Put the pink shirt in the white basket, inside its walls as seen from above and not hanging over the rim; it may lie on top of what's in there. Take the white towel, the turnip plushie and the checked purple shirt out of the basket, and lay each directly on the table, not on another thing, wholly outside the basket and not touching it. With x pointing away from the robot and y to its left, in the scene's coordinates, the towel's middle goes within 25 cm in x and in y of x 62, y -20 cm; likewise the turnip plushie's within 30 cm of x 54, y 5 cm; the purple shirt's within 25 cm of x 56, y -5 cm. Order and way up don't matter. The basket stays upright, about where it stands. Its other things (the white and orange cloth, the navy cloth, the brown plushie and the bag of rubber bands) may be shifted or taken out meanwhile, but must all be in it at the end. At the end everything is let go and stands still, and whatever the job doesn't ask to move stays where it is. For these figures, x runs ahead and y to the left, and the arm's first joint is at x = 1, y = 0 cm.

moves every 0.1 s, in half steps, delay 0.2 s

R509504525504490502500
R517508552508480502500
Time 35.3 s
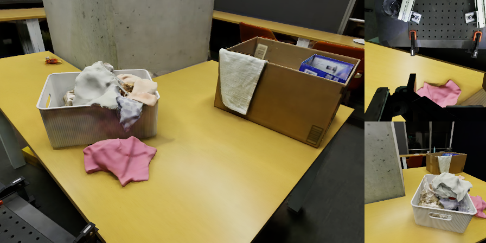C533 R425545325507600496413508549088e359479226

R525514579512470504500
R529516595513466505500
R529516598512466507500
R530516600511464508500
R529516602511464508500
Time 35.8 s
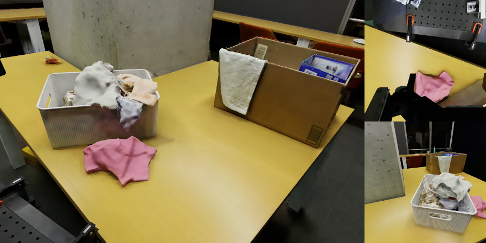C533 R429547336507600504407505536088e364475230

R530516605512464507500
R521512579508474506500
R521514579508474506500
R523514585511474506500
R526516596513470505500
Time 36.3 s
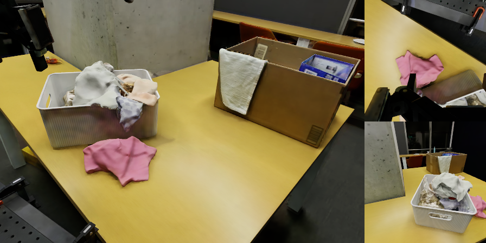C533 R434551351504599509402502519088e375468240

R521514575511476506500
R524516579509478505500
R525518584509476505500
R528520597512474504500
R522518578509480505500
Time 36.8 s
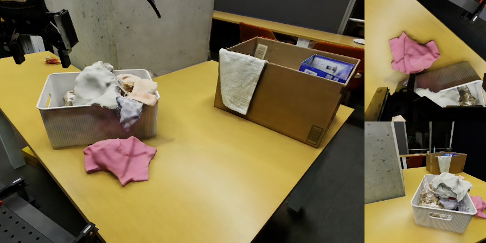C533 R439554366501599516400500503088e383464252

R524522581507480504493
R527522585510480503493
R530524596510478503500
R525520577508484502500
R527524580506484501500
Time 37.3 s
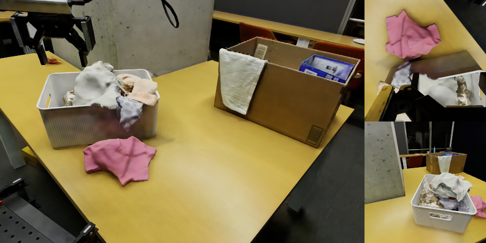C533 R442557378498598520400499492081e389462263

R527524580508484502500
R526522582509486500500
R526522575507488499500
R520516556504490500500
R516514550504492500494
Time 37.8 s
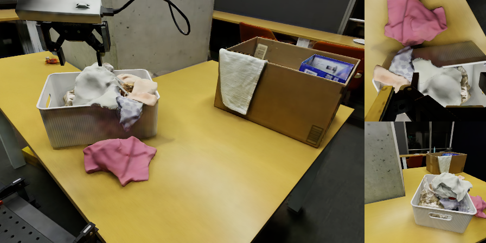C533 R447562390496597523401499485081e393462275

R514510542506492501494
R513508539506494501500
R512508533506494501500
R510508533504494500500
R509508530504496500500
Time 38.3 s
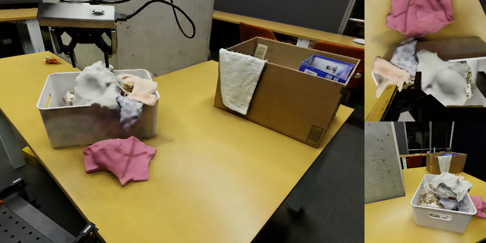C533 R449564396495597523402500481075e395464283

R509506530504496500500
R509506530504496500500
R507504524504496500500
R506504519504496500500
R503502515
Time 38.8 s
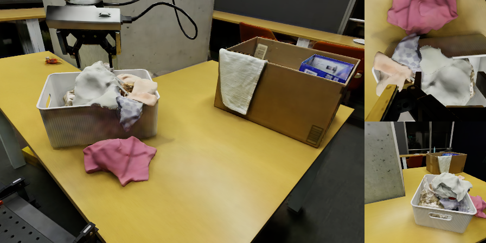C533 R450566400495597524402500480075e396464286

R501500512
R501498510
R500498509
R501500507
R500500504
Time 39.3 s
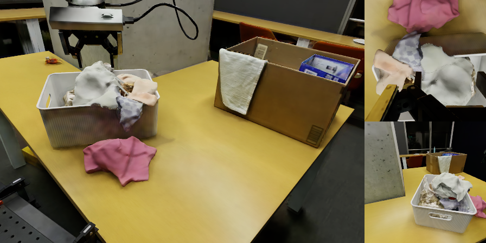C533 R451566401495597524402500479075e397465288

hold
hold
hold
hold
R503524506
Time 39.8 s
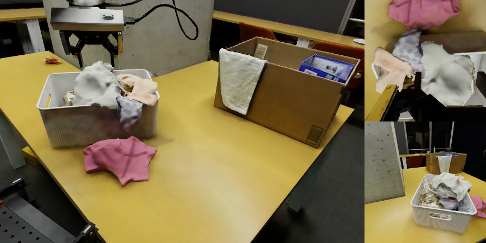C533 R451566402495597525402500478075e397465289

R507548513
R508576518500502500500
R511594522
R508580518
R506580519
R504578522500502500500
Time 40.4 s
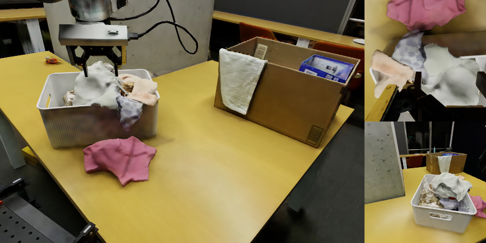C533 R452577405495596526402500479075e399467295

R501574523
R501572523
R499550518
R498542517
R499534515
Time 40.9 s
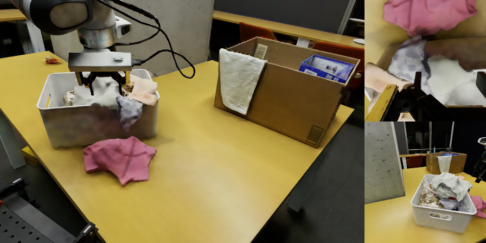C533 R453591408495597525402500480075e401471304

R497532514
R497526510
R498524508
R498520508
R498520508
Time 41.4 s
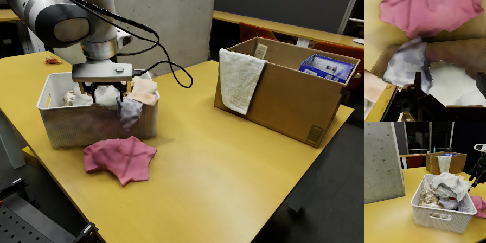C533 R453597410496597525402501480075e402474308

R498520508
R498520508
R499520506
R500514504
R498510504501500503460
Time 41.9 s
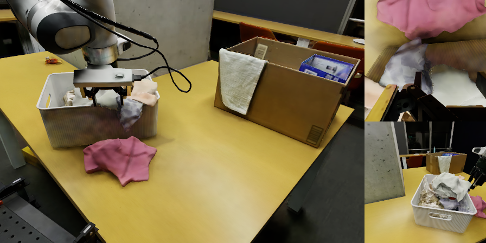C533 R452600411496597525402501480075e402475311

R499504502501500503460
R499500502501500503460
R497500501501500503460
R497500501501500503460
R496502498499500502460
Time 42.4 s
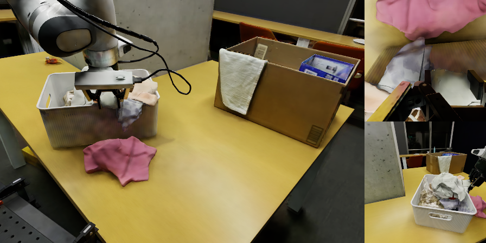C533 R453601412496597526402501480044e403476312

R497502496499500502460
R497502496500500500460
R497502496500500500460
hold
hold
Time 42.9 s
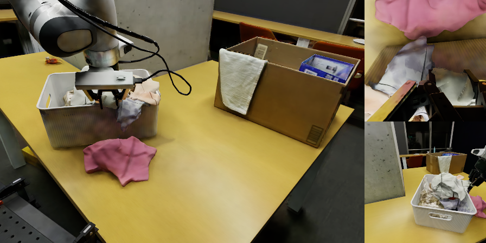C533 R453601412495596526402500481043e403476311

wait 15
R496476503
R495450509
R494422515
R493396521
R495380531
R494374540
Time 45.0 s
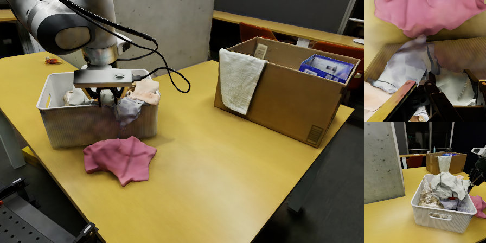C533 R451597412495596526402500479043e402475310

R492380553
R491386563
R487394579
R485400592496504498490
R484402601495504497490
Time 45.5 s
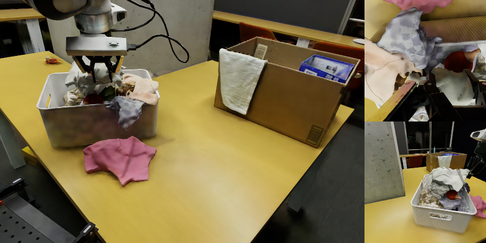C533 R447579420493596527402499478043e400472306

R485404608495506497490
R493400605495506497490
R501394600496506495490
R514382585496506495490
R522374569497506494490
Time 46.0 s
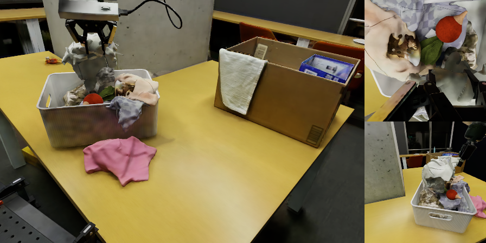C533 R439562435492596527403498478043e399474309

R530374555497506494490
R532378542497508494490
R534412530497508494490
R533446520496508495490
R531474514496508495490
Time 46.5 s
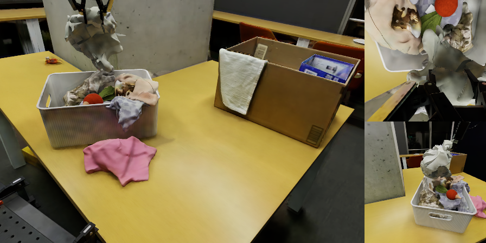C533 R439541443492596527403498477043e400476313

R528488511494508494490
R525488509496506495490
R523484508496506495490
R520480509498506495490
R515478510
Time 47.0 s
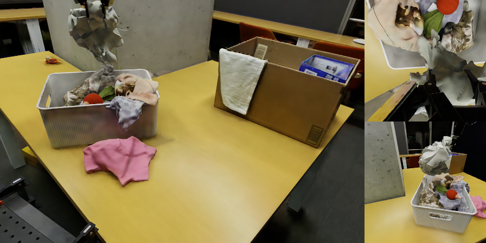C533 R441542443493596525402498479043e400478315

R507480508
R502486505
R499494502
hold
hold
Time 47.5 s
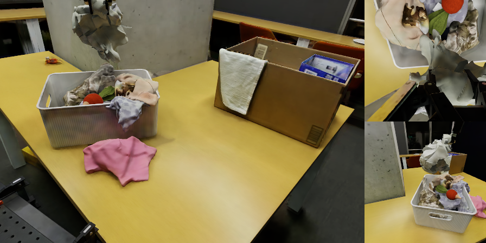C533 R443539445495597526402500481043e401479316

R499504497
hold
hold
hold
hold
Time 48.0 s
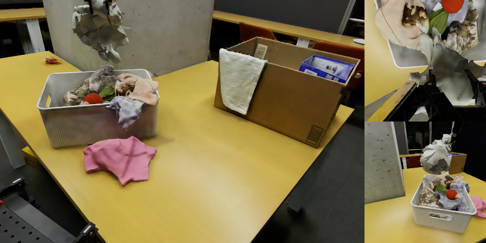C533 R443539445495597525402500481043e401479317

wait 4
R523502483500504500490
R549502467501510498490
R547500468501510498490
R558498461503514499490
R562496456503516499490
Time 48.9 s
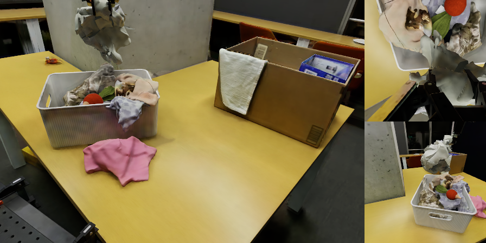C533 R448540442497597525401501484043e402478316

R570496449503518499490
R555496457503514499490
R555496457504516497490
R558498456504516497490
R567498452504518497490
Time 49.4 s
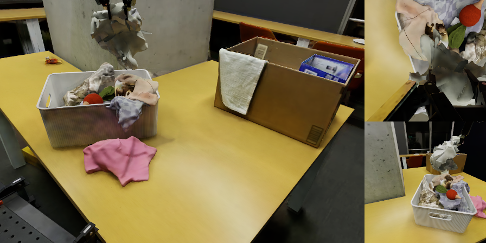C533 R461541435500597524400501493043e404477313

R553498460504516500490
R557496458505516498490
R559496457505518498490
R567496452504520497490
R553496460503516499490
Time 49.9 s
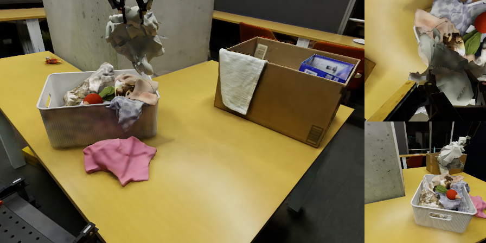C533 R475541426504597525400503503043e406476310

R556496460504516497490
R560496460504518497490
R569496456504520497490
R554496463504516497490
R559496461504516497490
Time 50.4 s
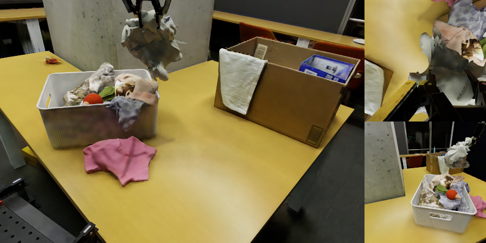C533 R486542419507597524401504513043e408475308

R562496461504516497490
R571496456504518497490
R556496467504516497490
R561498467504516497490
R564500469504518497490
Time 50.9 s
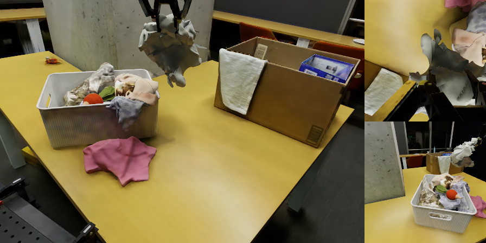C533 R499542410510597523403505522043e410475306

R574502463505520496490
R563502475505516496490
R567502472505516496490
R572504473504518497490
R581502468504520497490
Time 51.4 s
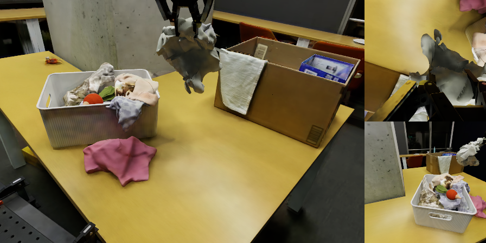C533 R510542401514596522405506531043e413475305

R568500480504516497490
R574500481506516497490
R579500484506516497490
R588500479506520497490
R574498490506516497490
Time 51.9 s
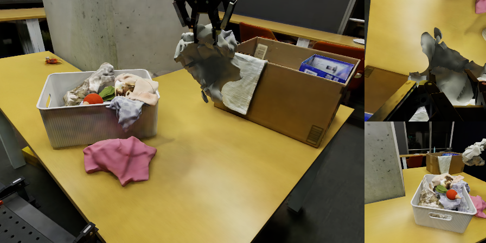C533 R521543392517596520409508541043e416477305

R575504491506516497490
R578510490508516498490
R585514485508518498490
R573512491507516499490
R574522492507516499490
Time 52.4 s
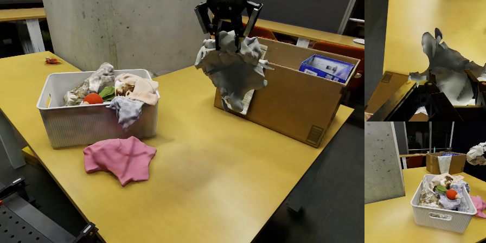C533 R534545384521596518414510549043e420479306

R574530494508516498490
R579540492508516498490
R566532499508512498490
R561544501508510498490
R556554505508510498490
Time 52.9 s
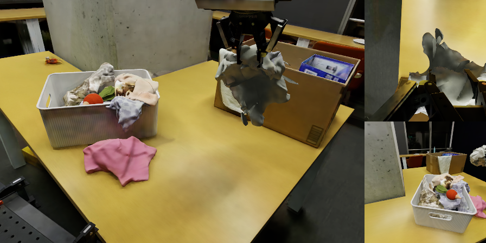C533 R546552377524596516419510558043e426484307

R556568505508510498490
R547556509507508499490
R538564514507506499490
R531570519507504499490
R526582523510504499490
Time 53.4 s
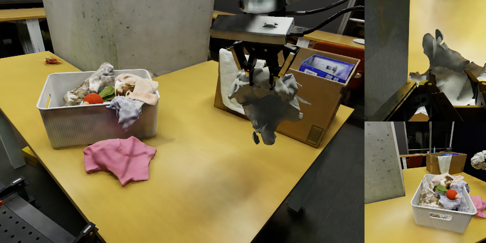C533 R553564374525596514422511561042e431489310

R522568523509502500490
R516574520509502500490
R515578519509500500490
R512586520509500500490
R508570518509500500490
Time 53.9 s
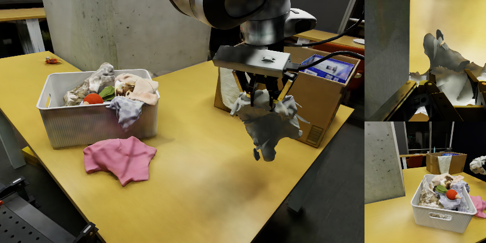C533 R556577375525596514423512562042e434494312

R508576515509498500490
R507580513509498500490
R505568512509498500490
R503576506509498500490
R502580505509498500490
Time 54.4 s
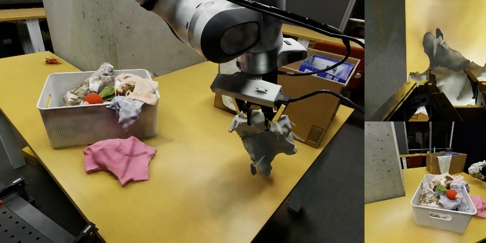C533 R557592375525596514423511563042e437499314

R502560505509498500490
R498560504507496499490
R496554503507496499490
R495554502509496500490
R495544502509498500490
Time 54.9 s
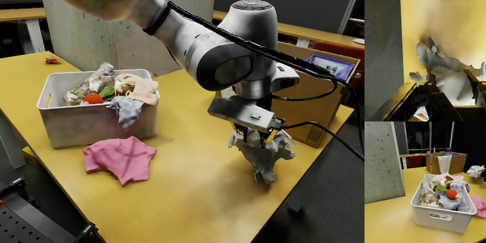C533 R556603374526596514423512563042e439503315

R497540501508498502490
R497534501506498501490
R497530501506498501490
R498528504507498499490
R498528504509498500490
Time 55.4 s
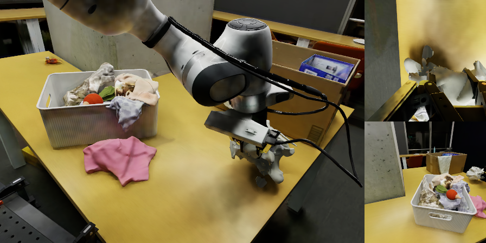C533 R555610373526596514423511563042e440505316

R498528504509498500490
R499528502508498502490
R499524502506498501490
R500518504506498501540
R499512506507498499540
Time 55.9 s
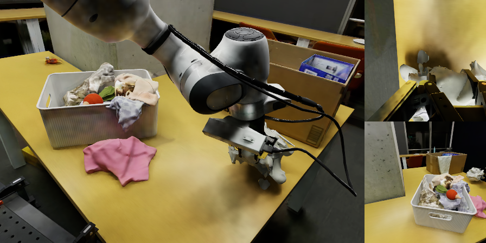C533 R555614372525596515423511563042e441506316

R501510507507498499540
R499508506506500501538
R499508506506500501529
R499508506506500501520
R500508504506498501512
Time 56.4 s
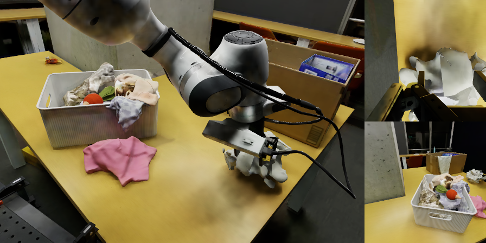C533 R555614372526595515423511563077e441506316

R499508502
R500506500
hold
hold
hold
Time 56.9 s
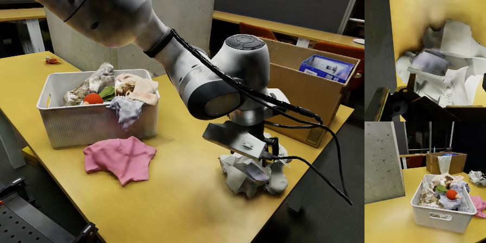C533 R555616373525595518422509562088e441506315

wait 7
R492468494
R485438490
R472394480
R455362469
R429348467495500504500
R406346468494498508500
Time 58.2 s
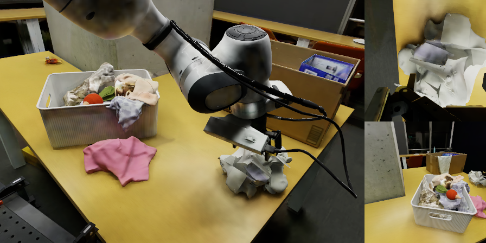C533 R556606373528594520423509563088e439501313

R413394471494498508500
R392416485493500510500
R375434496493500510500
R370448505491502509500
R371454512494502508500
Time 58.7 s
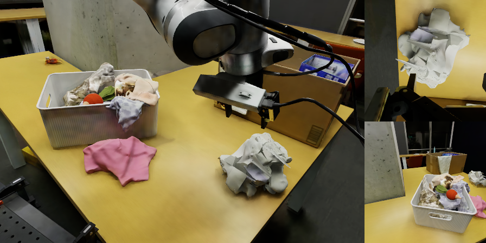C533 R544584373525594522420508560088e428486308

R379460510494502508500
R409472496494502508500
R417472494493502505500
R416472496493504505500
R408468503493504505500
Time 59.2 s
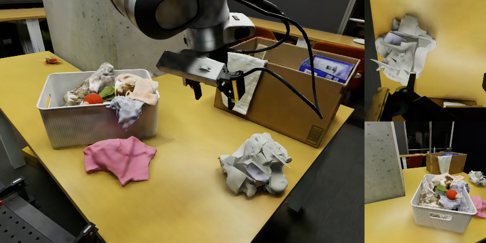C533 R524577380522595522419505558088e417477304

R420472500493504505500
R419468502494502506500
R418468501494502506500
R411466505494502506500
R425470500494504503500
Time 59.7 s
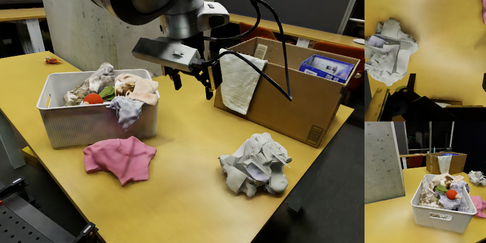C533 R512574385519595522418504557088e412473300

R420470505494504503500
R418470506494502503500
R408468510493502505500
R426472503494502503500
R425474505494504503500
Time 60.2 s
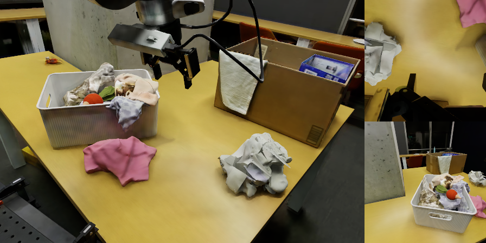C533 R498570390517596522416502555088e407470297

R424476507494504503500
R416476512494502503500
R431480506494502503500
R430480508495502502500
R429482510495502502500
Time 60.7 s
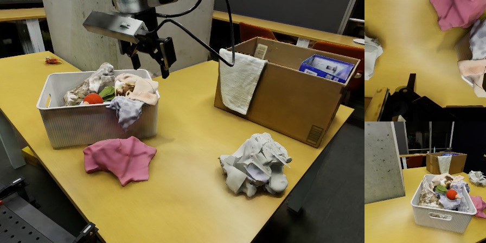C533 R483566397514596523415500552088e403468294

R420482514493502501500
R434484508493504501500
R433486511493502501500
R432490513493502501500
R425492517493502501500
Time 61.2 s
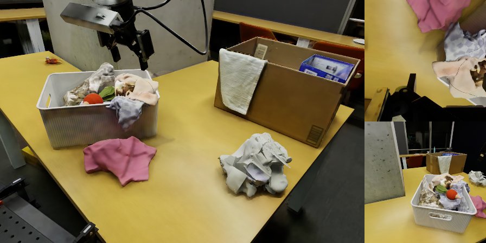C533 R470565403511597523413498550088e400467293

R440492511493504501500
R439494513493502501500
R437496516493502501500
R431498522494502499500
R446496516494502499500
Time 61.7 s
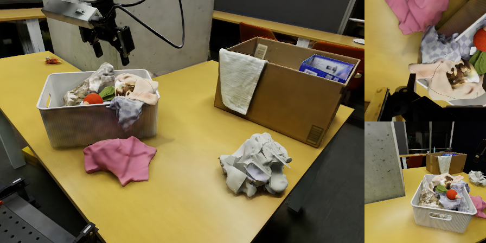C533 R456565409508597523412496547088e398467294

R444500520492502498500
R444504524492502498500
R436508531492502498500
R452506526492502498500
R458520532492502498500
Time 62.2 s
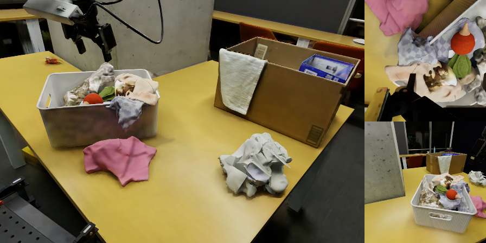C533 R440566416506597523410495543088e396467295

R465528536493502496500
R469532540493504496500
R473532542495504497500
R488522535496504495500
R503522529498506495500
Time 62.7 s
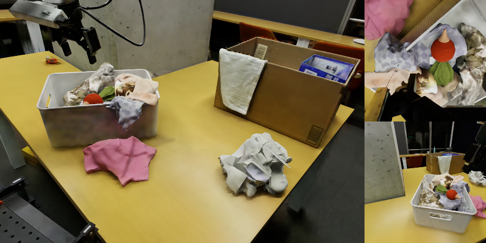C533 R431570420503598521409494541088e395468299

R512522525498506495500
R514524521498508495500
R514522521498508495500
R512520520498506495500
R512518520498506495500
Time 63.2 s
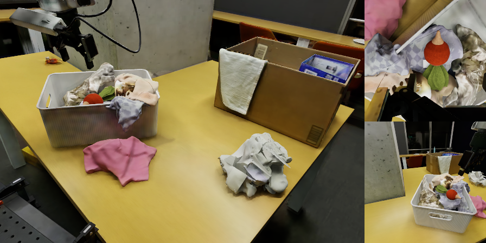C533 R429575423503598521409494541088e395470302

R512516520498506495500
R512516520498506495500
R512512520498506495500
R511508517498506495500
R512502516498508495500
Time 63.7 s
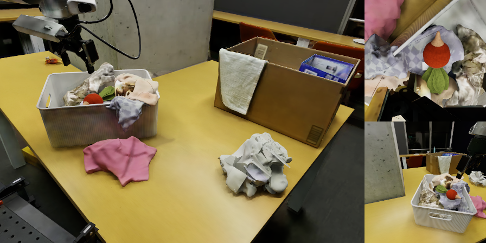C533 R429579424503598521409494540088e396471305

R513498514498508495500
R514498512500508496500
R514498512498506495500
R513500509498506495500
R510500507
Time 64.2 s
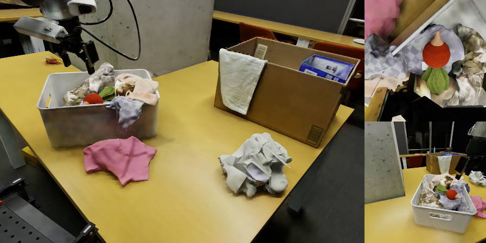C533 R429579425504598521409495541088e396471306

R505502503
hold
R502500496
R502498496
R500498496
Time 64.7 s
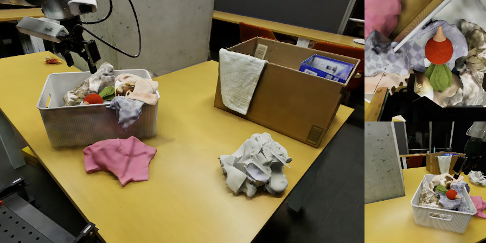C533 R430579426506598520410497543088e396472307

R498498495
R498498495
R498498495
R497498496
R499498497
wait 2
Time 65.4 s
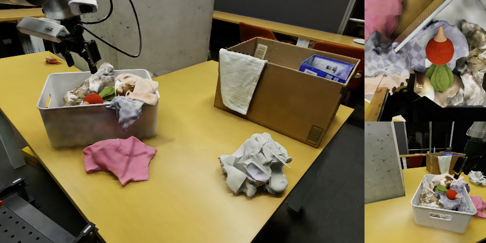C533 R430580426506598520410497544088e396472308

R503524504
R503552511
R507580517
R509602525
R511594531
R512588532
R512578533506500501500
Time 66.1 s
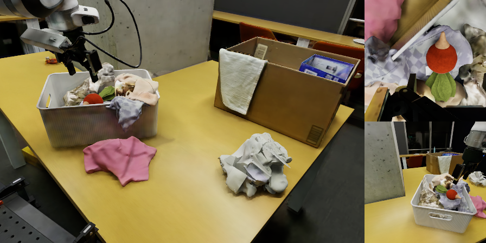C533 R430592427506598517410498543088e397476313

R512554529506500501500
R512552529506500501500
R511548526506500501500
R511548526506500501500
R509538521506500501500
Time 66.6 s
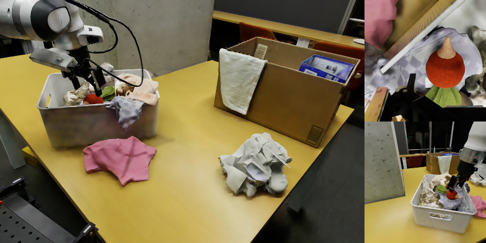C533 R431601429507598517410499543088e398480319

R509534521506500501500
R509530521508500502500
R508528518508500502500
R508530518505500503500
R507530517505500503500
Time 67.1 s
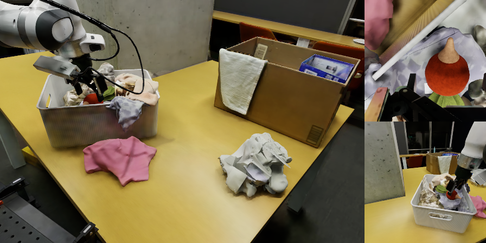C533 R432607430507598518410499543088e399483322

R508530518505500503500
R507526517507500504500
R508520515507500504460
R506516514507500504460
R504512514507500504460
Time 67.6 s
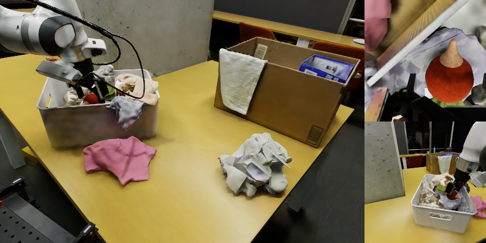C533 R432610431507598517410499543085e399485324

R502510513507500504460
R502508513507500504460
R502510513507500504460
R501510510505500503460
R501508507503500504460
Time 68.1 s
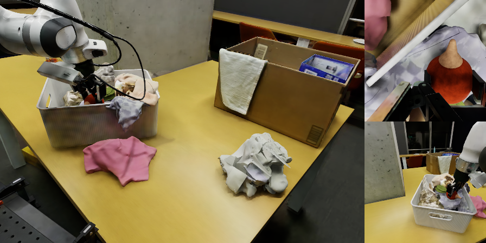C533 R433610432507598519410499543054e400485324

R498506504501500503460
R497504501
R497504501
R497504501
R497502501
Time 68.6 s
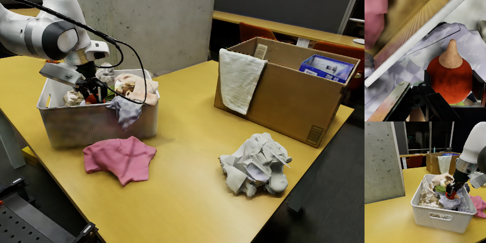C533 R433611433506598520410497543054e401485324

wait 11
R497470496
R496440495
R496396491
R494354486
R501324478
R502356476
R507358470
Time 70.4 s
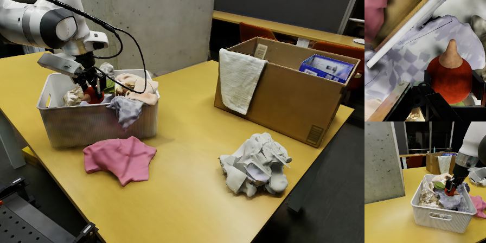C533 R432596435505598520410496543054e400481320

R540374460499504497490
R570378454499506497490
R598404448499508497490
R610432448499508497490
R609458450499508497490
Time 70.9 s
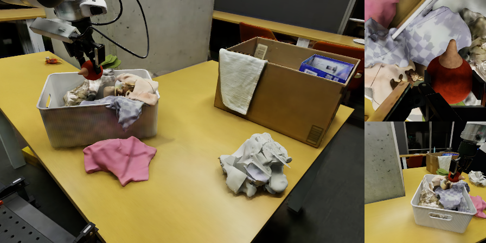C533 R440576431506598521411496545054e399475312

R577474462
R573480466
R574482467498504499490
R589482466498506499490
R577484471498506499490
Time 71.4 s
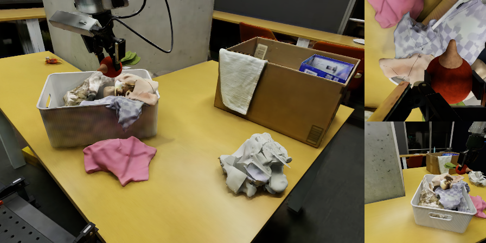C533 R453575425507598520412497548054e402474309

R583486472498506499490
R585486473498506499490
R595486471498508499490
R579486476
R581486476
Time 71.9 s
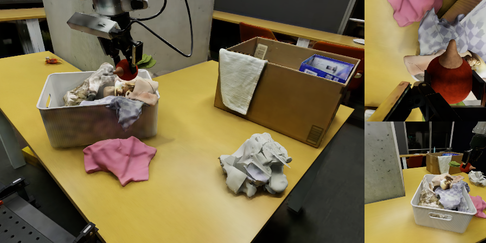C533 R468575421508598519414497551054e406475309

R586486476500506500490
R597486472500506500490
R579486475
R584488475499506497490
R587488474499506497490
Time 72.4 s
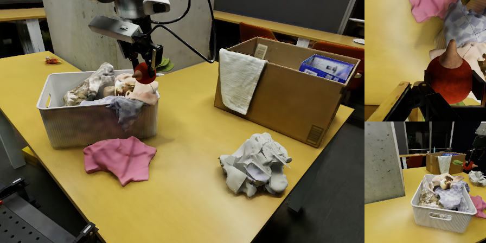C533 R482575417509598519416497554054e410478311

R595488471499508497490
R579486476
R581496476
R583504477498506499490
R593512475498506499490
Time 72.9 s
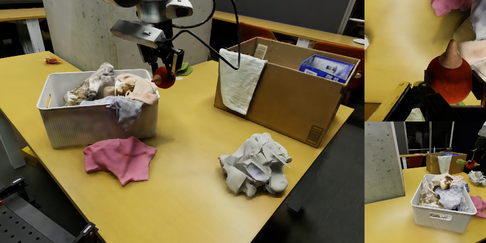C533 R495576413510598519418498557054e415481312

R576508477
R569526482
R559542487498504499490
R559556488
R550542491
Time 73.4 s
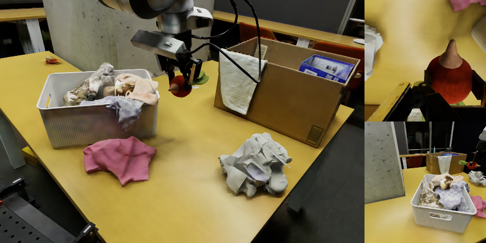C533 R507584409510598517419498559054e421487315

R543548496
R534554500503502495490
R528566504505502496490
R525550504505502496490
R523554503505502496490
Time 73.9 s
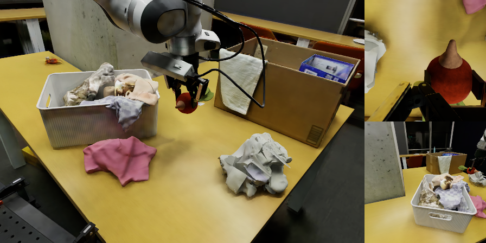C533 R511596408510598516420498560054e425492319

R521558502505502496490
R521566502
R521548502
R521554502
R522558505
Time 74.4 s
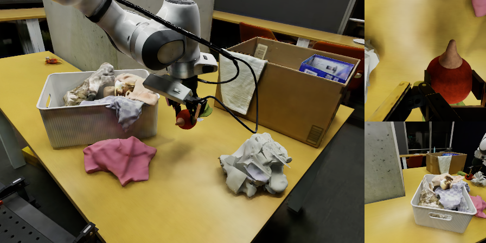C533 R512611409510598516420498560054e428499322

R521554507
R521554507
R521550507
R522528505
R522522505
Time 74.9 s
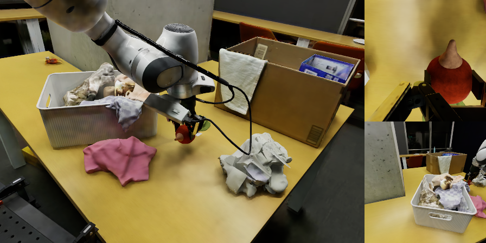C533 R512625409510598516420498560054e431506325

R522516505
R520514504
R520506504
R520504504
R519502503
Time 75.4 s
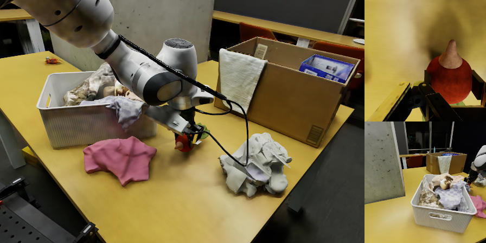C533 R512632409510598516420498561054e432510327

R519502503
R519502503
R519502503
R519504503
R517502502
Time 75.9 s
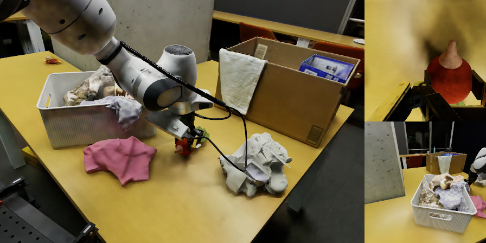C533 R512635409510598516420498561054e433513328

R517500502502500496521
R515500501502500496521
R515500501502500496521
R516498500502500496514
R517490502505500496505
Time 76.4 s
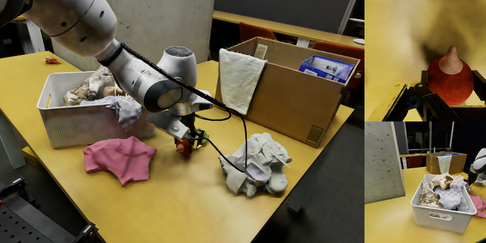C533 R512637409510598516420498560072e434514328

R515486501
R510488499
R504492497
R497494496
R495494497
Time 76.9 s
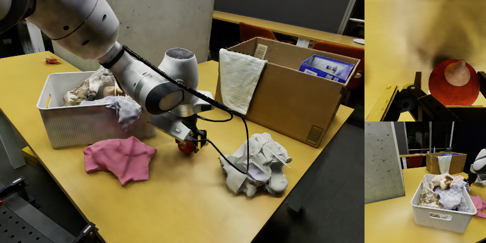C533 R515636410512598518420498561075e434514328

R495494497
R495496497
R496496495
R496496495
R497498494
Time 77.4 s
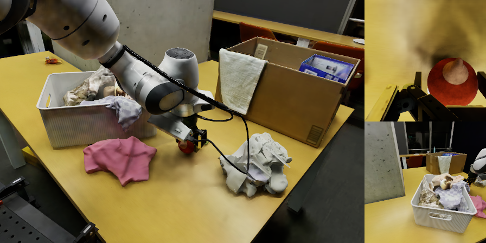C533 R515636410512598518420498560075e434514327

R495500493
R495500493
R497500494
R497500496
hold
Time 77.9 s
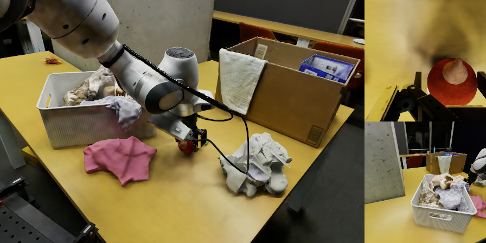C533 R515635410512598518420498560075e434514327

hold
hold
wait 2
R497470496
R495440493
R491396484498500499506
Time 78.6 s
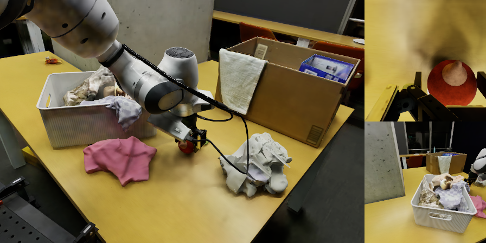C533 R514635409511598518420498561075e433511326

R484364475497498501506
R475346466495498502507
R472340460
R458346452499496502505
R445354450503492499500
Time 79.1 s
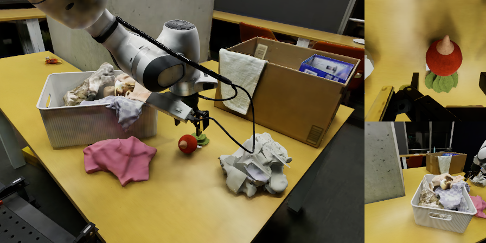C533 R514612409512597520420498560084e429499321

R416380446513482498500
R391400446521472495500
R381432452528468495500
R384456454531468494500
R409474458523476494500
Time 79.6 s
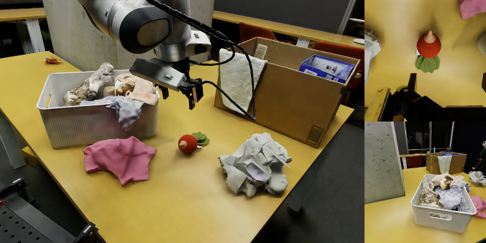C533 R501590403511595530413495548087e419481308

R417484460524476493500
R420486466527476492500
R436488475524480493500
R435488474527478492500
R432486479527476492500
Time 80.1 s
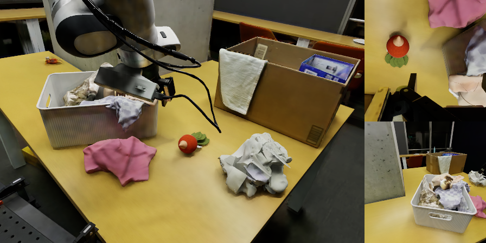C533 R480588396506588548405491528087e410470296

R442484485526478494500
R450496500524480493500
R458504514522484493500
R463512526521486495500
R478508529517490498500
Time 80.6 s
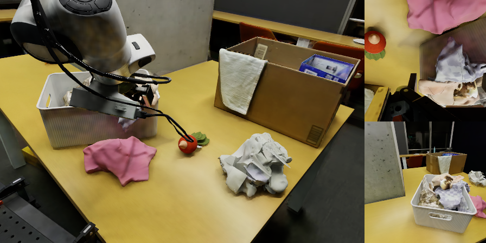C533 R468589393502581558401492514087e406468292

R494508536513494500500
R508508540511498501500
R512510545510502503500
R517510548509502505500
R523508551508504502500
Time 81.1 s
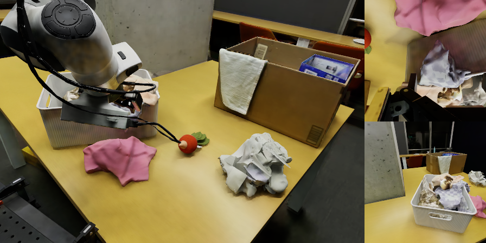C533 R462594393499579562400494507087e406468293

R526508553508504502500
R526508553508506502500
R525508554508506502500
R525504550508506502500
R527500546508506502500
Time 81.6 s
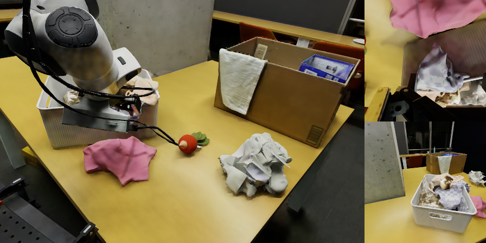C533 R462596395498579562400493506087e408469295

R526496544508506502500
R527492542508506502500
R527492539508506502500
R527492539506506501500
R524494536506506501500
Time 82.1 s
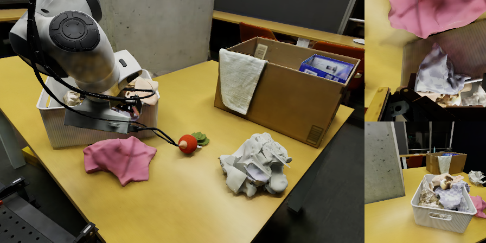C533 R462597397498578562400493507087e409470296

R519494528504504500500
R511496517
R505496507
hold
R496496498
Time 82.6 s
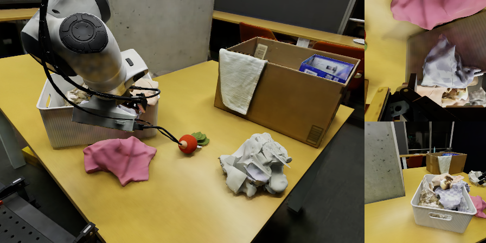C533 R466597401499576565401492509087e412472298

R496496495
R496496495
R497496496
R498498495
R498496495
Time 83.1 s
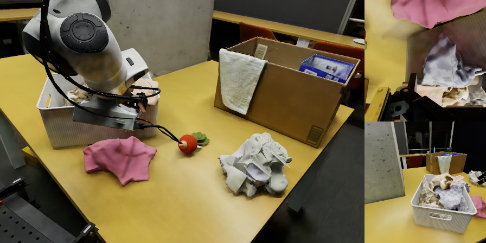C533 R466596402500576564401492509087e412472298

R498498495
R498496495
R497496496
R496496495
R496498495
R496500495
R496502495
R497502496
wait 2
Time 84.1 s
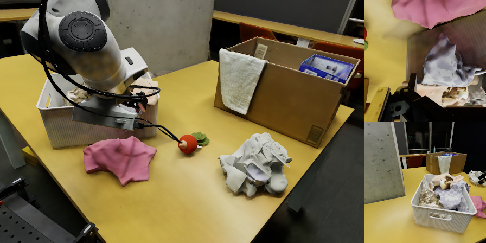C533 R465596401500577564401492509087e411472298

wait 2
R499516518
R497536535
R497552548
R504568561
R512572563
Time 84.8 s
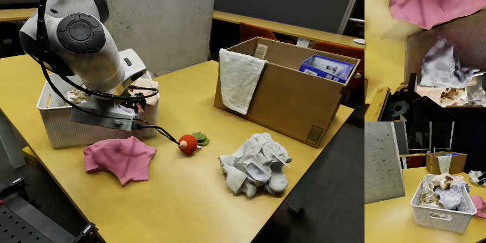C533 R463598403499576565401491508087e413473300

R518570564
R521554550
R521548545
R521542541
R518540539
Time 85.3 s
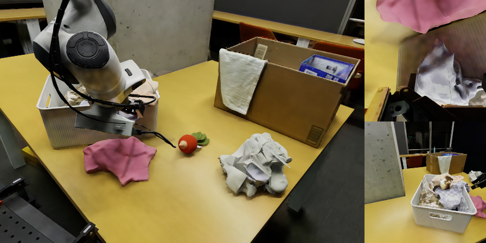C533 R462606409498577564401491508087e417478306

R516534534
R515534531
R516532529
R516532529
R516532529
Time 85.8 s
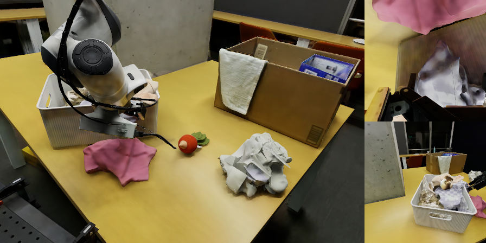C533 R463610413498576565401491508087e420481309

R514534528
R515532526
R515528522499502497460
R516524517499502497460
R515520515499502497460
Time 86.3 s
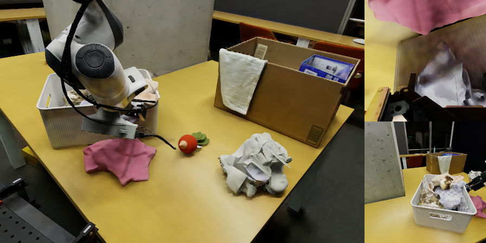C533 R463612415498576565401491508083e422483311

R513518514499502497460
R510518515500502500460
R507520513500500500460
R503518511500500500460
R502516508499500502460
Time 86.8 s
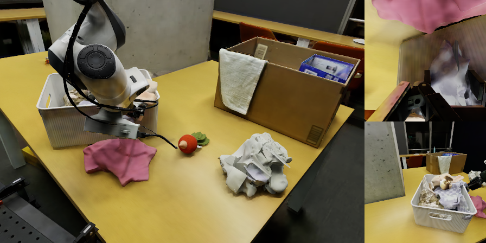C533 R465613416499576565401492508054e422484312

R500516504499502502460
R500516504
R500516504
R500516504
R498514504
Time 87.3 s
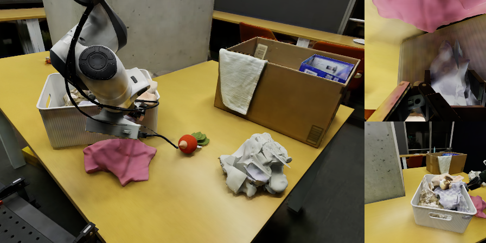C533 R465613416500576565401492508054e423485312

R498514504
R498514504
R498514504
R499514502
R499514502
R499514502
R499514502
R499514502
R499514502
R499514502
R499514502
R499514502
R499514502
R499514502
R499496497
R500478491
R501460489
R501442485
R501422485
R498404483
R494386481
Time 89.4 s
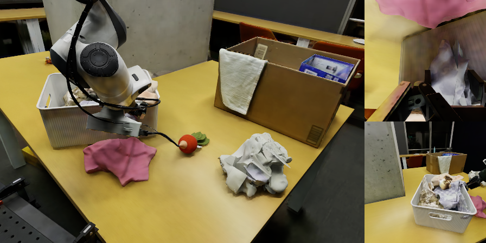C533 R466610417500576565401493509053e421483311

R491374479499500502460
R481370481497498501460
R475370482496496503462
R470378484488496501469
R469386481479498500475
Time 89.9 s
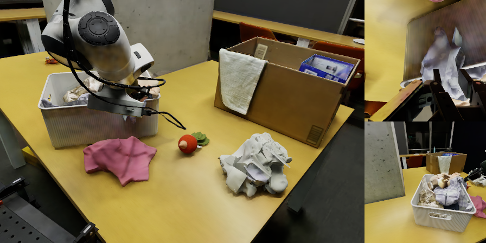C533 R468593419502576565401494509025e415477306

R467394482470500497479
R467398482462502495481
R466402479458504493482
R471402478458506493483
R481400476461506493484
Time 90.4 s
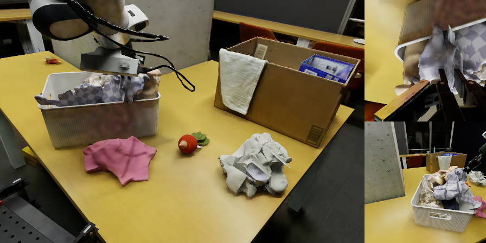C533 R463577423503585552400500507016e407472302

R491398475465506493485
R498384470470506493485
R502372462474508493490
R505360457480508494490
R508352452483508493490
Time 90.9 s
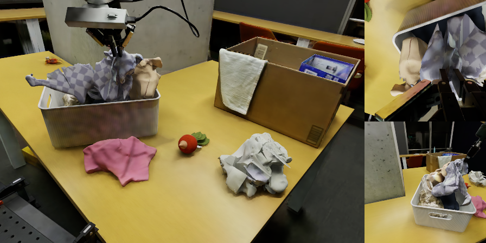C533 R458560425506593536400504505014e402469299

R509364450485508494490
R507378449487508495490
R509420455488508496490
R510456460489508494490
R513484464489510494490
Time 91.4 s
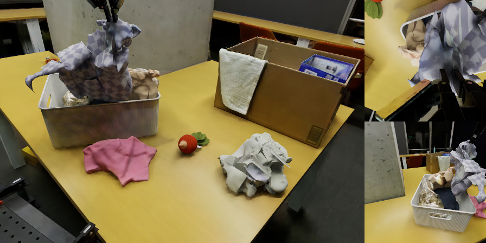C533 R457535422507594532400506505014e399467295

R514496466491510495490
R512498465490510497490
R514498466490508497490
R512496470493506496490
R505492478496504498490
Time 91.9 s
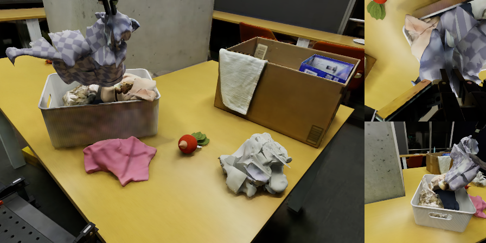C533 R458535421508595530400507507014e399467294

R500492487
R496496491
R496500495
R496504498
R497506496
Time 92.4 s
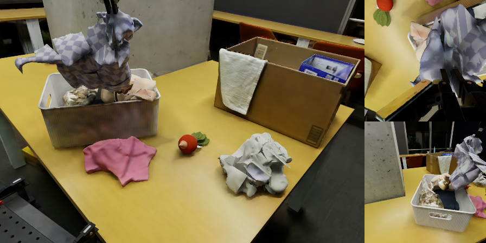C533 R459533418510596528401508508013e398466293

R499506497
R498504499
hold
hold
hold
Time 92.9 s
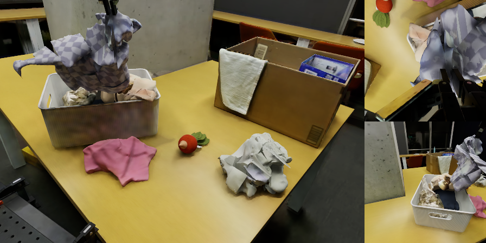C533 R459534418509596527401507508013e398466292

hold
hold
hold
R503500504
hold
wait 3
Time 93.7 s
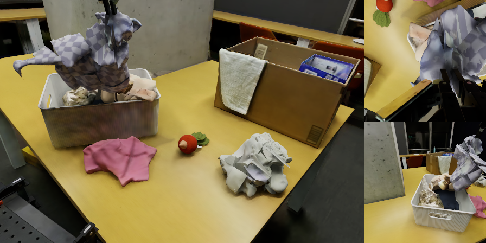C533 R459534418510596528401508508013e398466292

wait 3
R519496481
R540490460500496500490
R559484441500494500490
R566480429500492500490
R549482438501492503490
R543484437500492504490
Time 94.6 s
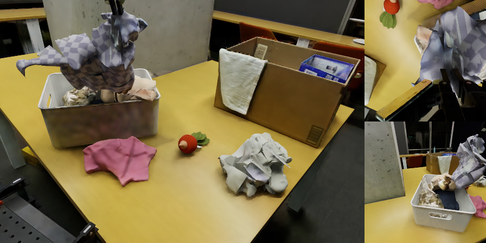C533 R467532412512595528401510507013e398466290

R540486435499490506490
R530488444499492506490
R538490438499492506490
R540490435499490506490
R533492443500492509490
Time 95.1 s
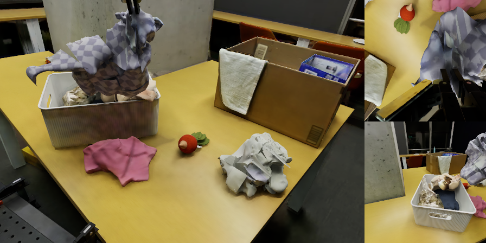C533 R478530402512595528401511504013e399465286

R538494438500490509490
R540496435501490507490
R532498445499490506490
R537500440501490507490
R538504438501490507490
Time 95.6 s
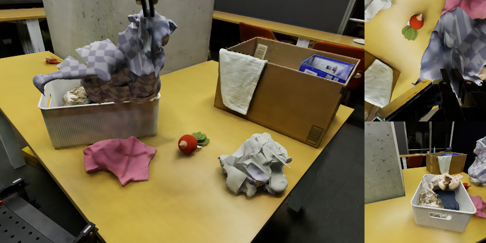C533 R488530390511595528401511501012e400464284

R536504442501490507490
R540508438501490507490
R541508436501490507490
R537510443501490507490
R540516442502490505490
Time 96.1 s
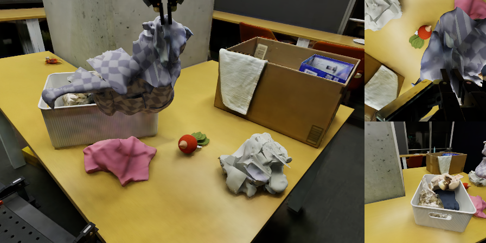C533 R499531377509596528401511496012e401464282

R542522443502488505490
R538522450502490505490
R542532452503490506490
R543542453503490506490
R537538465502492505490
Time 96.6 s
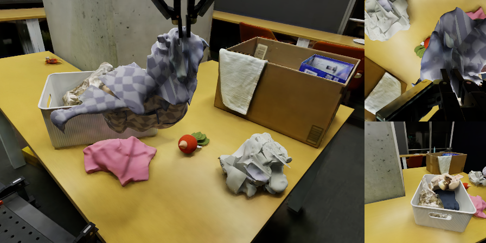C533 R507535366508596528401511493012e403464281

R538550468502492505490
R538556472503492504490
R529546484504494505490
R531556485505496503490
R530564487504496502490
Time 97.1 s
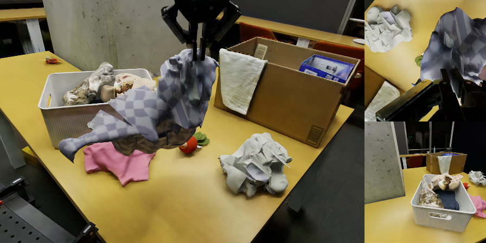C533 R514544357505596527401508489012e406465282

R524550493504496500490
R521556495
R517552498506496501490
R517552498506498501490
R513540500
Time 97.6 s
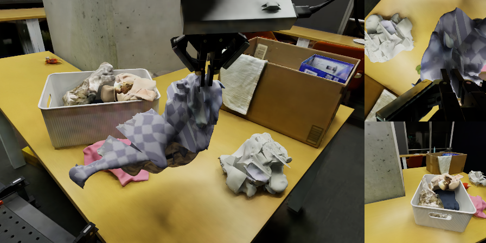C533 R517554354505596527401508488012e409466283

R513536500
R512528504
R511526506
R511522506
R511522506
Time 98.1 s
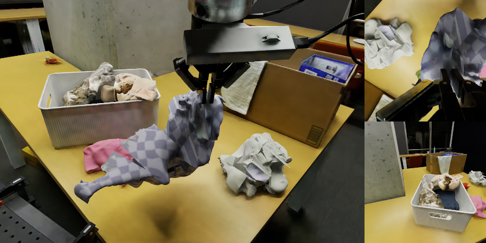C533 R518561352505596528401508489012e411467285

R511520506
R511520506
R511518506
R510512507
R509506509
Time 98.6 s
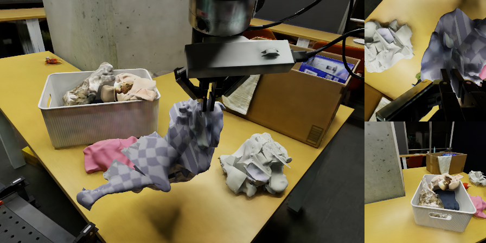C533 R519565351505596528401508488012e412468285

R508502511
R508500511
R507500508
R508500506
R506500506
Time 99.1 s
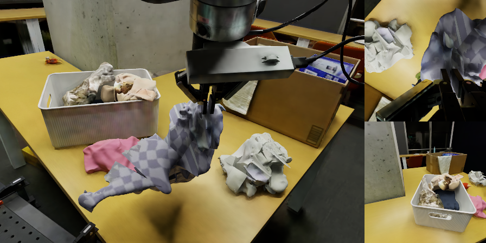C533 R519566351504596529401508488012e412468286

R505498507
R503498506
R503498504
hold
hold
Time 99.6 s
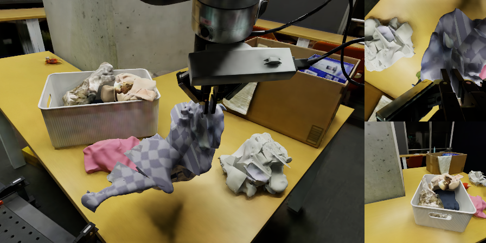C533 R520566352504595530401508488012e413468286

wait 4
R506524494
R516548488503500504490
R526572482
R535590478505498503490
R532568483
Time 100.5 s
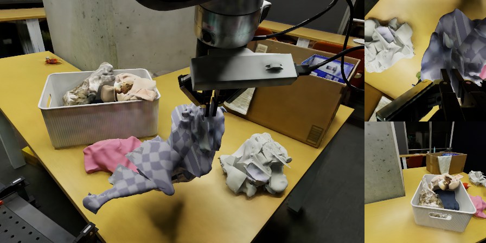C533 R521570351503595531401506488012e415470287

R532570488506500501490
R533570490509500500490
R525550495507500499490
R527560492506498501490
R526564494508498502490
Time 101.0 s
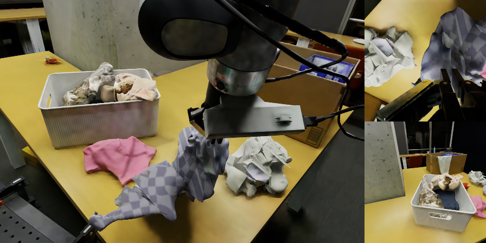C533 R526584348500594535401504489012e423474291

R528574495512498504490
R530584491515500506490
R524564493510500503490
R522560493510500503490
R517552498510498503490
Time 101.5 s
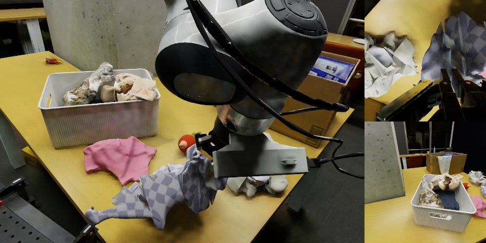C533 R530597345497591542401501489011e431480292

R515548501510498503490
R512538499507498504490
R509534500505498503490
R504528500505496503490
R499528502505496503490
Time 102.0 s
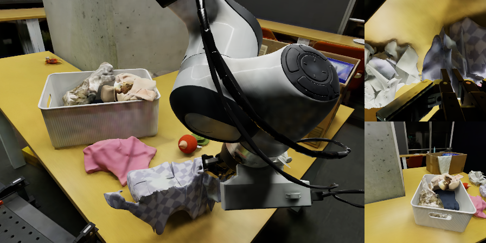C533 R533604345496588547401501490011e436484293

R497528501504496505490
R496528500504496505490
R496530500504496505490
R496530500504496505490
R495526502504496505490
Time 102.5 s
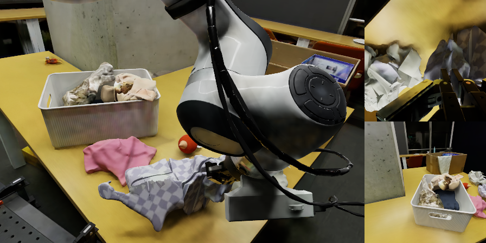C533 R534607344495587549401500490011e439487293

R493520501503496504540
R492512502501496503540
R492508502501498503540
R492504502501498503536
R493504501501498503527
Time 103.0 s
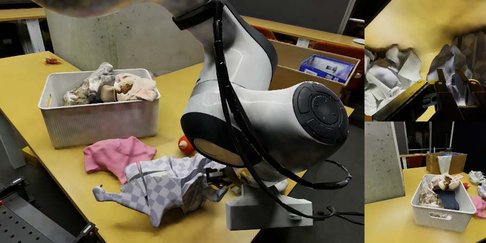C533 R535610344494586550401499489031e441488293

R494504499499498502518
R496502498499498502510
hold
hold
hold
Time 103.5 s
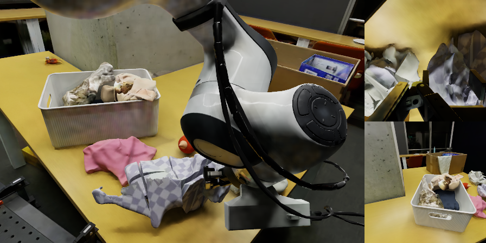C533 R534610345493586551401498489058e441489293

hold
R500502496
hold
hold
hold
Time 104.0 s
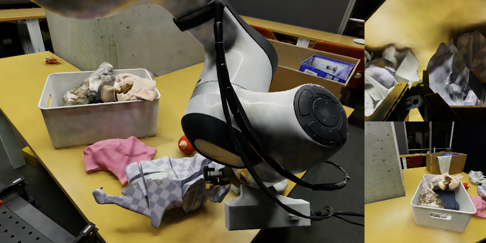C533 R534611345493586551401498489058e441489293

hold
hold
hold
hold
hold
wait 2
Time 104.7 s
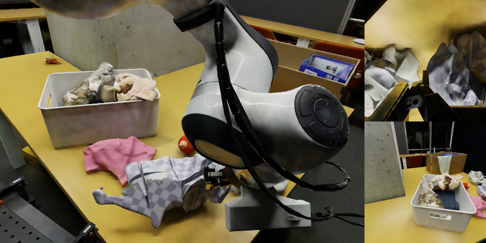C533 R534611344492586551401498488058e441489293

hold
hold
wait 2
R502474488500500500507
R504450472500500500507
R505414453500502500516
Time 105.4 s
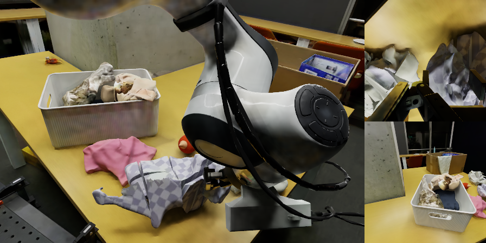C533 R534611344492586550401498488060e440488292

R504382438500502500512
R485358444498500499519
R467348455494498499510
R441376491488496498511
R418408522482494495500
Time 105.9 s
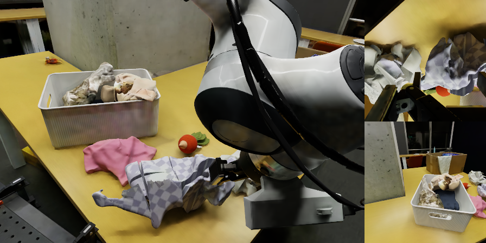C533 R536591335492588547401500484086e434482289

R405440542480492494500
R399460557479492493500
R405470558480492491500
R411472556481494490500
R412474555481494490500
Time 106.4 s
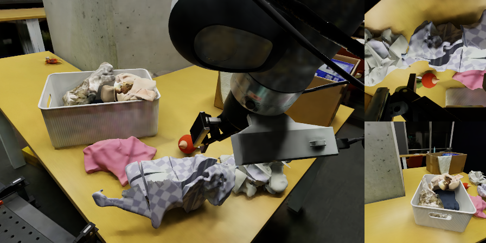C533 R523580343491593535403499476088e423474288

R413476553482494488500
R414478554483494489500
R413482556485494490500
R413486556486494488500
R415490557488494489500
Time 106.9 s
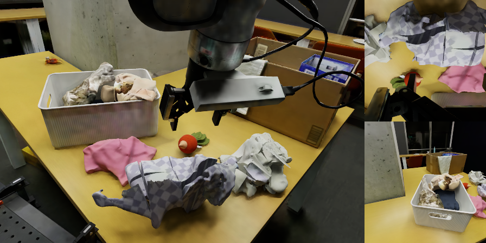C533 R510577353492597522405499469088e416470289

R414496558490494490500
R414500558490494490500
R415502557491496491500
R416506555492496489500
R416508555494496490500
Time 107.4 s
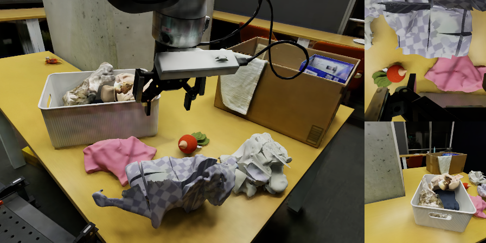C533 R496577365493599512408498462088e411469290

R418510556494496490500
R418512556496496491500
R418514556498496492500
R420518557498496492500
R422522556497496494500
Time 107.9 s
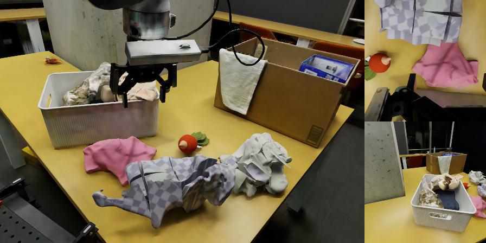C533 R482579376496600505410498457088e408469293

R428524554497498494500
R439524551498498495500
R449522545
R467516532
R475512530503500495500
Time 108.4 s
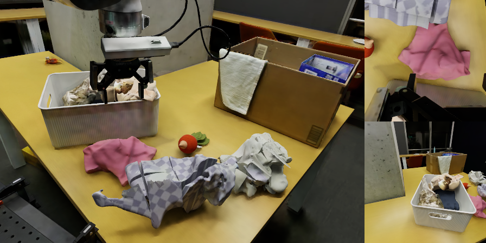C533 R468583385497600500412497453088e406469296

R479510527503500495500
R479508527503500495500
R479508527503502495500
R480508528503502495500
R483508527505502496500
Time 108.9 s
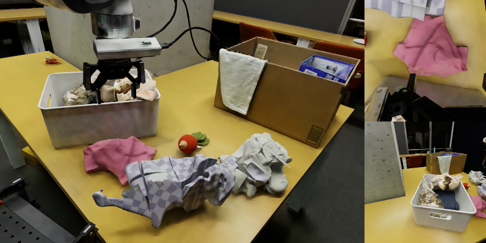C533 R464585388498600499413497451088e406470298

R483506527
R483506527
R488504523
R491502520
R495502518
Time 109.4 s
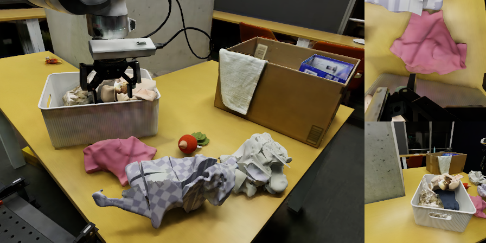C533 R462586390498600499413498451088e405470299

R498502517505502496500
R495502513
R496502507
hold
hold
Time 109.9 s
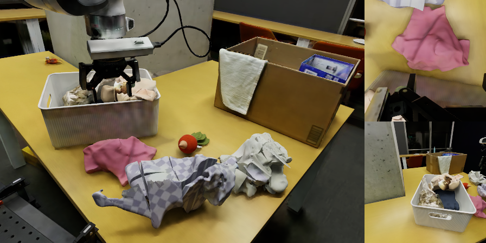C533 R461586392500600500413500451088e405470299

hold
R500500496
R500500496
R500500496
R500500496
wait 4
R500526500500498500500
R500556500500494500500
R499584502499490502500
R500602504499488502500
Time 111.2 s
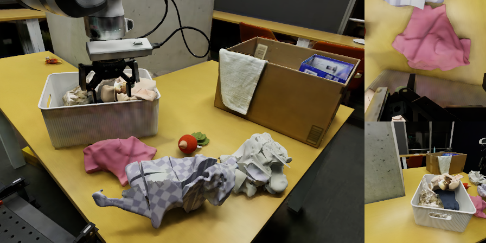C533 R461589392500600501413501451088e406471301

R501594507499486502500
R501594510499484502500
R501592510500484500500
R501578510500486500500
R501578510499488502500
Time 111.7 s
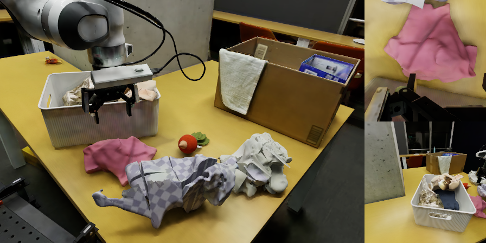C533 R461605392500600500415500447088e410475306

R500574509499488502500
R501554510501490503500
R501552510501492503500
R503548511502494501500
R503546511
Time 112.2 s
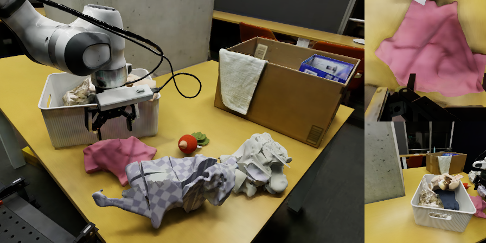C533 R460618392500600500418500443088e413480312

R503538511
R502534508
R502530508
R504528509
R504528509
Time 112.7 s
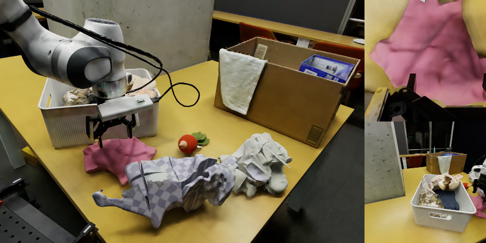C533 R460623392501600500418501443088e415482314

R504528509
R504528509
R504526509
R506520510499496502460
R506514510499496502460
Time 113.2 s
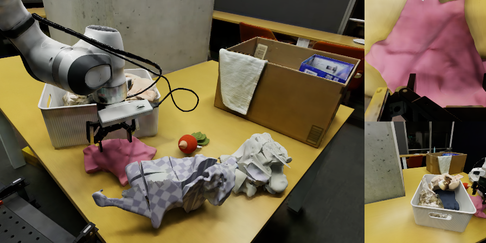C533 R460627392501600501418501443088e416484315

R506510510499496502460
R504510509499496502460
R503514504498496504460
R501514503498496504460
R502516501498496504460
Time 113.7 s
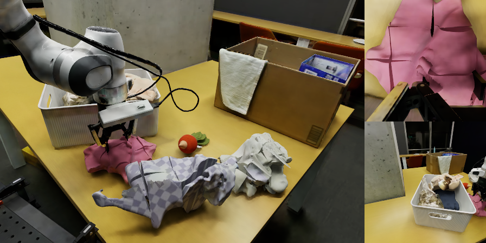C533 R461627393501600501418502443056e416484316

R502516501498498504460
R501514503498498504460
R501514503
R501514503
R499514502
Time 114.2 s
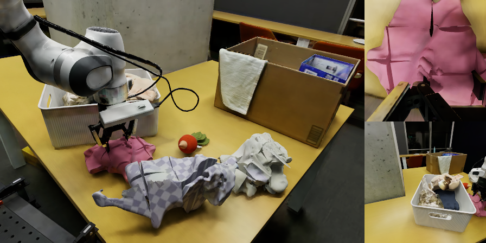C533 R461627393501600501419502442056e416484316

R499514502
R499514502
R500514500
R500514500
R500512500
R499512502
R500514500
R500514500
R500514500
R500514500
R500514500
R499514502
R500514500
R500514500
R500486500
R501460498
R501430498
R499402497
R496380495
R494366494502504501490
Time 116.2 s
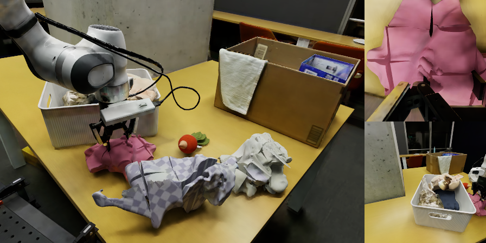C533 R461624393500600500419501441056e416483314

R490352490502506501490
R486344488504510502490
R480334487505514503490
R477326488508516502490
R472322489510518503490
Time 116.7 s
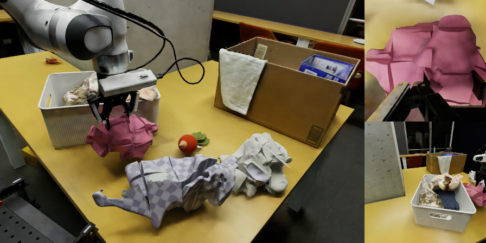C533 R463602394502600501418502442056e410475305

R469322490510518503490
R457336513509520505490
R444348536512522504490
R434390560509522505490
R428428575509520505490
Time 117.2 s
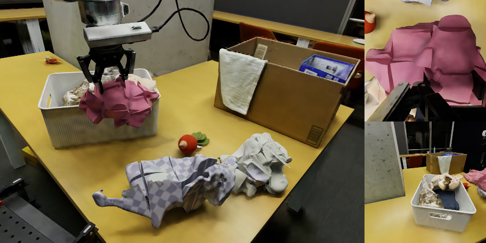C533 R460574395504600506414506449056e402468295

R427456581508518506490
R431474586506516506490
R437482588506514506490
R439486592504514505490
R443486594505514503490
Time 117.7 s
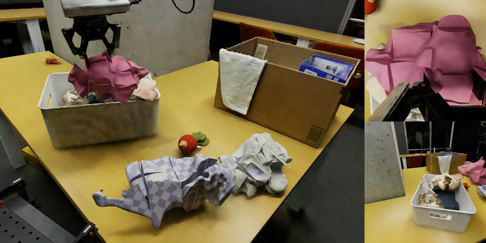C533 R448566408504599510410508456056e400468296

R444486595504514500490
R446486596504514500490
R464484571503512499490
R464486571503512499490
R463486573503512499490
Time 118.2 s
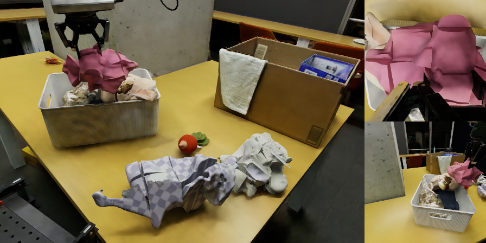C533 R438566424503599513408508462056e401471304

R453484584503514499490
R448500588503514499490
R447516585503514499490
R452528581503512499490
R466550563503510499490
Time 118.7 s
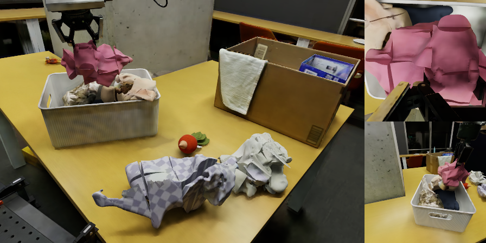C533 R430568437504599515406509467056e402476312

R481564549504508497490
R490574535504508497490
R496580525504506497490
R497578519504506497490
R498558512504506497490
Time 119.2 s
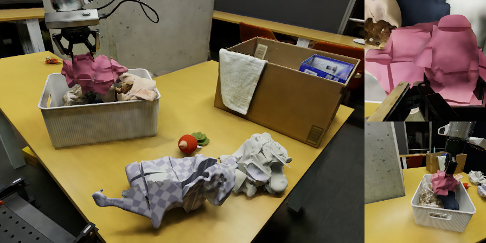C533 R426582444504599515405509469055e403483321

R496550507504506497490
R496542503504504497490
R496544500
R496542500
R495546502
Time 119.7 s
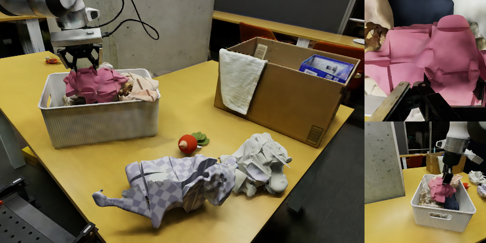C533 R426591445505599516405509470054e404486324

R494546506
R494544506503504499460
R493548505503504499460
R492548507501504498460
R492548507
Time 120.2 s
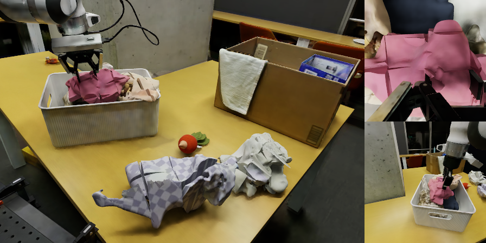C533 R427595444505599516405509470052e405487325

R494546508
R495538509
R499528511504502497537
R501518512504502497537
R501510512504502497537
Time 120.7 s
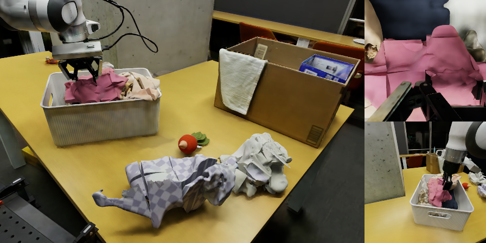C533 R425601444504599514405508470055e405489327

R502504513506504497529
R502498513506504497520
R500496509504502497511
R496494503
R496492500
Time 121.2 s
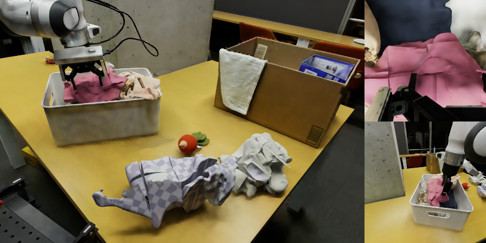C533 R426603445505599516405510470088e405490328

R498492499
R501494498
R502494496
R505494496
R502494496
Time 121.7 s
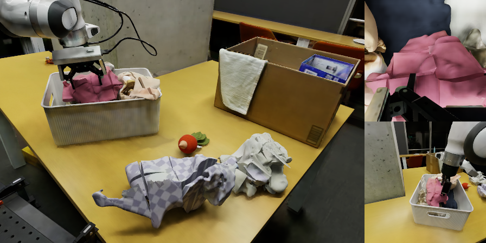C533 R425603446505598517405510471088e404490328

R502494496
R500494496
R500496496
R500498496
R501500494
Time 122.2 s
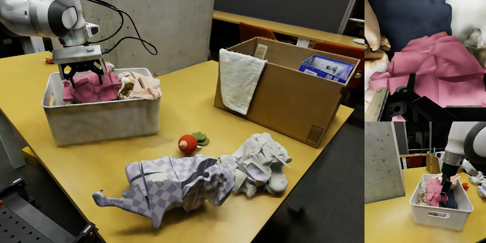C533 R426602446506598517405510471088e404490328

R501502494
R500502496
R500502496
hold
hold
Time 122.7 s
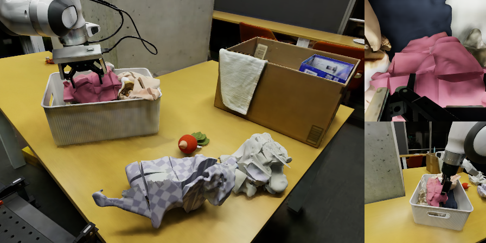C533 R426602446506598516405510471088e404490328

R498474495
R496448491
R495410484
R491382479
R495368468
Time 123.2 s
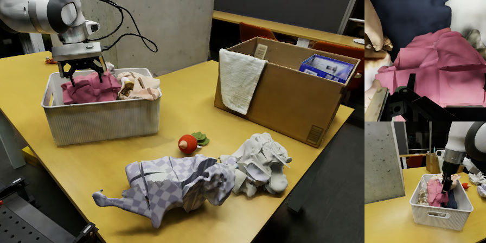C533 R426597445506599516405511471088e404487325

R498364461497500505500
R514374449494500508500
R527384442490498510500
R538394441489496512500
R543398446488496514500
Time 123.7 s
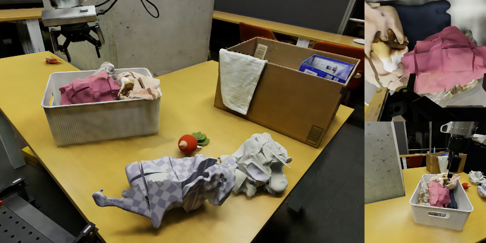C533 R431570436509599511404511473088e401478315

R537412456490494515500
R531424467492494514500
R512454486498494512500
R497480501501494512500
R487498511501492510500
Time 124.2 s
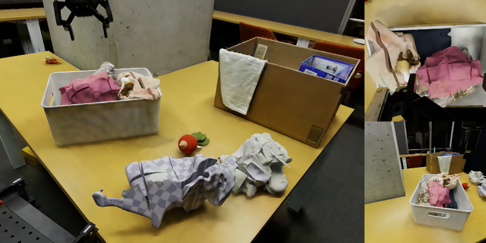C533 R440554427506600504404507474088e402475310

R483506514501492510500
R483506516503492511500
R484506517503494511500
R489506517502496508500
R495506513502496505500
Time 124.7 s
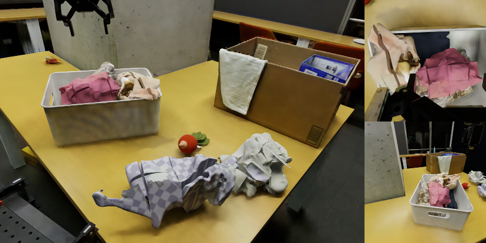C533 R439553426504600504404505472088e402474309

R499504511
R501504507
hold
hold
hold
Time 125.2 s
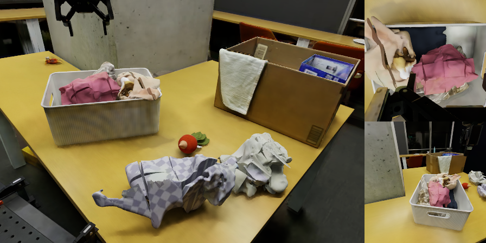C533 R439554428501600505405503470088e403475310

hold
hold
hold
hold
hold
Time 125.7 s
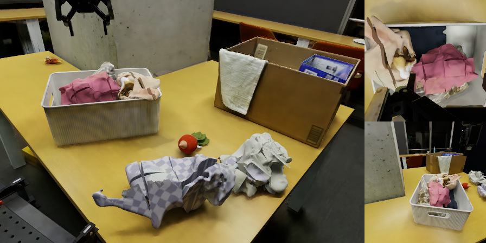C533 R439554428501600505405503470088e403475311

hold
hold
hold
hold
hold
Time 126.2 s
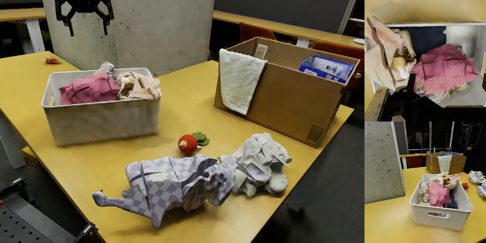C533 R439554428501600505405503470088e403475311

hold
hold
hold
hold
hold
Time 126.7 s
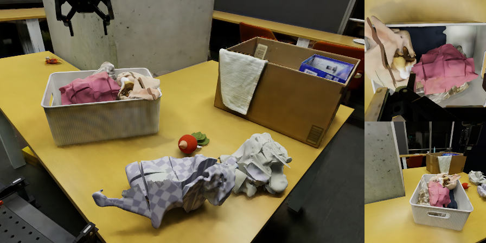C533 R439554428501600505405503470088e403475311

done
